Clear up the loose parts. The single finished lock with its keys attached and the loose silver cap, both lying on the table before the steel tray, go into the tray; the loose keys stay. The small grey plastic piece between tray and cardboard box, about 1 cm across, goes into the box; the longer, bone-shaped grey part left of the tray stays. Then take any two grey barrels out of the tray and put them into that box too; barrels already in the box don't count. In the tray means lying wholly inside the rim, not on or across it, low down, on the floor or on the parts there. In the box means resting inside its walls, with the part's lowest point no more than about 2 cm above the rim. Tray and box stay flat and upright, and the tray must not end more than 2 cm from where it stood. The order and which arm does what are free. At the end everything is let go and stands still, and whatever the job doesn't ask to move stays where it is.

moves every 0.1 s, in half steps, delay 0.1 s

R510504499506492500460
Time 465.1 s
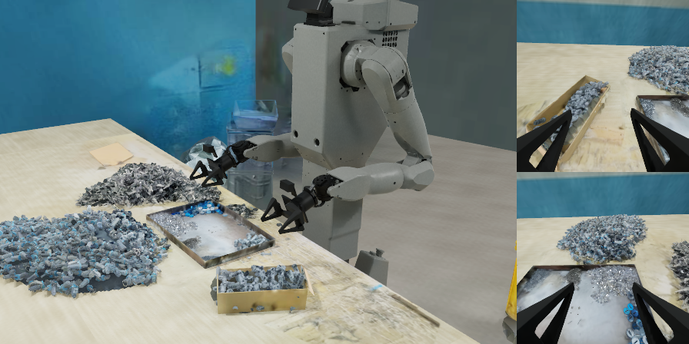C520 R444688736424537447444504583089e579675820 L508686637422537450445498584089e638676728

R519508501513484500460
R539516499525470501460
R542518502532466501477
R530514504523474501493
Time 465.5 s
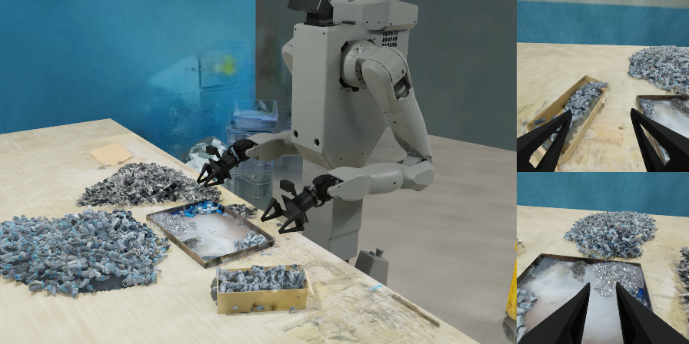C520 R450690735432542441433496574036e576674828 L508686637422537450445498584089e638676728

R537514504526470503500
R554520499534458502500
R572526496542446500500e399462617
R570528502549444502500e375456620
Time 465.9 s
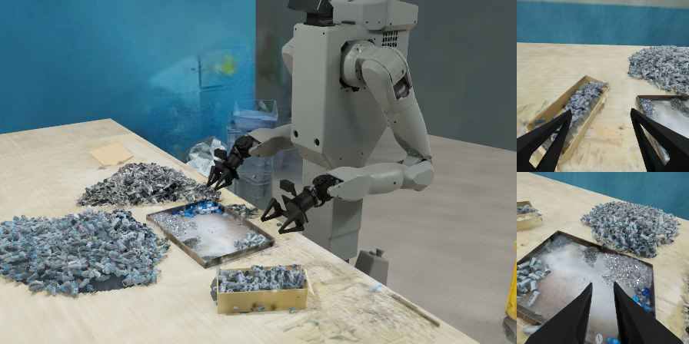C520 R459694733446552434418486556033e567670843 L508686637422537450445498584089e638676728

R574530503553438503500e354450614
R585532498555432503500e332444604
R585530500558428506500e310440591
R588532503562424507500e289438575
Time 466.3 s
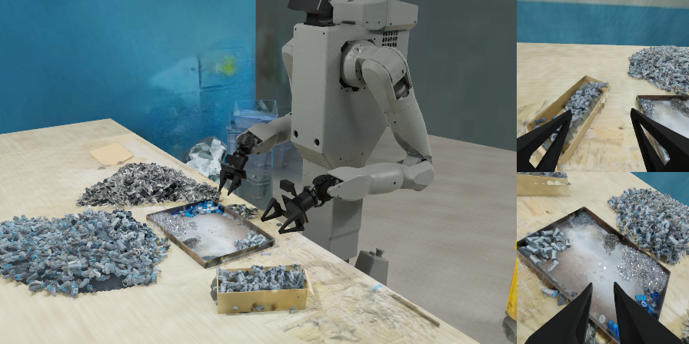C520 R470698732464566435407477528033e552665856 L508686637422537450445498584089e638676728

R595536505566418505500e274436554
R597538509571416506500e263438530
R589540513571414508500e261442502
R582542516572414510500e267450475
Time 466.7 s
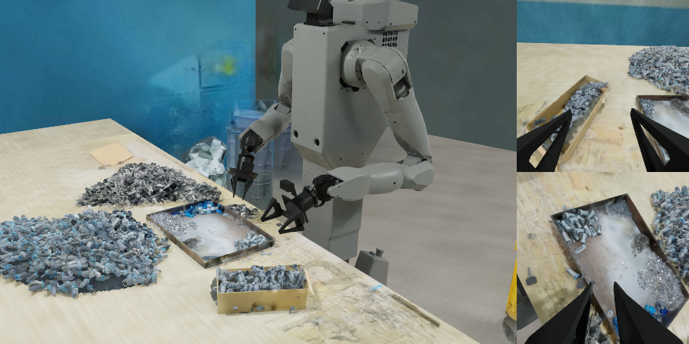C520 R484703729484580442404475492033e531661862 L508686637422537450445498584089e638676728

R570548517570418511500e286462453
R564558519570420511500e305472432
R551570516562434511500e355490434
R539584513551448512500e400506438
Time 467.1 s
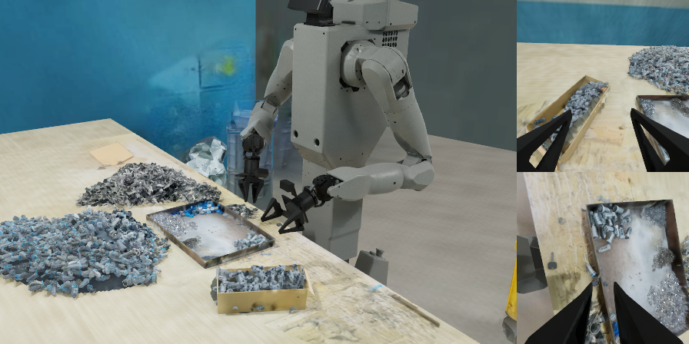C520 R495706727497589454410478462033e513659859 L508686637422537450445498584089e638676728

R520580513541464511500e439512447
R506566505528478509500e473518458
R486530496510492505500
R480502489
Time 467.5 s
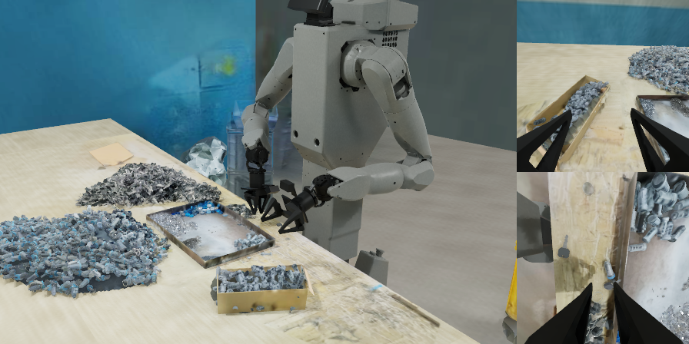C520 R500718730501597474421485441033e504661852 L508686637422537450445498584089e638676728

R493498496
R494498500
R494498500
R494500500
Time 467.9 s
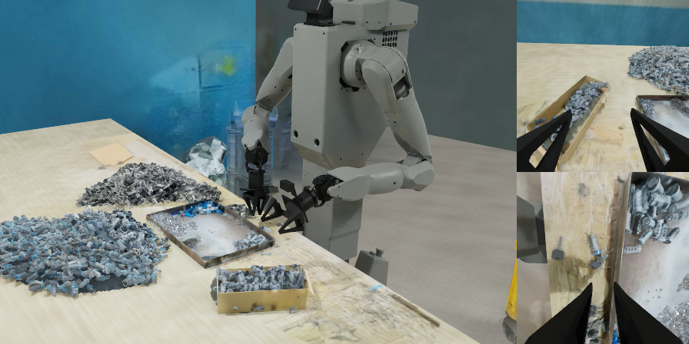C520 R499718729501596474421484441033e505662851 L508686637422537450445498584089e638676728

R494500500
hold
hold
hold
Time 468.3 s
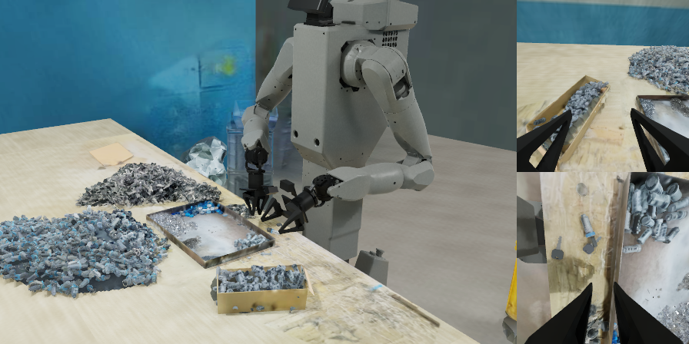C520 R499718729501596474421484441033e505662851 L508686637422537450445498584089e638676728

hold
R512502490504496499500
R523504481508490500500
R537504464512480499500
R543500448514476498500e498544421
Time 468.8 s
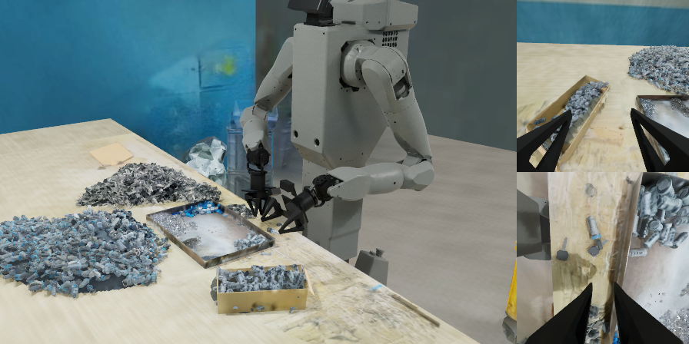C520 R502719728503598478424488436033e503663847 L508686637422537450445498584089e638676728

R541498442514476498500e506548413
R546500438510476499500
R553506455511478495500
R527498459508484500500
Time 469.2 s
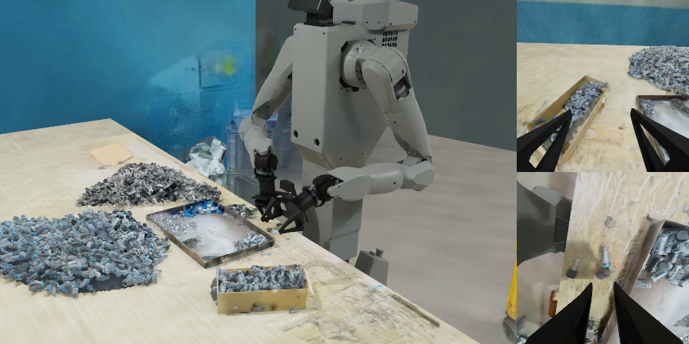C520 R513720719508599490436497423033e502669834 L508686637422537450445498584089e638676728

R507496469507490502500e503518453
R506498477504492501500e509516468
R511502488
R516504497
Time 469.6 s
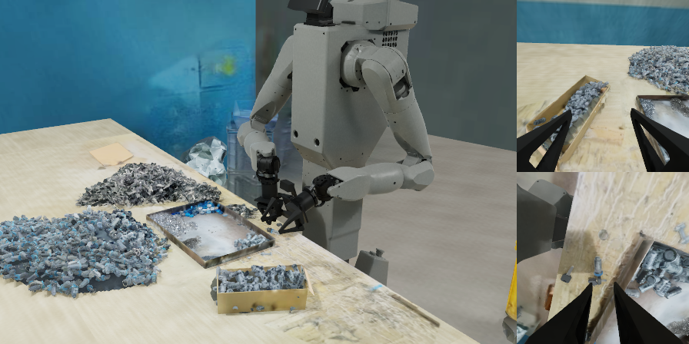C520 R513720714507600493441499419033e500672825 L508686637422537450445498584089e638676728

R504502501
R502502501
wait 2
R504506501
R507512502
R507512502
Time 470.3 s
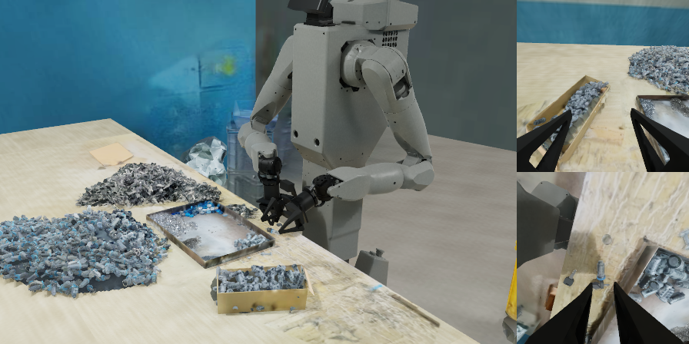C520 R515721714508600495442500419033e501673825 L508686637422537450445498584089e638676728

R506512500
R506512498
R504510499e521508500
R506512498e523510501
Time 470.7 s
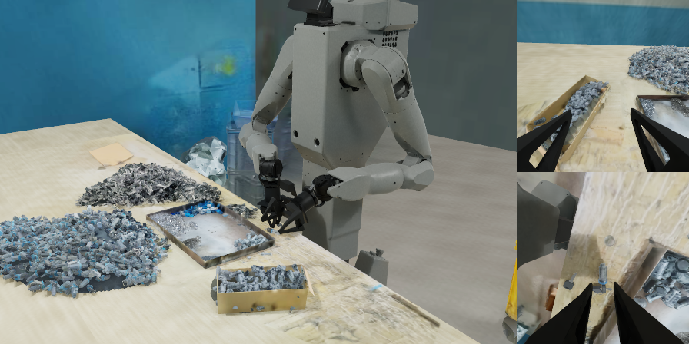C520 R516723715508600495442500419033e503673825 L508686637422537450445498584089e638676728

R508516498
R504512499
R499512498
R501512498
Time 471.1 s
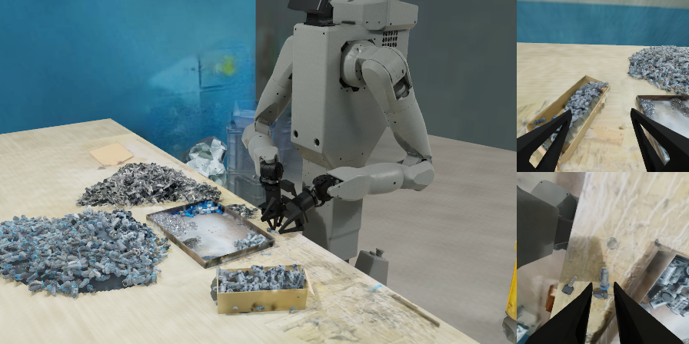C520 R517725715508600495442501419033e506674825 L508686637422537450445498584089e638676728

R501512498
R503512497e520508498
R503514495e523508500
R505512496
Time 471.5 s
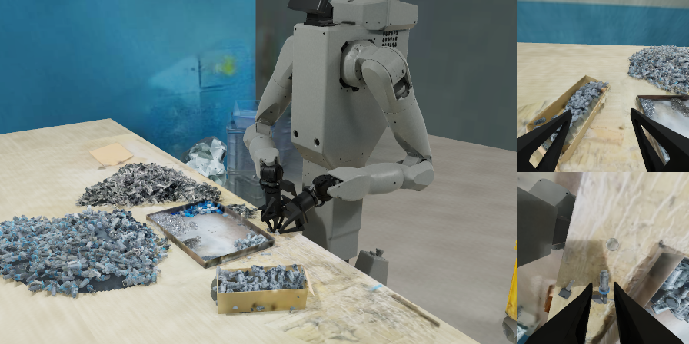C520 R517728715508600495442501419033e507675825 L508686637422537450445498584089e638676728

R504512499
R499512496
R499512498
R501512498
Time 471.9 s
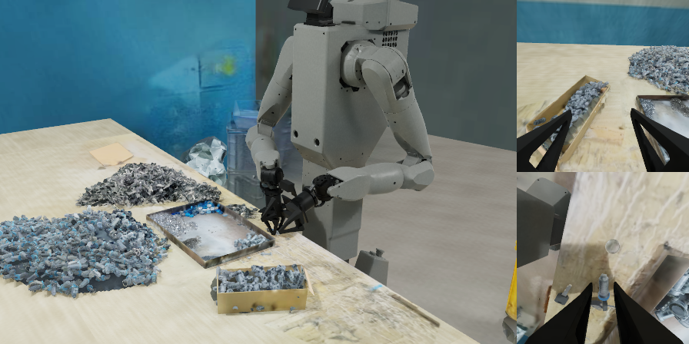C520 R517730714508600495442501419033e509676825 L508686637422537450445498584089e638676728

R500500500
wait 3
R502500499500500500492
R502500499500500500492
R499500498500500500485
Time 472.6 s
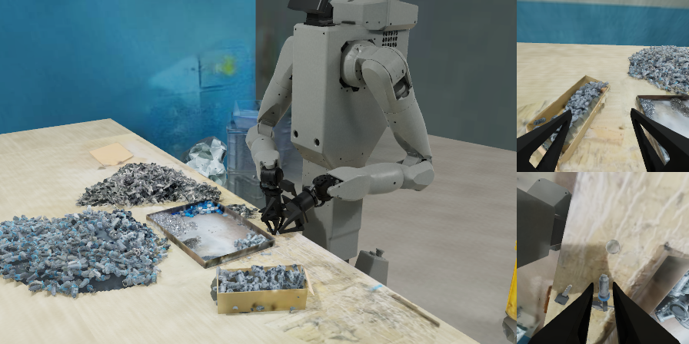C520 R517730715509600495442501418027e510676825 L508686637422537450445498584089e638676728

R498500499500500500485
R498502501500500500488
R498502501500500500491
R498500499500500500495
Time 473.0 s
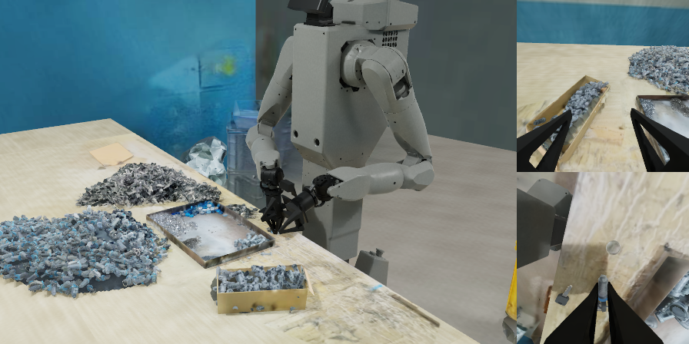C520 R517730714509599495442501418014e510676825 L508686637422537450445498584089e638676728

R498502501500500500495
R498502501500500500495
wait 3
R498488501
R498474501
R499450502
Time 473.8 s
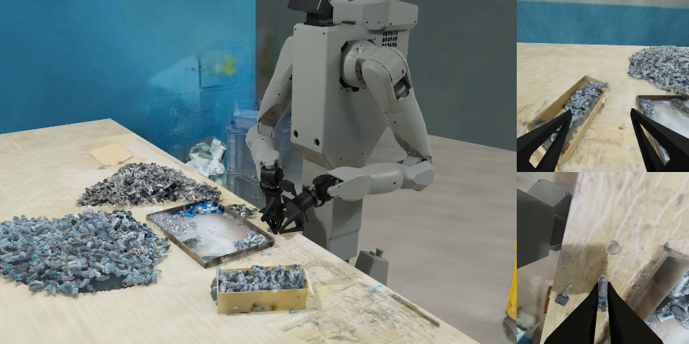C520 R517730714509599495442501418013e510676825 L508686637422537450445498584089e638676728

R496432501
R480432502
R465440502
R435464507
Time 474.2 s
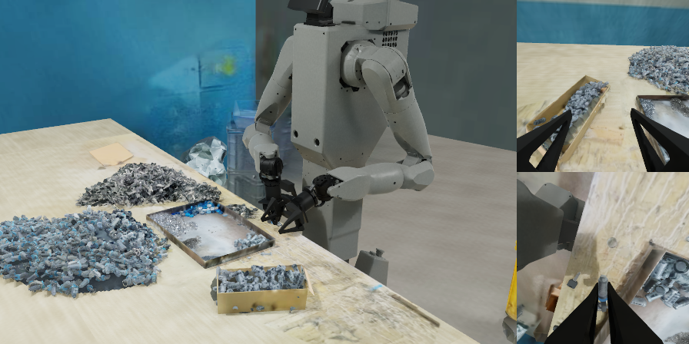C520 R516720715509599495442501418013e505674826 L508686637422537450445498584089e638676728

R413484509
R394498515
R384504517
R388502516e441466511
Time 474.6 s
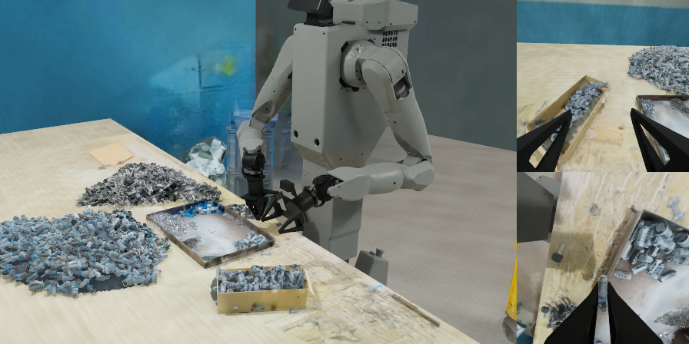C520 R499717717510599494442501418013e499670827 L508686637422537450445498584089e638676728

R391502513e436462509
R405516511
R424532510
R464544506
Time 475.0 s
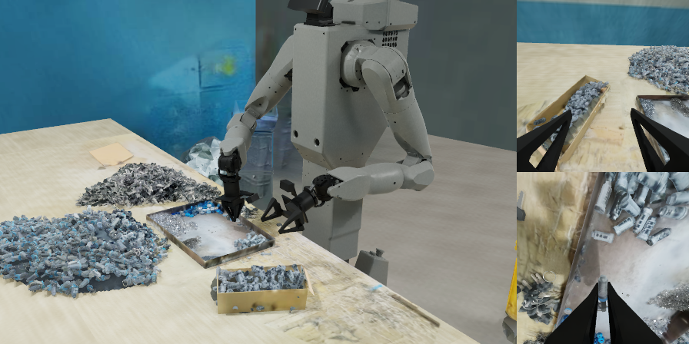C520 R477720719508600494442500419013e490665829 L508686637422537450445498584089e638676728

R497548505e495498497
R510536499e495498497
R506522500
R499504496500500500521
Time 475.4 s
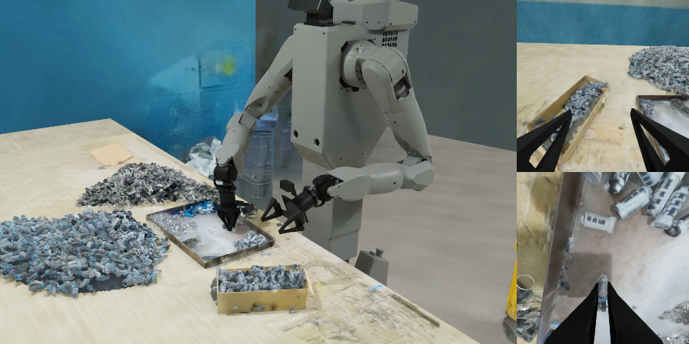C520 R476729720509600495442501418013e490665829 L508686637422537450445498584089e638676728

R499502498500500500521
R498500501500500500515
hold
R505498503
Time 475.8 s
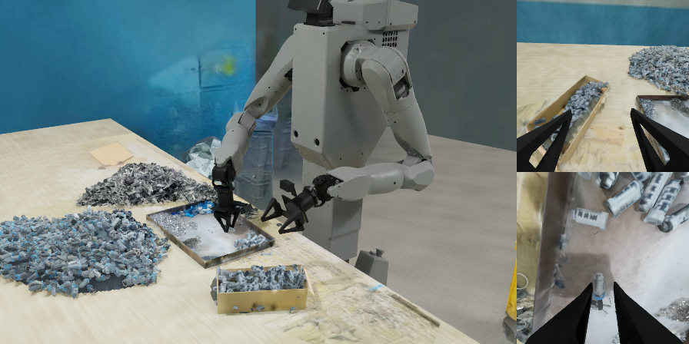C520 R474729719508600494442500419032e489665829 L508686637422537450445498584089e638676728

R505498503
R504498501
R504498501
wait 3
R500482500 L497504505498508494460
R499464502 L494508508497516488460
R490434503 L487514512493530477460
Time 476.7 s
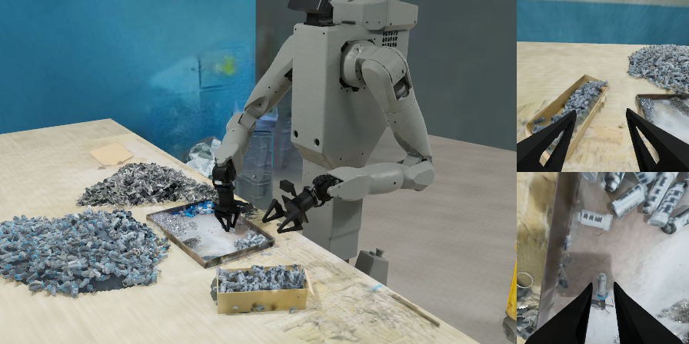C520 R476728720510599495442502418032e489664829 L508687638421539452447498585065e639676726

R481414508 L486516515489540470480
R455412526e447448532 L479516514486550467495e539494343
R443424542e443436548 L477518515485554463500e532486320
R421446573 L477524519483560457500e523476295
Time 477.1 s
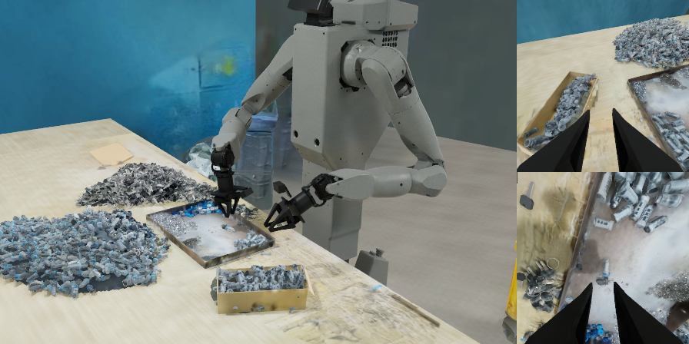C520 R474714723512599495443502418032e484659833 L506690642419550469469509595034e645675709

R415460586502502506500 L477528521482566453500e510462272
R423472592 L475528520480572447500e493448250
R430474587 L477532519477578444500e471432231
R441476576e483430563 L477536519476584438500e448416217
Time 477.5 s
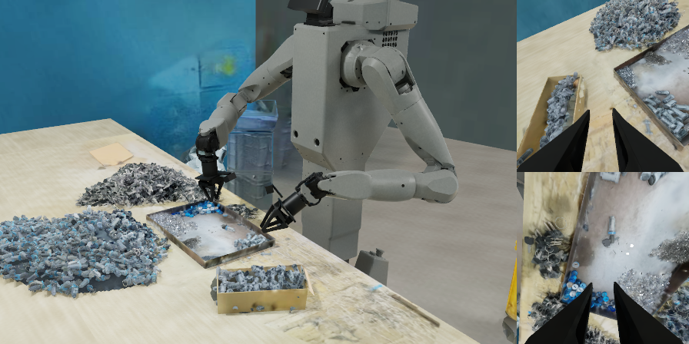C520 R458706738510599495442502418032e478647846 L502694647423562488498516599034e646673686

R445478568e485434555 L480538516474588435500e421402212
R452480556 L483540511471592429500e395390216
R454480543 L484542503470594427500e372380227
R471486529 L487544500467598424500e347378243
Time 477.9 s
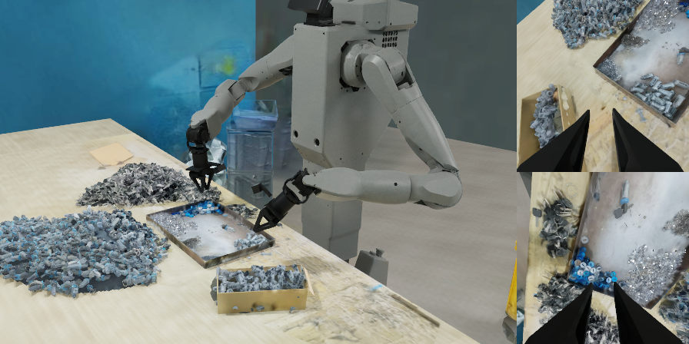C520 R449702751509600496442502418032e476636856 L497697654433574506530519594034e641668662

R483492520 L491548497466602418500e325376260
R490498509 L495550491465602417500e315378281
R492500502 L497548484462604413500e301382300
R493498498 L501546477461600416500e304388322
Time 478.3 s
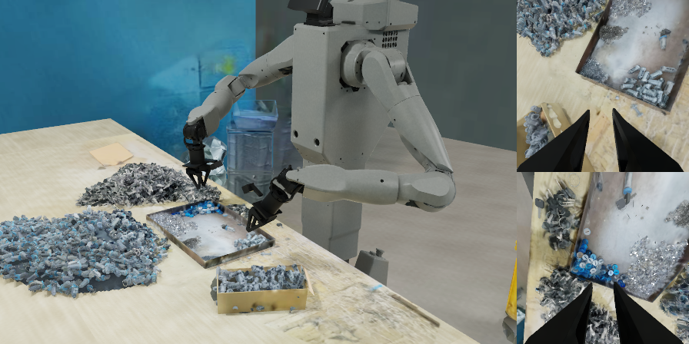C520 R446701755509600496442502418032e476633859 L493700661446583517554517583034e630663647

R495498497 L504544470461598418500e305394341
R497498497 L507538460463588423500e321402361
R495498497 L509532453463578430500e335410380
R497498497e494490502 L511524447465566437500e359418398
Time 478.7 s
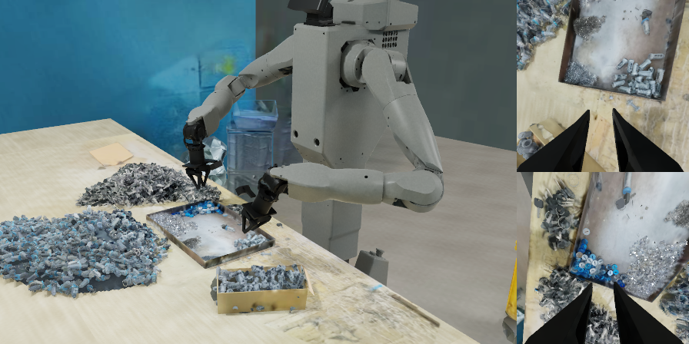C520 R446701755509600496442502418032e475632859 L491704665463590524573512567034e619659637

Re494490502 L512516442468554447500e383428414
L510510443473542458500e406438430
R494496502 L507502446478530467500e430450446
R498500501 L503496453483518478500e451462462
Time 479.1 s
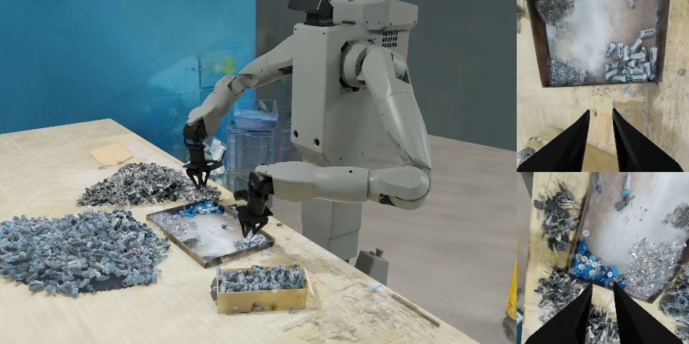C520 R447701754510599495443502418032e475632859 L492707664482596522585504552034e608654630

L494490464489508491500e472476477
L492490481
L497496490
L503504497
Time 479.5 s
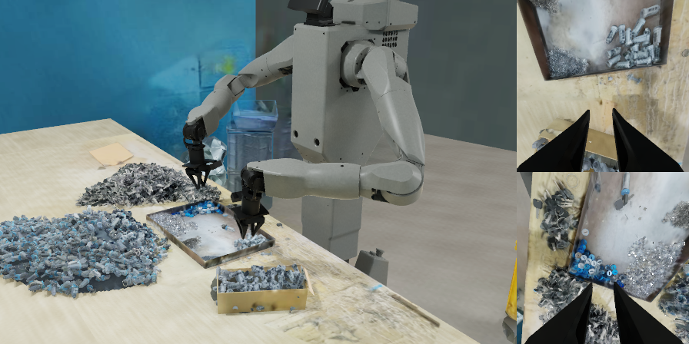C520 R446701754509599495442501418032e475632859 L491705658492598516589500545034e602649625

L504504499
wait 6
L501512512506498505500
L505526524512494507500
L516550539523492508500
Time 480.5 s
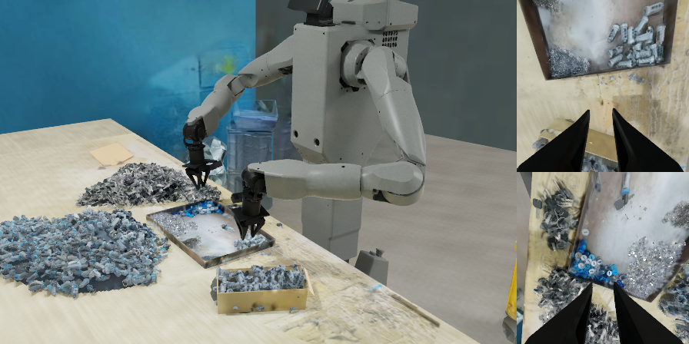C520 R446701754509599495442501418032e475632859 L491706658489598517589502546034e603650626

L519564549528490510500
L520568540520492505500
L517562535513498500500
L505542524506500500500
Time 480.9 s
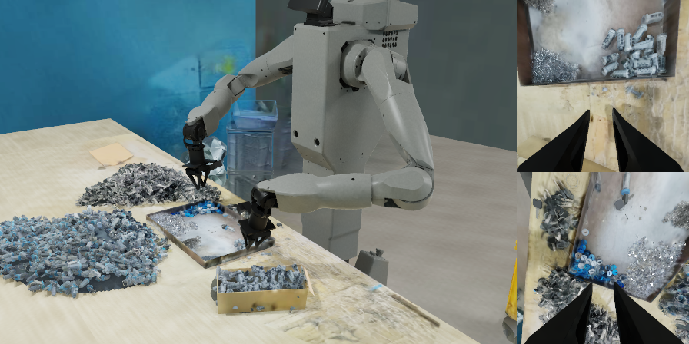C520 R446701754509599495442501418032e475632859 L495719663483594529586500551034e611656632

L494522508
L492506500
L494500502
L494496502
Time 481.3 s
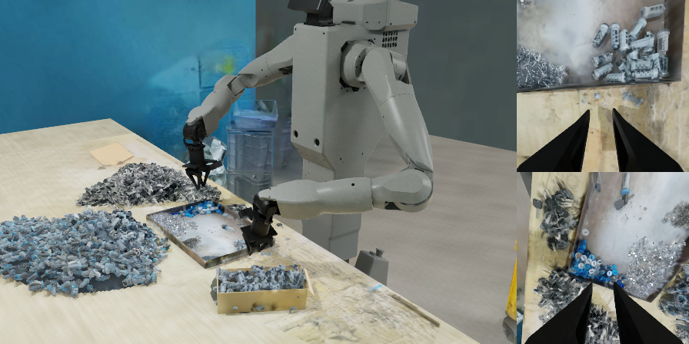C520 R446701754509599495442501418032e475632859 L496723665483594530586499551034e612658635

L494496502
L494496502
L492496502
L494498502
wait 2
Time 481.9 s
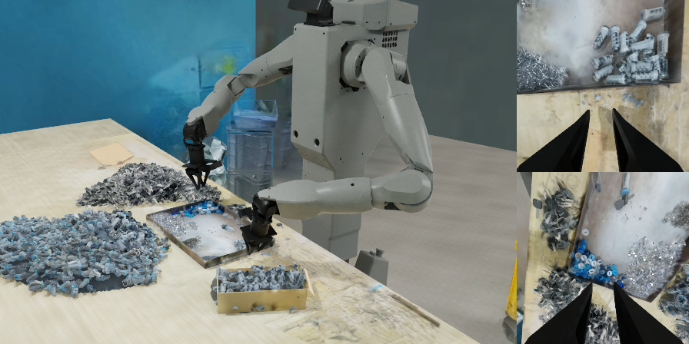C520 R446701754509599495442501418032e475632859 L496723666483594531586499551034e612658635

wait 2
L497504503
L493508504
L491506505498500499500
L489506505
L487506504
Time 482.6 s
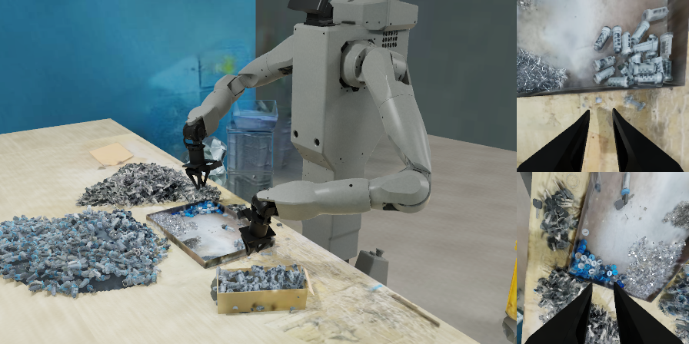C520 R446701754509599495442501418032e475632859 L495724666483594531586499551034e611659636

L490506501
L494508502
L495510504
L494508502
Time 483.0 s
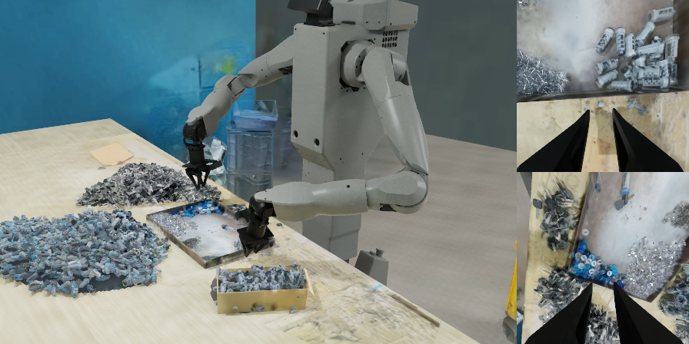C520 R446701754509599495442501418032e475632859 L493726667483594530586499551034e609660636

L495510504
L495512504
L497510503
L497510505
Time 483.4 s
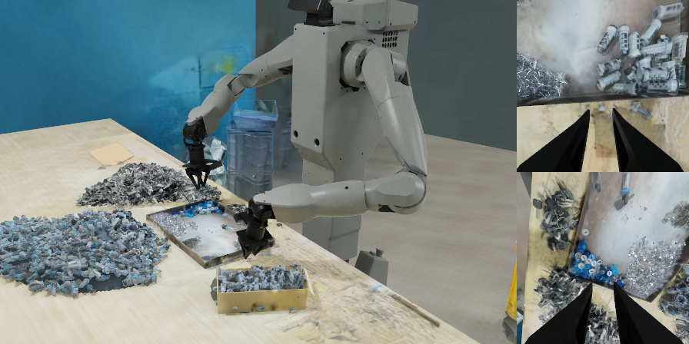C520 R446701754509599495442501418032e475632859 L493728667483594530586499551034e608661637

L497514503
L497514503
L499514504
L501514504
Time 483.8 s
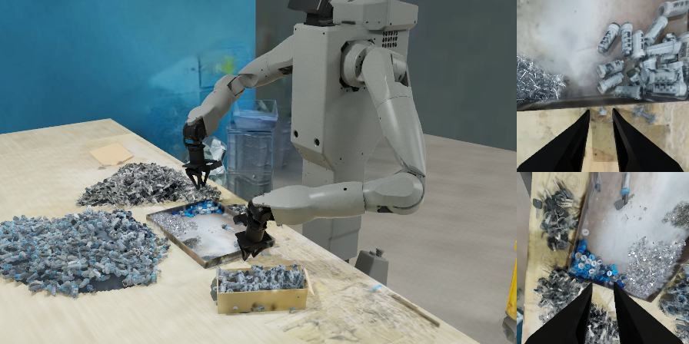C520 R446701754509599495442501418032e475632859 L492730668483594530586499551034e607662638

L501516502
L500500500
L500500500
hold
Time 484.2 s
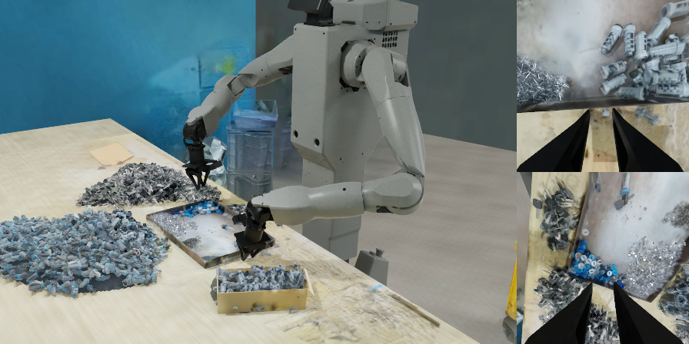C520 R446701754509599495442501418032e475632859 L491730668482594530586500551034e607662638

hold
L502502499500500500495
L502502499500500500495
L502502499500500500490
L502502501502500499490
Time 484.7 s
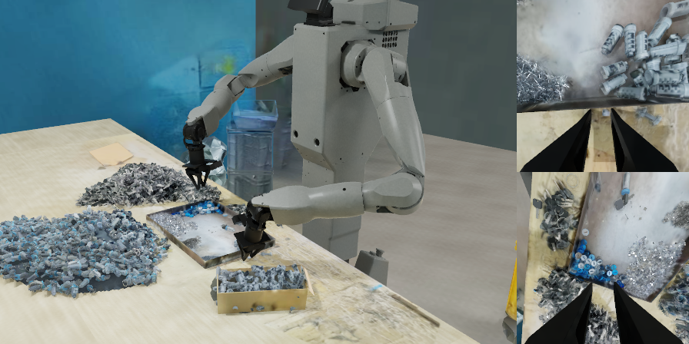C520 R446701754509599495442501418032e475632859 L491730667482594530586500551029e607662638

L502502501501500498490
L502500499500500500490
L500500500500500500491
L501500502500500500493
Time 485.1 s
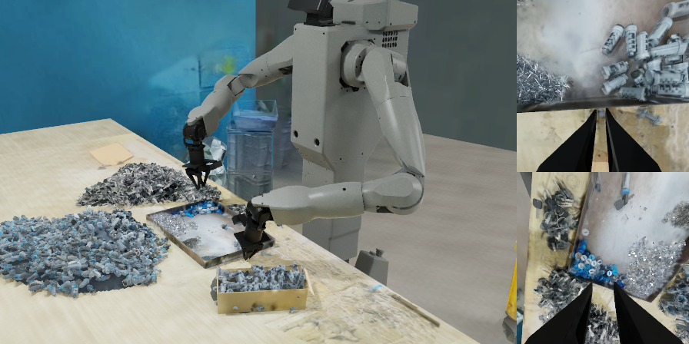C520 R446701754509599495442501418032e475632859 L490730667482594530586501551012e607662638

L501500502500500500494
L502500499500500500495
L502502499500500500495
L501502502500500500505
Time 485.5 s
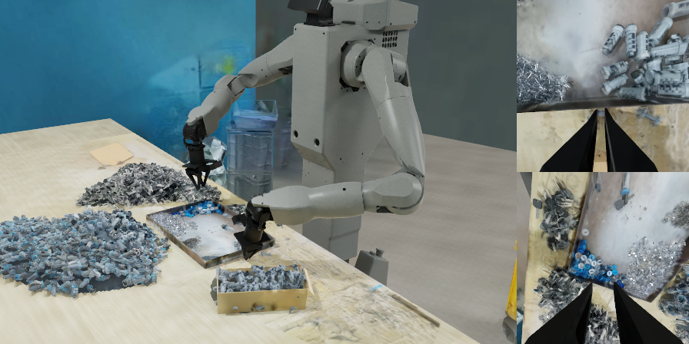C520 R446701754509599495442501418032e475632859 L490730667482594530586501551011e607662638

hold
hold
hold
L503488497
L505474494
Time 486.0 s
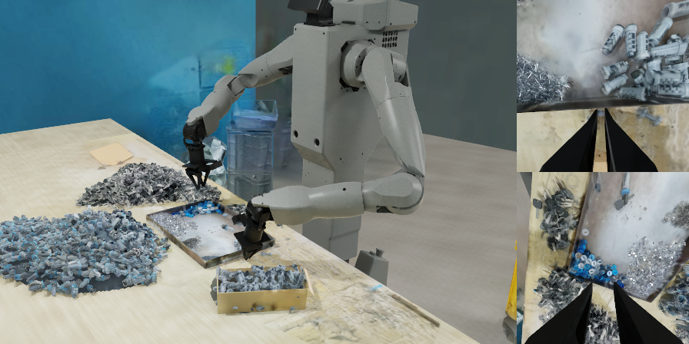C520 R446701754509599495442501418032e475632859 L490730668482594530586501551011e607662638

L502456493
L499446488
L502438464495502497500
L505436446491506497500
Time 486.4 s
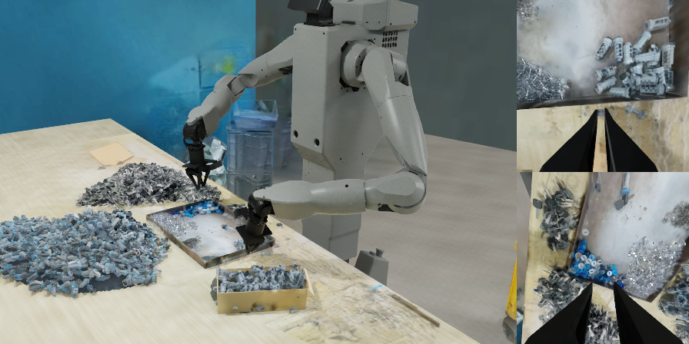C520 R446701754509599495442501418032e475632859 L493724669484594531587498550011e608659636

L503440403480508495500
L509448374474512495500
L514452363472514491500
L518454361472512491500
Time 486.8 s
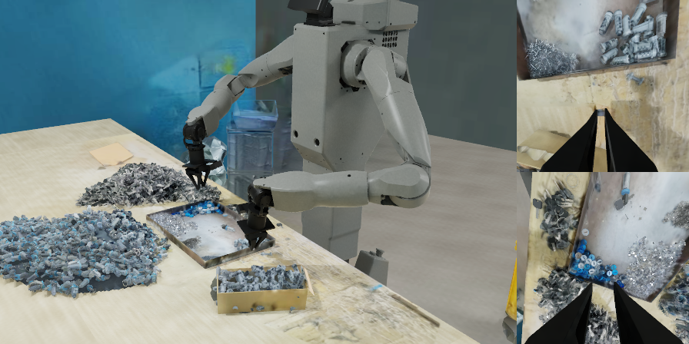C520 R446701754509599495442501418032e475632859 L496714654491597522590499543011e608651627

L514454364473512493500
L517454366472514491500
L519464365479512494500
L517468366485512498500
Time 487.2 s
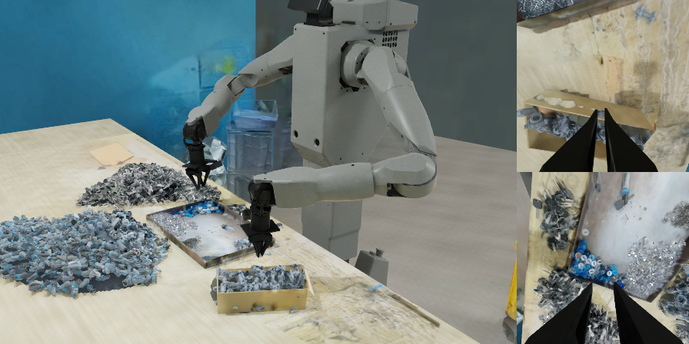C520 R446701754509599495442501418032e475632859 L501708630500600506594498533011e609641619

L520480369492512500500
L521488373496512499500
L517506395498508501500
L510520414499506502500
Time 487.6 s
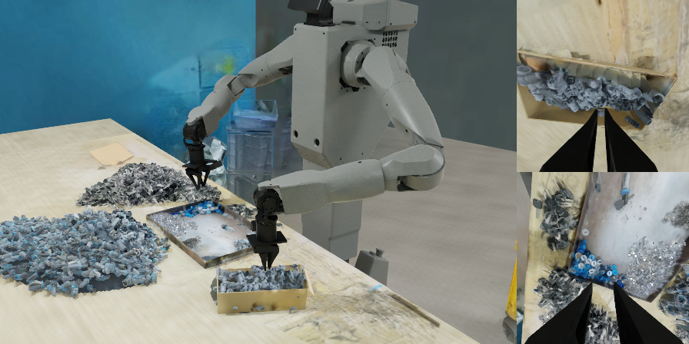C520 R446701754509599495442501418032e475632859 L506707606502600501597498524011e611634615

L505538453
L502548479
L498538494
L490526501
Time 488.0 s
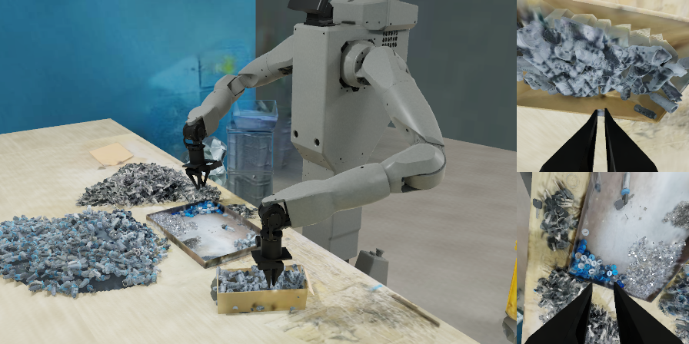C520 R446701754509599495442501418032e475632859 L508713595501600500597499523011e612634614

L493514504
L494504502
L495496497
L494494495
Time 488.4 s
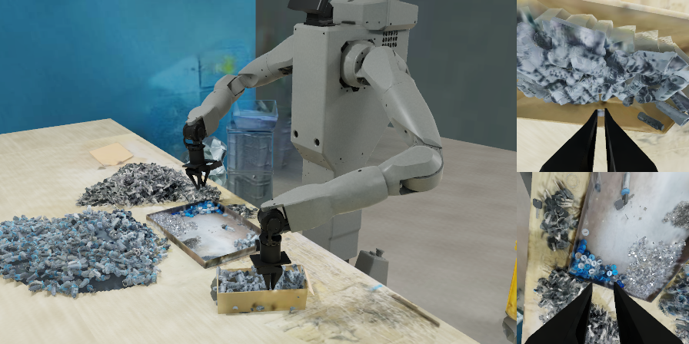C520 R446701754509599495442501418032e475632859 L507716597501600501597499523011e611635615

L494494495
L495496497
L498498499
hold
L498498501500500500514
L498498501500500500513
L500500500500500500509
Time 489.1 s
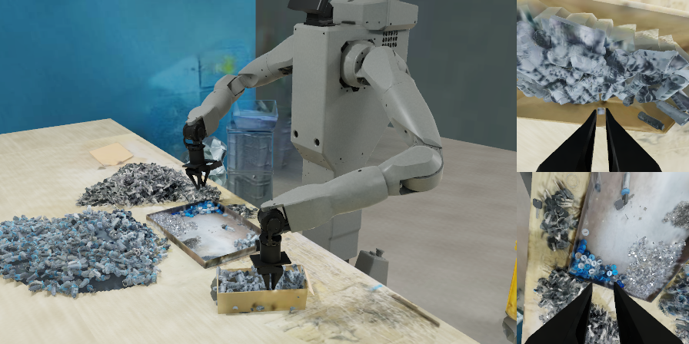C520 R446701754509599495442501418032e475632859 L507716596501600500597499523018e611635615

hold
hold
hold
L500480500500500500515
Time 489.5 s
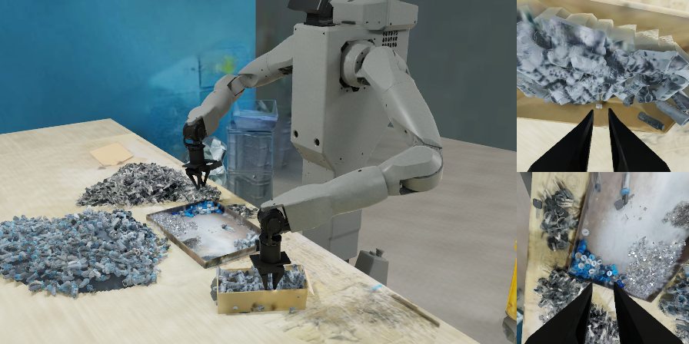C520 R446701754509599495442501418032e475632859 L507716596501600500597499523022e611635615

L500462500500500500515
L505444515500504500509
L508436527500508500500
L516452556500518500500
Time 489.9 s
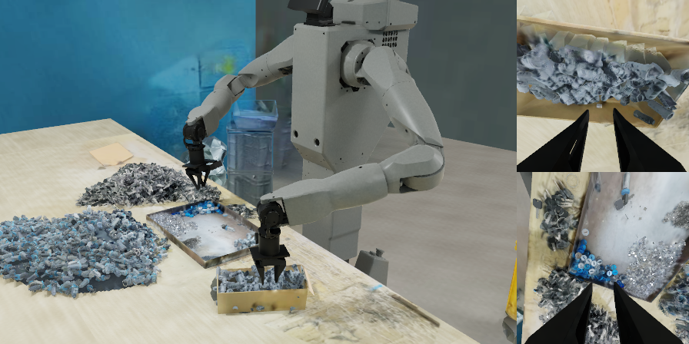C520 R446701754509599495442501418032e475632859 L507711600501600501598499519036e612634615

L519474584499526502500
L525494612500532500500
L529502619501534498500
L532510622501534498500
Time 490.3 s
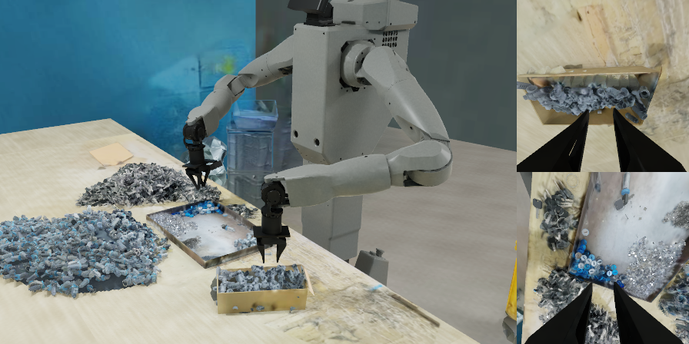C520 R446701754509599495442501418032e475632859 L509704617499600500600501502036e616631614

L531510618500534500500
L530510614500532500500
L530514616502532499500
L527514619502534499500
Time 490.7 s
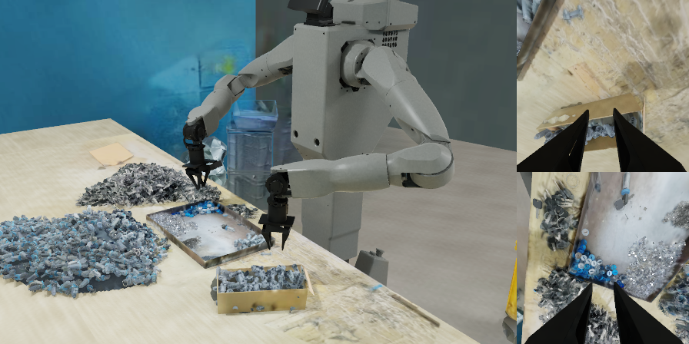C520 R446701754509599495442501418032e475632859 L514706640499600500598500479036e618634615

L527514621502534499500
L521512627502534499500
L521512627502534499500
L520512625502534501500
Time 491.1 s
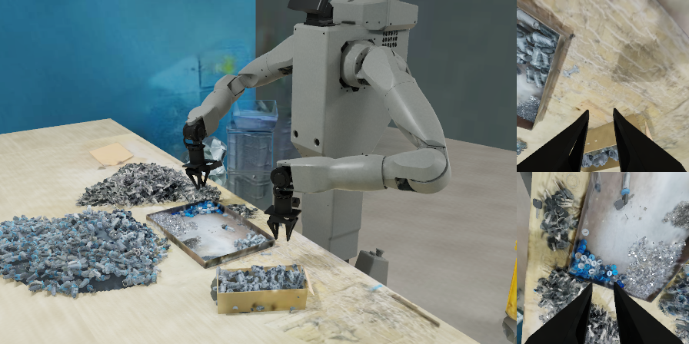C520 R446701754509599495442501418032e475632859 L520709662500600499590499456036e617638618

L522512625502534501500
L524512622502532499500
L521512621502532499500
L515518608504532501500
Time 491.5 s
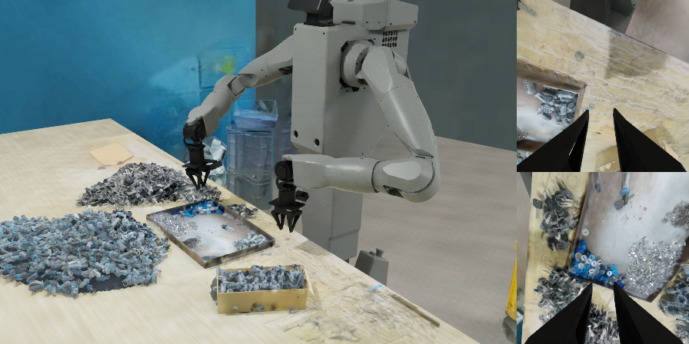C520 R446701754509599495442501418032e475632859 L524712685500600499578499437036e612646623

L515526592504530501500
L509536560502516499500
L507544538
L504538520
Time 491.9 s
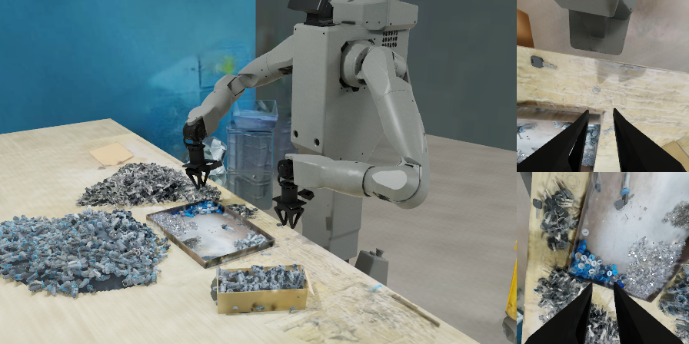C520 R446701754509599495442501418032e475632859 L527717700500600500566500425036e608653629

L505528509e492500500
L503516503e492494494
L501506498
L489494493
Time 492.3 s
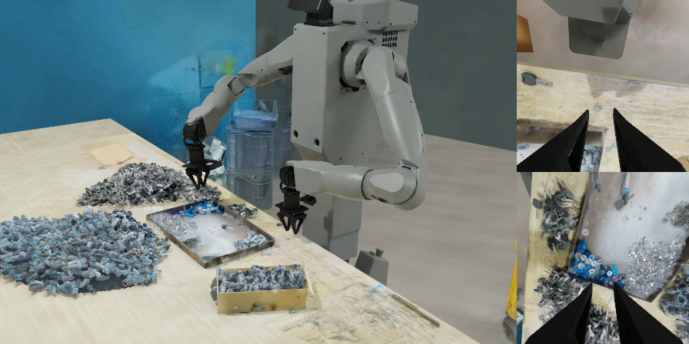C520 R446701754509599495442501418032e475632859 L530724704502600501565499424036e608655630

L494496495
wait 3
L496504499
L492510502
L492510502
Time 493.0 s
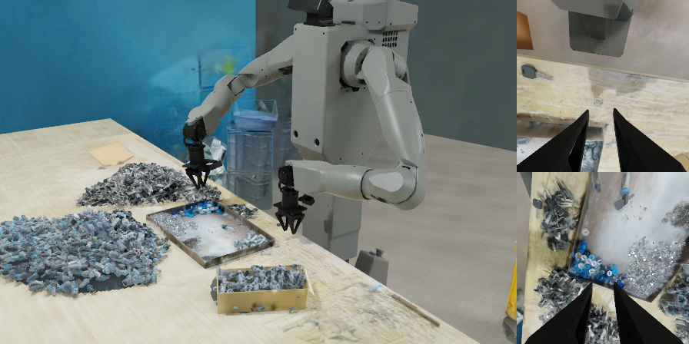C520 R446701754509599495442501418032e475632859 L528724703501600500566499425036e607654630

L493510504
L495512506
L499512502
L501512504e491498497
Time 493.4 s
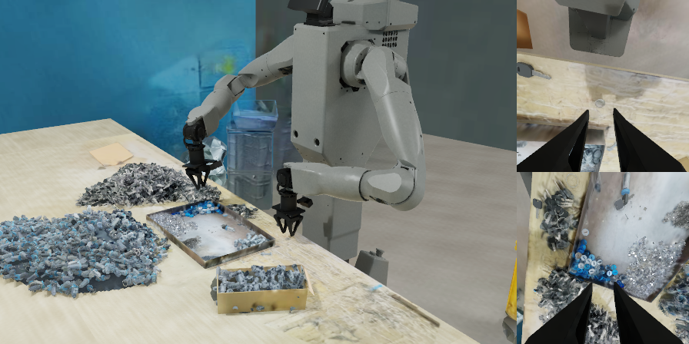C520 R446701754509599495442501418032e475632859 L527726703501600501567499426036e606655631

L501514502e491496497
L498512499
L493510498
L497512503
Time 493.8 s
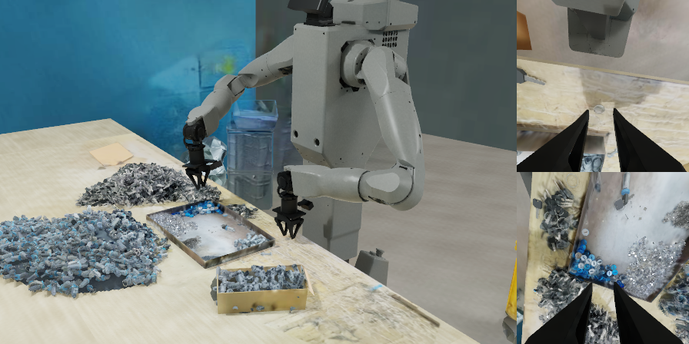C520 R446701754509599495442501418032e475632859 L528728703502600501566499425037e605655630

L499512502
L501514502
L501516504
L501514504
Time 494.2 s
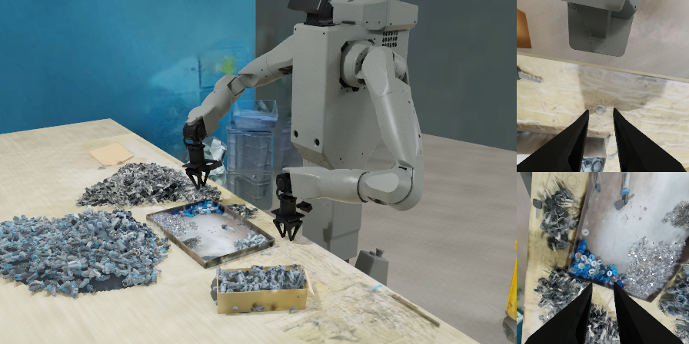C520 R446701754509599495442501418032e475632859 L526730703501600500567500425037e605655631

L500500500
L500500500
hold
L503502503
L502502501500500500495
L501502502500500500495
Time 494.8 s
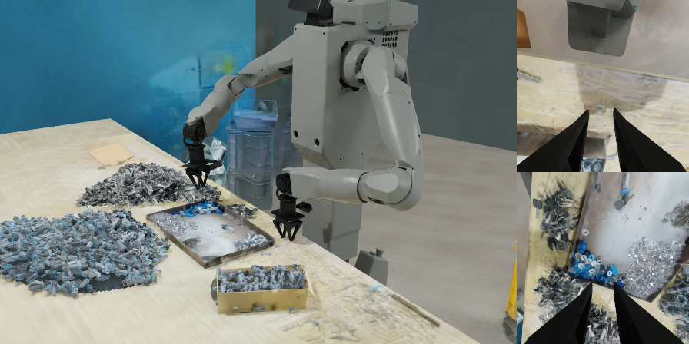C520 R446701754509599495442501418032e475632859 L526730703501600500567499425036e605655631

L500502500500500500490
L502502499500500500490
L502502499499500498490
L502500499499500498490
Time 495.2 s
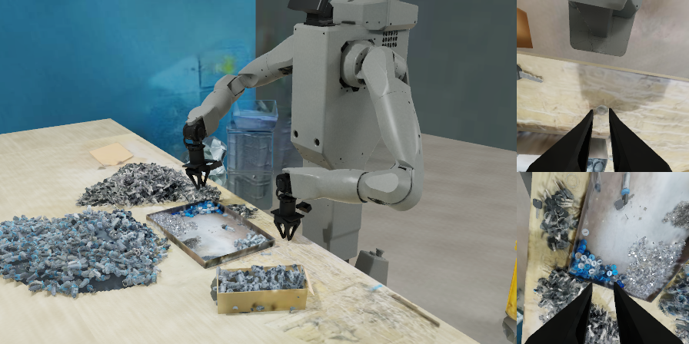C520 R446701754509599495442501418032e475632859 L526730703500600501567501425022e605655631

L502500499499500498490
L501502498500500500491
L502500499500500500495
L500500500500500500495
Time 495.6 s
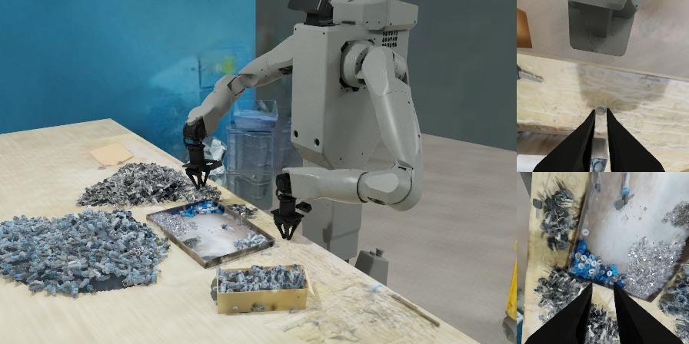C520 R446701754509599495442501418032e475632859 L526730703500600501567500425017e605655631

L500500500500500500495
L500500500500500500505
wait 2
L500486500
L500472500
L496448501
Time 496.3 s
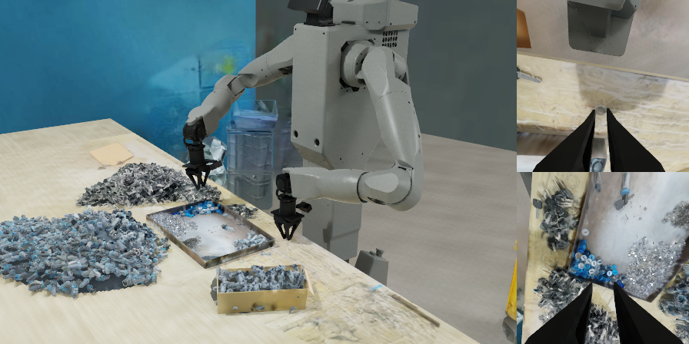C520 R446701754509599495442501418032e475632859 L527730703501600500566499425017e604655631

L493432506
L465436500
L441450499
L407474502499496502500
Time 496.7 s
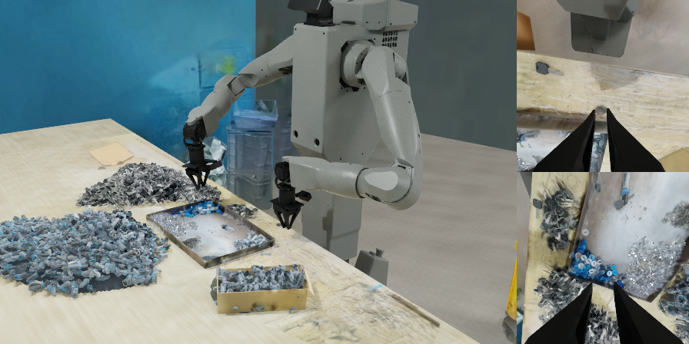C520 R446701754509599495442501418032e475632859 L525719703502600500566499425017e601654630

L382486516e397508518
L368494520503498503500e384504524
L364492513
L365494509500496506500
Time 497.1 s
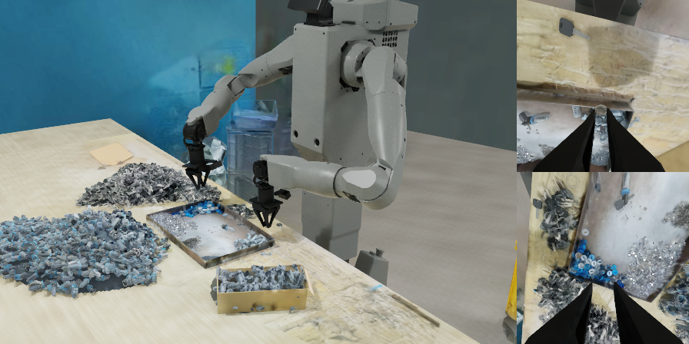C520 R446701754509599495442501418032e475632859 L508719704503600500568498427017e587655632

L375496516
L397510520e412494532
L413524517502498501500e423490529
L443534506
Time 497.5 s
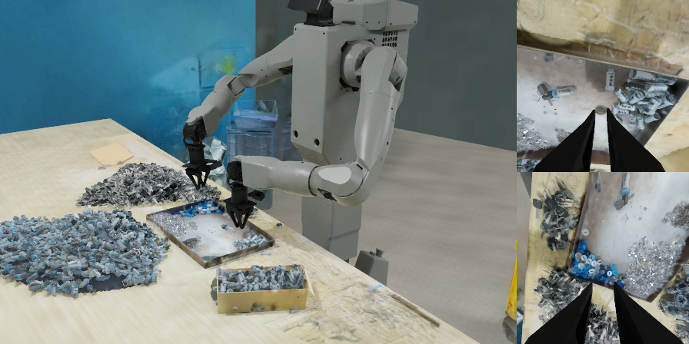C520 R446701754509599495442501418032e475632859 L483721705501600500570499429017e569656639

L467542501
L489536505
L497528505
L500514506500502500514
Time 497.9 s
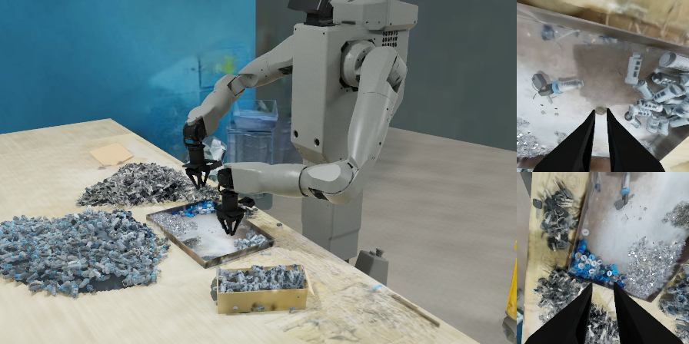C520 R446701754509599495442501418032e475632859 L476727705501600500571499429017e563656642

L499504504501502502506
L498498507
L498496507
L499498504
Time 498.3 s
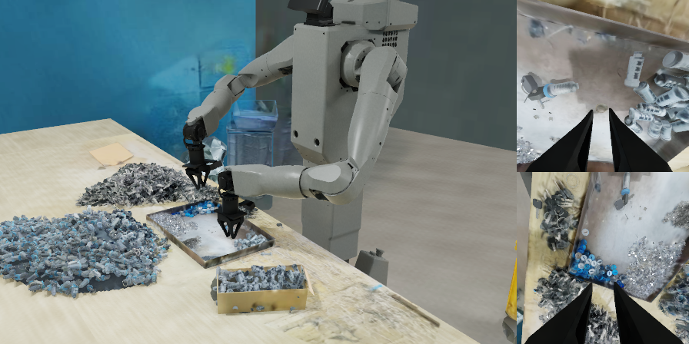C520 R446701754509599495442501418032e475632859 L476729704501600499571499429024e563656643

L499498504
hold
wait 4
L500484500
L500468500
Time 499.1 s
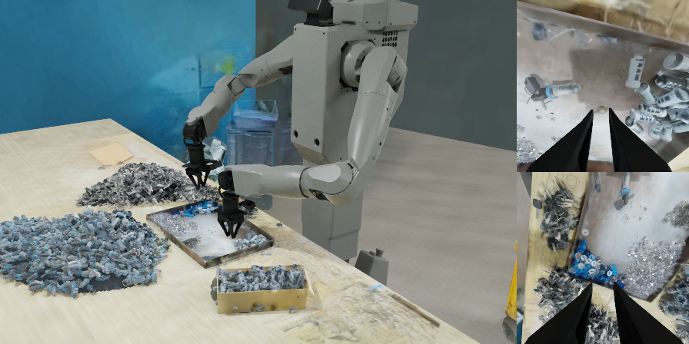C520 R446701754509599495442501418032e475632859 L476729705500600500570500429024e563656643

L506450500
L511440501
L538454503
L555468503e522478462
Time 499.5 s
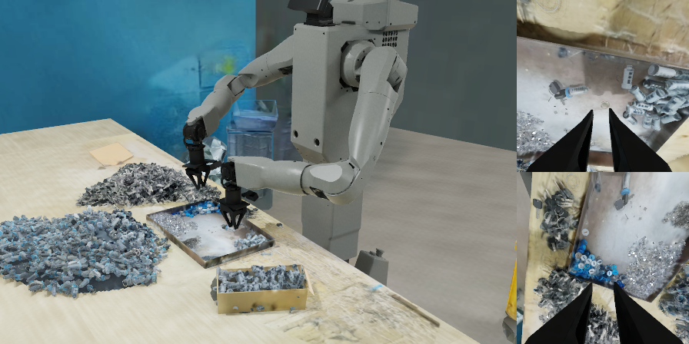C520 R446701754509599495442501418032e475632859 L479720709500600501569501428024e564655641

L568484505e527480463
L568492503
L543502498
L533520499
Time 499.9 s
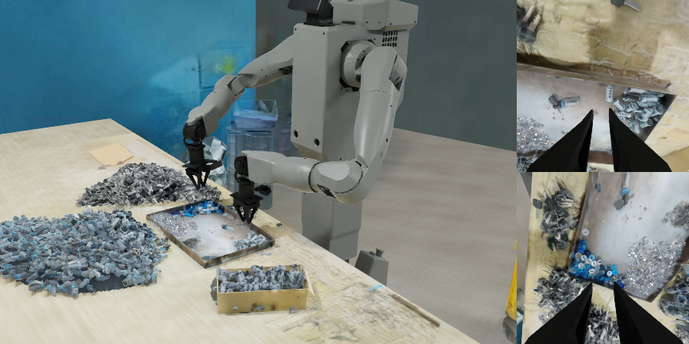C520 R446701754509599495442501418033e475632859 L491716710500600501569501428023e569653636

L518528497e504494493
L512526499e496494495
L500512494
L489498491
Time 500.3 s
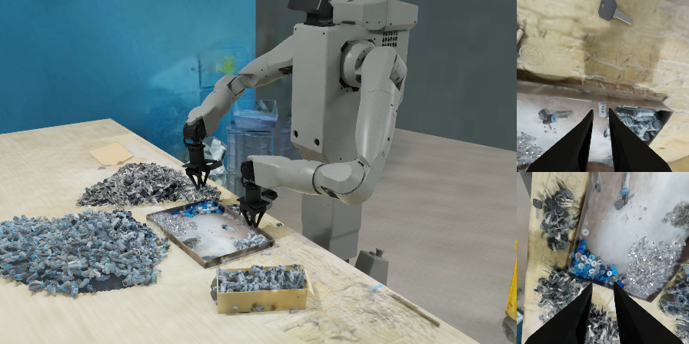C520 R446701754509599495442501418033e475632859 L496722711501600501569500427023e571653635

L492496494
L496498495
L497498497
L497498497
L497498497
hold
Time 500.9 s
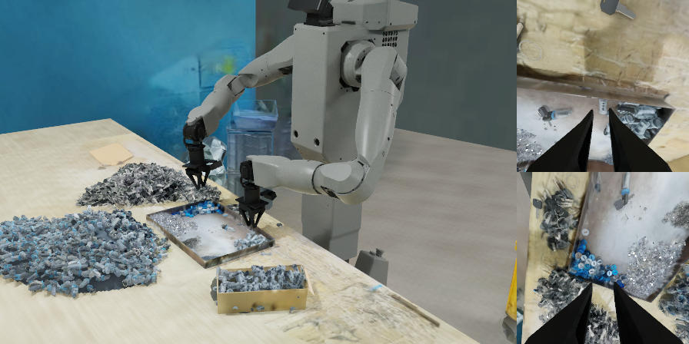C520 R446701754509599495442501418033e475632859 L495722711500600500569500428023e571653635

hold
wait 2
L498512494
L495522489
L497524488
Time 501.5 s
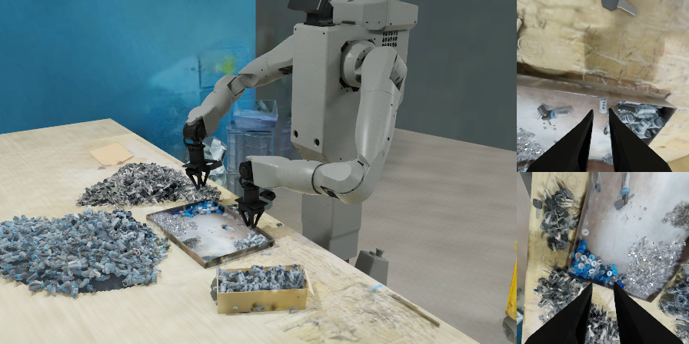C520 R446701754509599495442501418033e475632859 L494722710500600501570501428023e571653635

L500520494
L504518501
L502518501
L502518501
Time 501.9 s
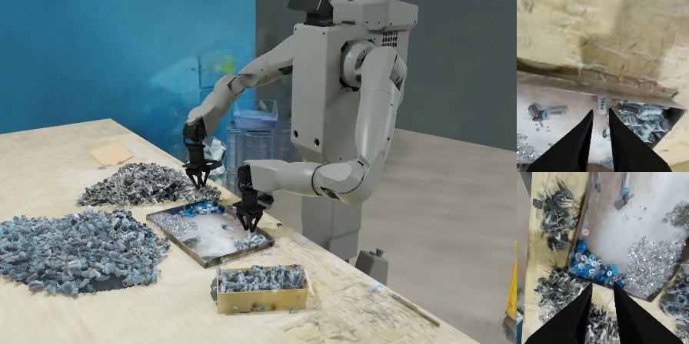C520 R446701754509599495442501418033e475632859 L493725708500600500570500429023e571653635

L501516502
L503514503
L506514505
L506512505499502498492
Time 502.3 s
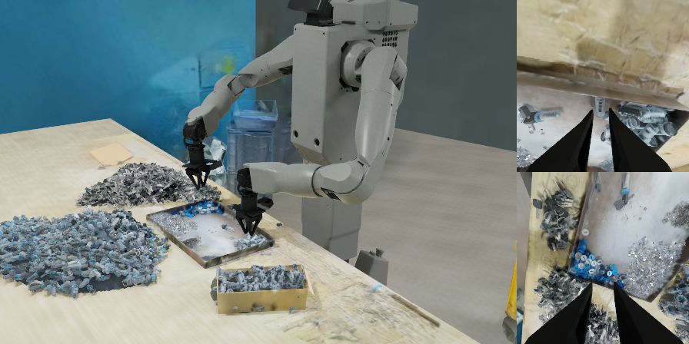C520 R446701754509599495442501418033e475632859 L492728707500600500571500429023e571653635

L506508505499502498492
L503504503500500500487
L502502508500502500489
L504502505500502500490
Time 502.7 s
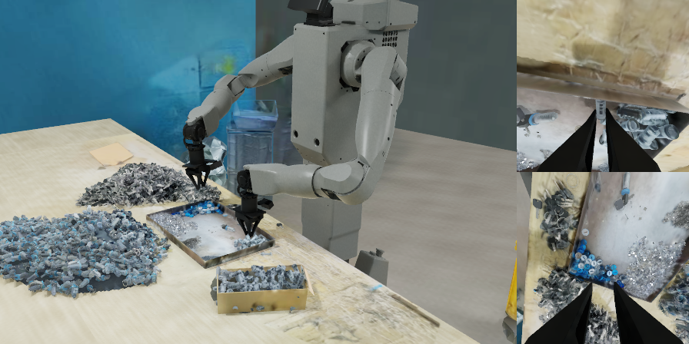C520 R446701754509599495442501418033e475632859 L493729706500600499571500429013e571653635

L504502505500500500495
L503502503500500500495
L503502503502500499495
hold
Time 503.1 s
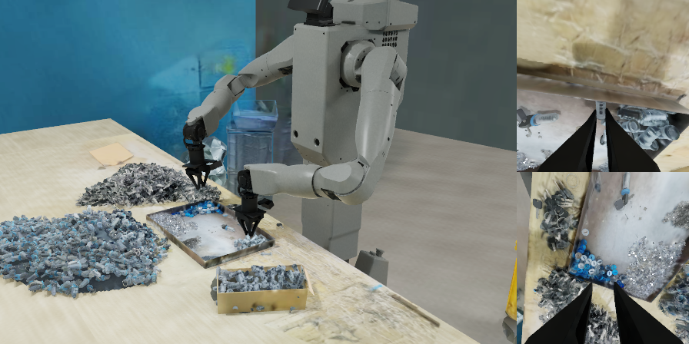C520 R446701754509599495442501418033e475632859 L493729707500600499571500429013e571653635

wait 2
L500488500
L500474500
L497452497
L496436493
L500442471502498499490
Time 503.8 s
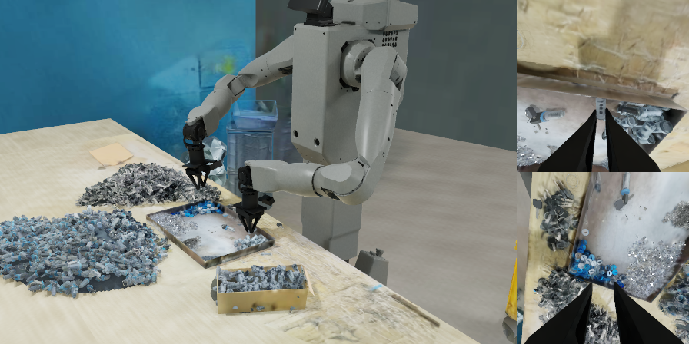C520 R446701754509599495442501418033e475632859 L493724708500600500570500428013e572653634

L498454438500494500490
L494468393496490501490
L493472371496488501490
L494474366498488501490
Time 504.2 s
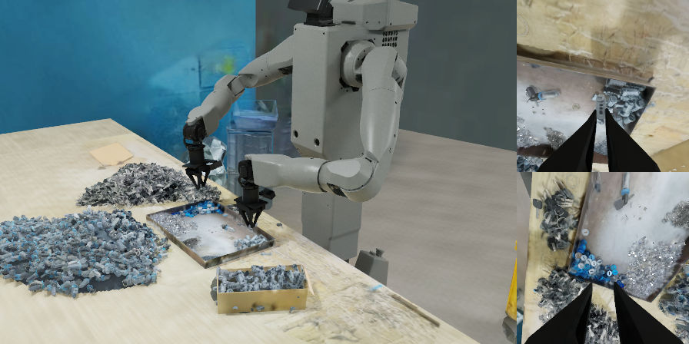C520 R446701754509599495442501418033e475632859 L494717701501600501572500430013e575648629

L494474366498488501490
L494474368498488501490
L494472368499488502490
L494472368499488502490
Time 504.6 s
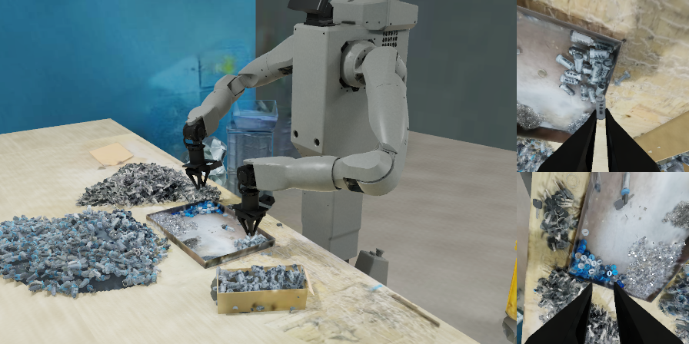C520 R446701754509599495442501418033e475632859 L494713674501600501577500436013e585639619

L496472368496488501490
L494472368496488501490
L493470371498488501490
L494472368498488501490
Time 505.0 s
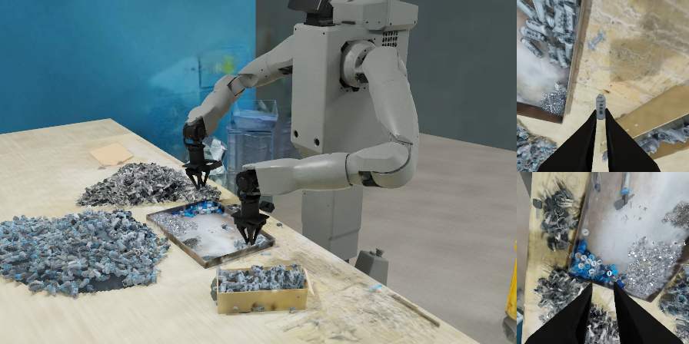C520 R446701754509599495442501418033e475632859 L494709651501600501581499441013e592632613

L494472368499488502490
L494476368499488502490
L495480370498486501490
L494486374498488501490
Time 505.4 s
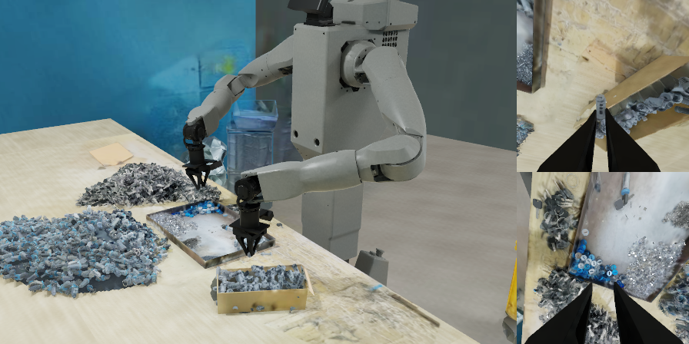C520 R446701754509599495442501418033e475632859 L493706627502600500585499447013e597626610

L494488381499488502490
L495502397499490502490e500500500
L495514412501490502490e495508504
L495532449
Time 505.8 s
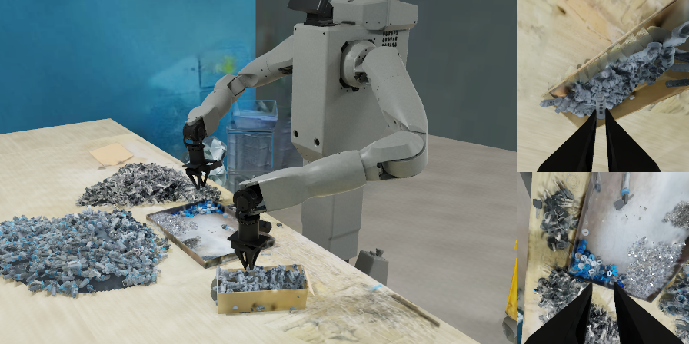C520 R446701754509599495442501418033e475632859 L492705604500600500588500453013e597624609

L506552477
L501546502
L492528509
L490508501
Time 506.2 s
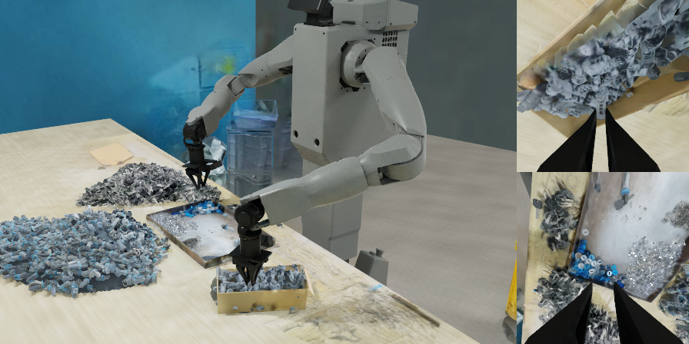C520 R446701754509599495442501418033e475632859 L494713598501600499590499455013e596626610

L492502502
L497500503
L497500505
L497500505
L497500503
hold
L499500502500500500514
L499500502500502500509
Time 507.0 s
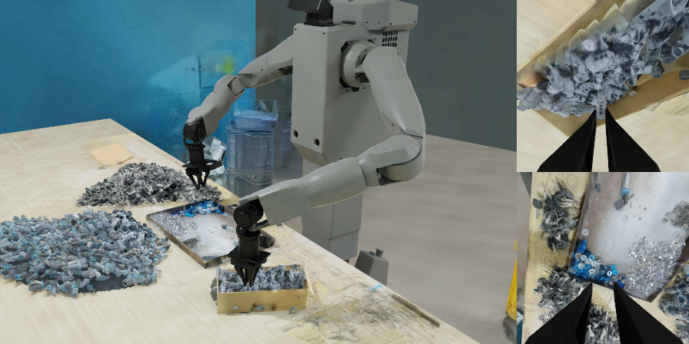C520 R446701754509599495442501418033e475632859 L493714598500600499590499455013e596627610

L498500501500500500507
L501496496
L501494496
L501496496
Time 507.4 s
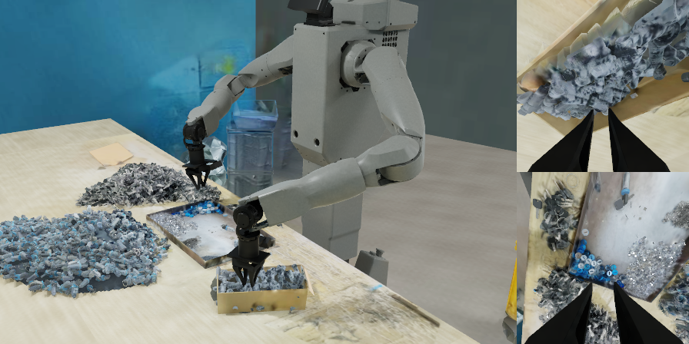C520 R446701754509599495442501418033e475632859 L492714599500600500589500455022e595627610

L501478496
L501458498
L500446523500498500500
L502444535498494501500
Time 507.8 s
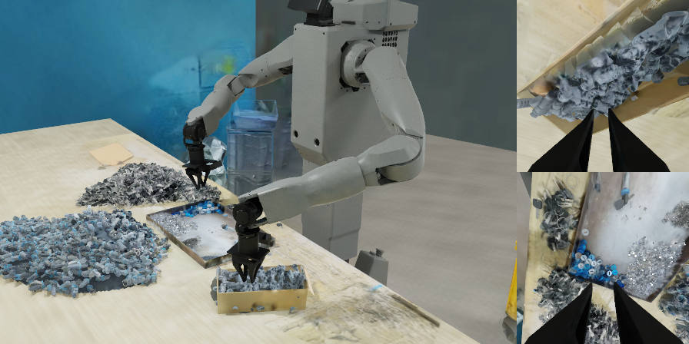C520 R446701754509599495442501418033e475632859 L493712602501600501589499454022e596627610

L498460571499490502500
L498482601501486502500
L500498621502486499500
L504506626502488499500
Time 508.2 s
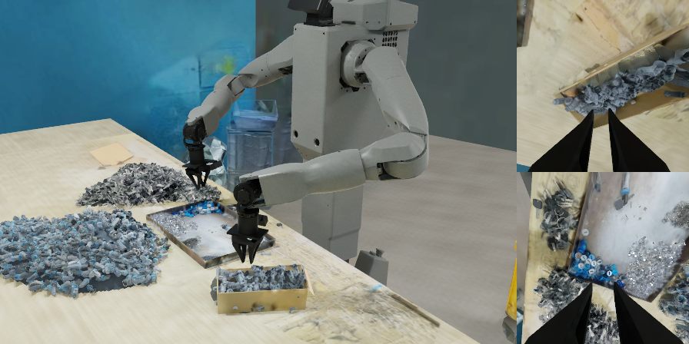C520 R446701754509599495442501418033e475632859 L492703614499600499593500463022e598625609

L502514635502488499500
L500514635502488499500e485546525
L499514632500488500500e479550529
L501518631502488499500
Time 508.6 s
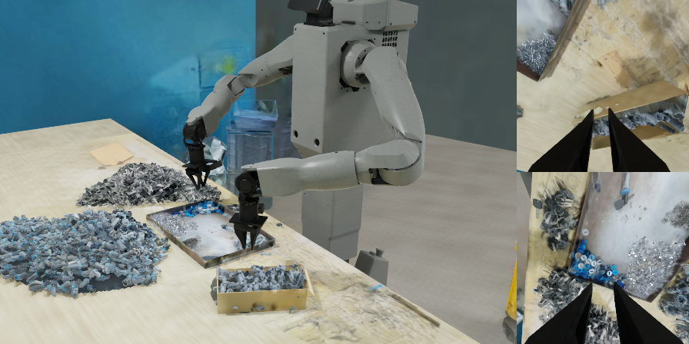C520 R446701754509599495442501418033e475632859 L492704636500600499596500472022e596630612

L502518633502488499500
L499516632500488500500
L497514632500488500500
L498514634502488501500
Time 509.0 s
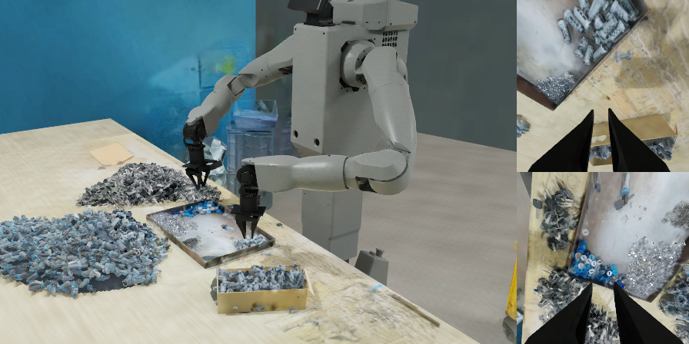C520 R446701754509599495442501418033e475632859 L492708663500600499599500484022e590640619

L497512630502488501500
L500514627502488499500
L498520613502488499500e451530539
L496526599502488501500e457526538
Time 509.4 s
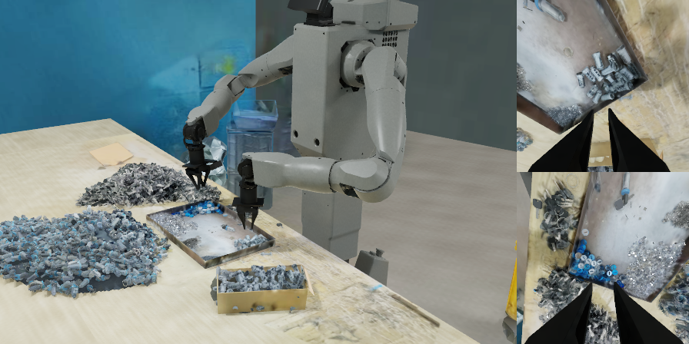C520 R446701754509599495442501418033e475632859 L492711687501600499600499493022e582648627

L496534564501494502500
L492538538
L496538516
L502532508
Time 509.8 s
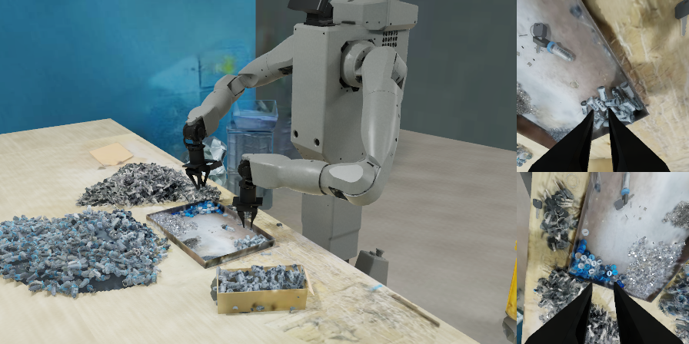C520 R446701754509599495442501418033e475632859 L491717699499600500600501497022e576653632

L505520503
L502506499
hold
hold
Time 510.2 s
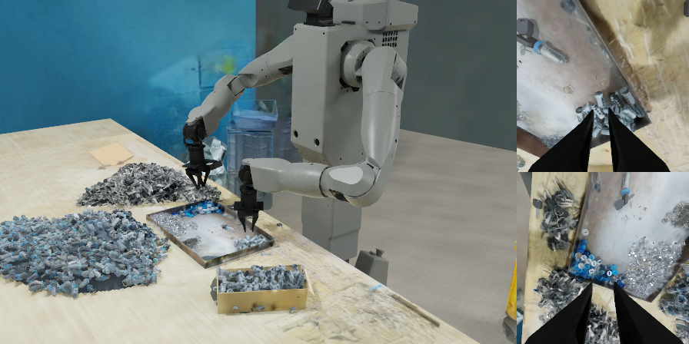C520 R446701754509599495442501418033e475632859 L492721700500600500600500497022e577654634

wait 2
L499508502500486500500
L496514507500472500500
L498522513500468500500
L501524518499470498500
L502522514501482498500e514532533
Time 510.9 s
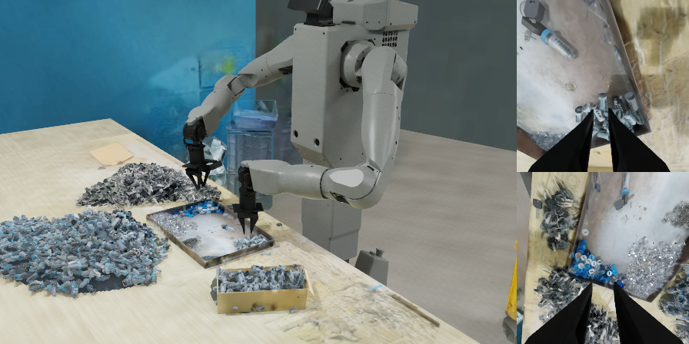C520 R446701754509599495442501418033e475632859 L491723700500600499599500515022e578657636

L501518510e517528530
L504520507
L509522510
L504514505
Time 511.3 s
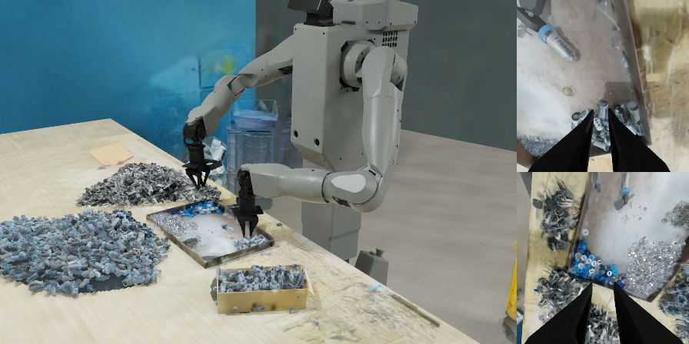C520 R446701754509599495442501418033e475632859 L491726701500600499598500521022e580661641

L499510504e512516519
L499508504e514520521
L505510509502502499492
L509508508501502498492
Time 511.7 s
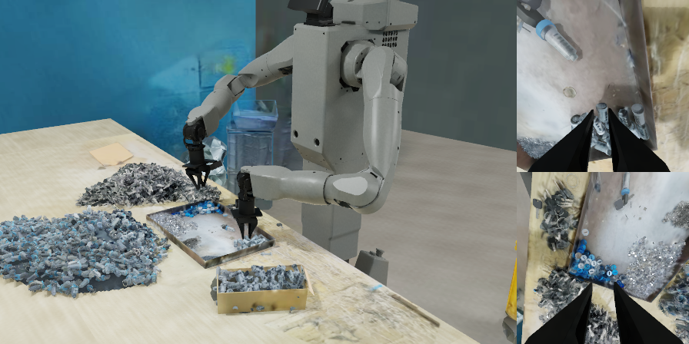C520 R446701754509599495442501418033e475632859 L490728700499600499598501521020e582663643

L503502503500500500488
L501500502500500500489
L501500502500500500490
L501500502500500500494
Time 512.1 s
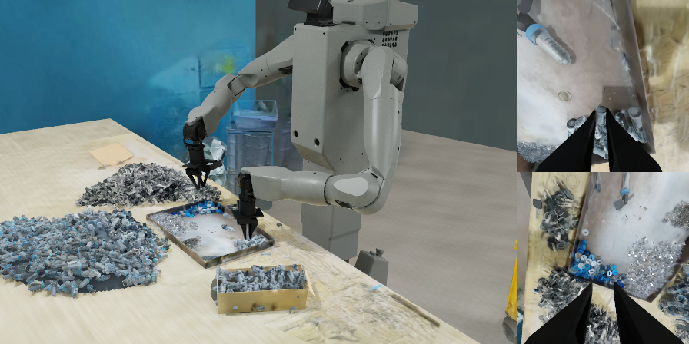C520 R446701754509599495442501418033e475632859 L491729701500600500598500520015e582664644

L501500502500500500494
L501500502500500500494
hold
hold
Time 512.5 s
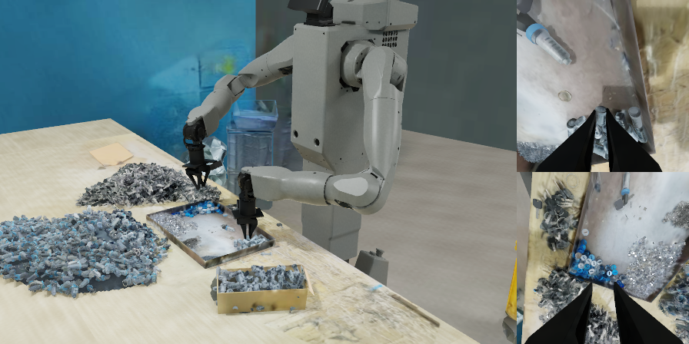C520 R446701754509599495442501418033e475632859 L491729701500600500598501520015e582664644

hold
L500486500
L502474499
L500452494
L499436488
L495440454e509478468
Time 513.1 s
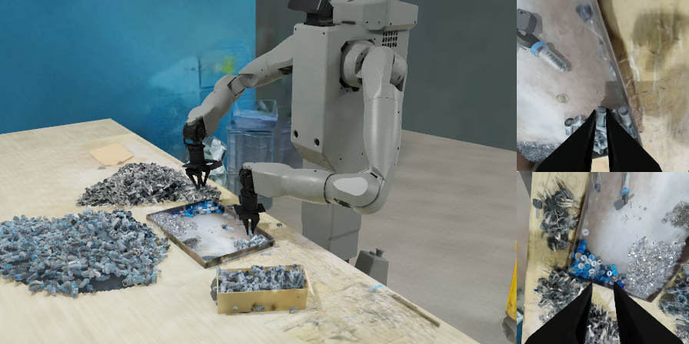C520 R446701754509599495442501418033e475632859 L493724705502600502598498519015e582663643

L495452418e526474461
L506472388
L518480376
L520480371
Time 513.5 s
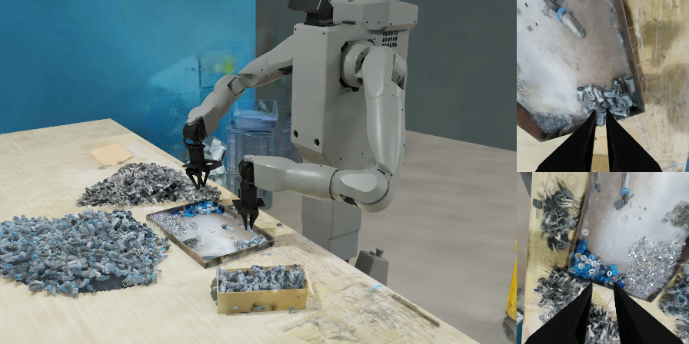C520 R446701754509599495442501418033e475632859 L492715693499600501598501519015e585659637

L515476368
L517478372
L517478372
L513476369e539442449
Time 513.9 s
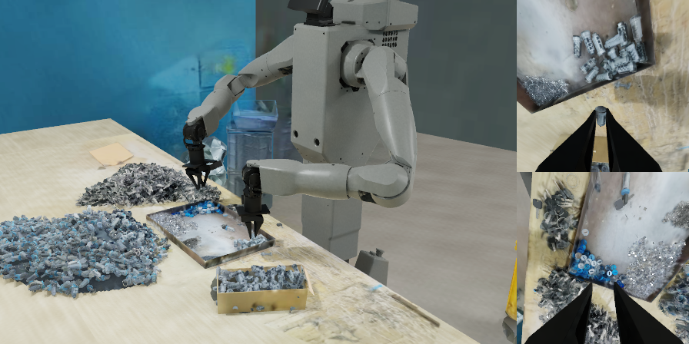C520 R446701754509599495442501418033e475632859 L496711667500600501598499519015e596651627

L515474368e535440450
L512470363
L510470364
L513478369
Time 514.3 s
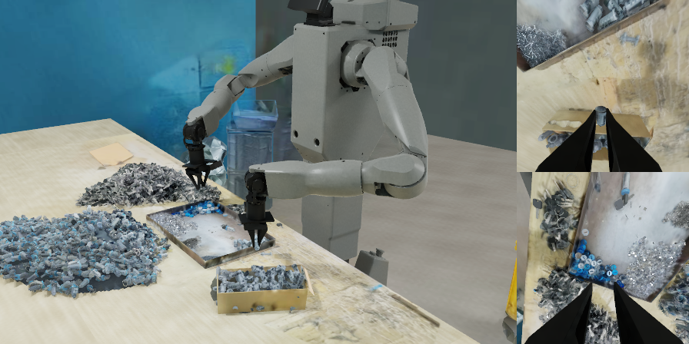C520 R446701754509599495442501418033e475632859 L498707644501600501598499519015e603641619

L516482370
L514488371
L513492373
L511502388
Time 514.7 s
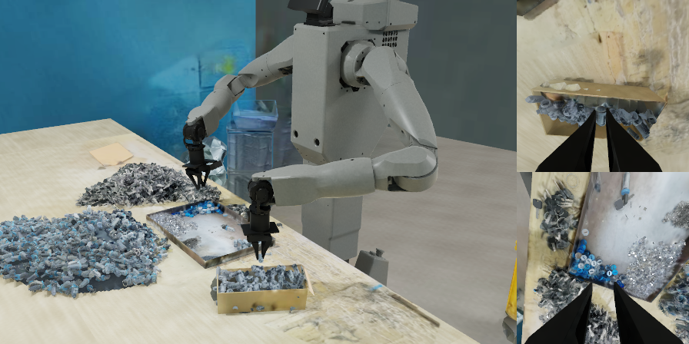C520 R446701754509599495442501418033e475632859 L501706623501600501598499519015e607636615

L510510405
L505526438
L502538464
L500534487
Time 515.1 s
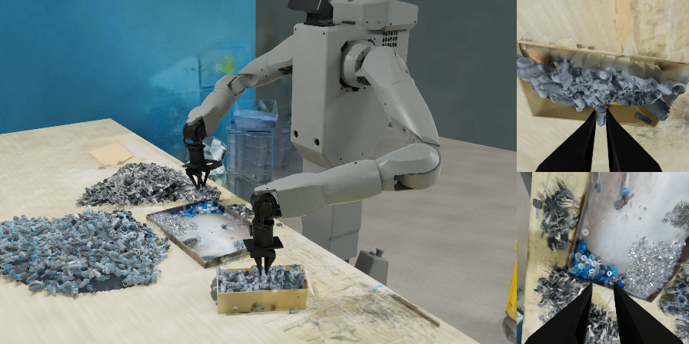C520 R446701754509599495442501418033e475632859 L503709603501600500598499520015e608633614

L499526496
L494510502
L497504503
hold
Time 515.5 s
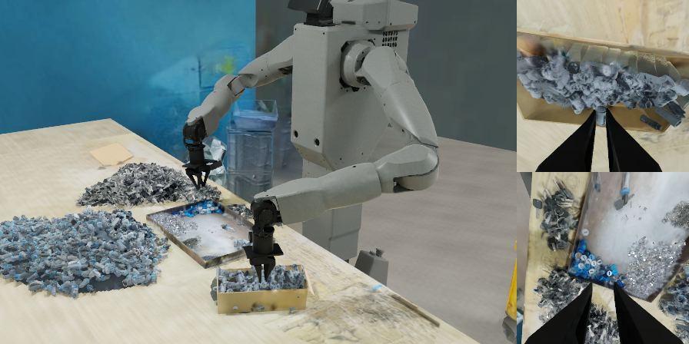C520 R446701754509599495442501418033e475632859 L502713602500600500598500521014e607634614

L499498496
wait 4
L499500498500500500516
L500500500500500500516
L500498500500500500511
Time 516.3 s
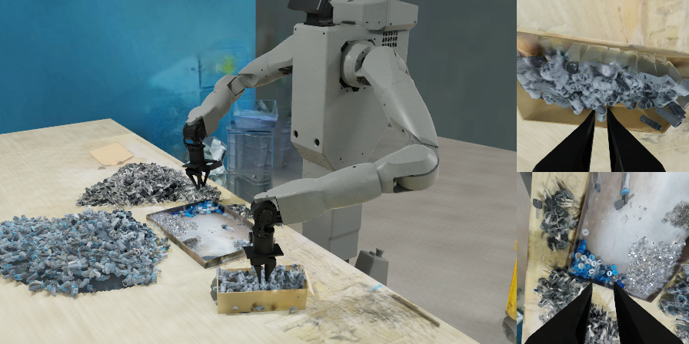C520 R446701754509599495442501418033e475632859 L502713602500600500598500520023e607634614

hold
hold
hold
L500484500
L500466500
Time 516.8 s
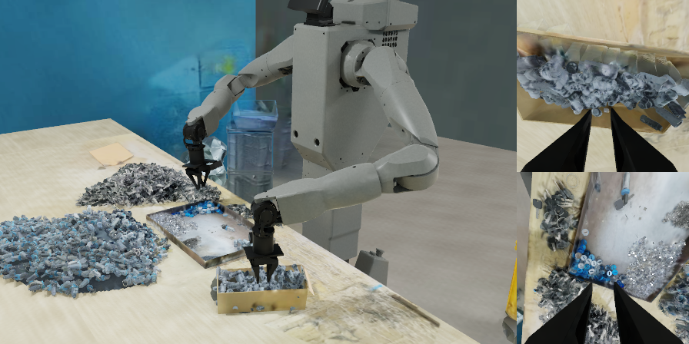C520 R446701754509599495442501418033e475632859 L502713602500600500598500520029e608634614

L501444502
L502432499
L502430491
L500438492
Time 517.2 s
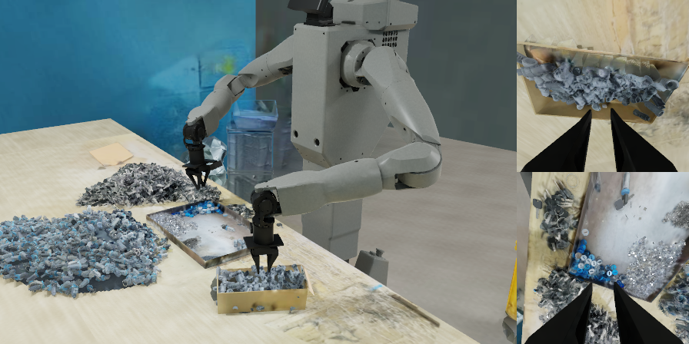C520 R446701754509599495442501418033e475632859 L503705604501600500598499519029e609632613

L499458498
L501472502
L501486502
L502494499
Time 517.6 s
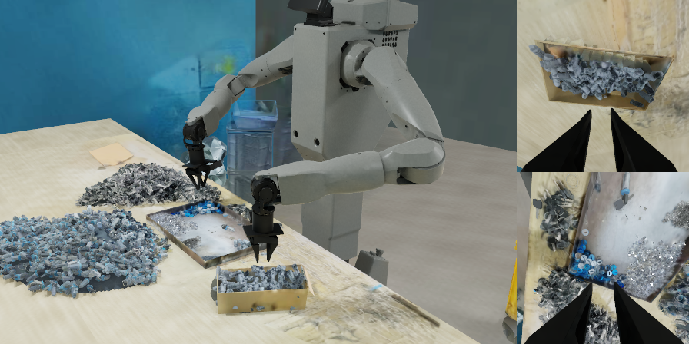C520 R446701754509599495442501418033e475632859 L502697603500600500598500519029e610629612

hold
hold
hold
hold
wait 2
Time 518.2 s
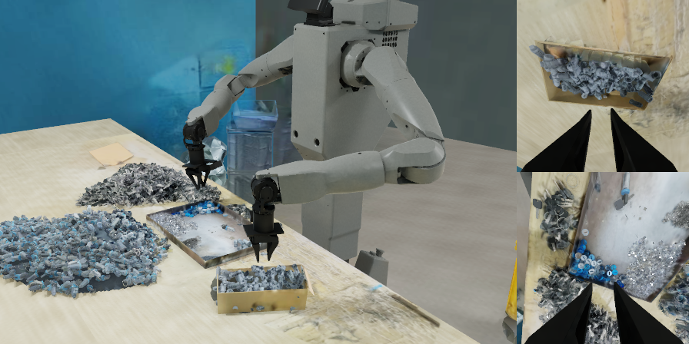C520 R446701754509599495442501418033e475632859 L503697603500600500598500519029e610629611

hold
hold
hold
hold
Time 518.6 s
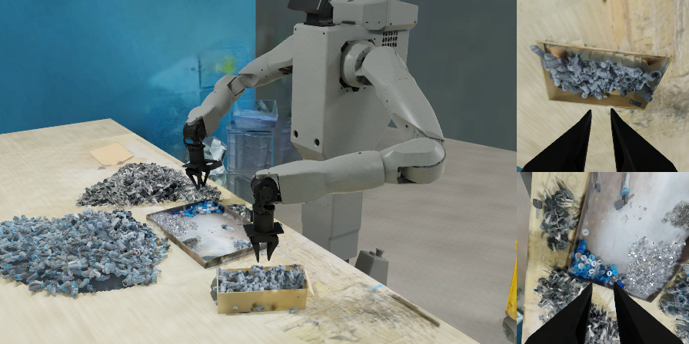C520 R446701754509599495442501418033e475632859 L503697603500600500598500520029e610629611

hold
hold
hold
hold
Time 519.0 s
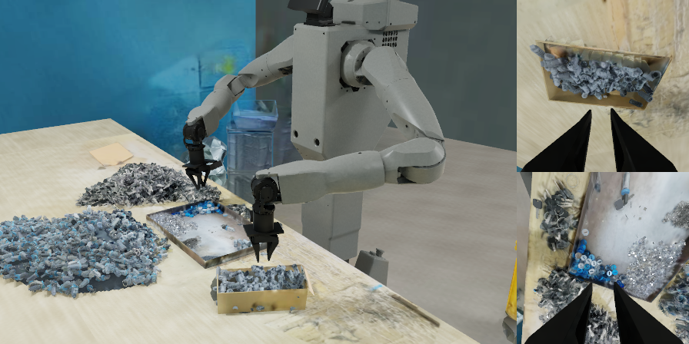C520 R446701754509599495442501418033e475632859 L503697603500600500598500520029e610629611

hold
hold
hold
hold
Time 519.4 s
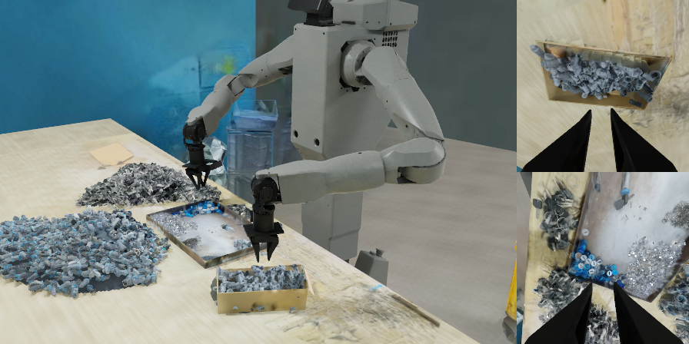C520 R446701754509599495442501418033e475632859 L503697603500600500598500520029e610629611

done
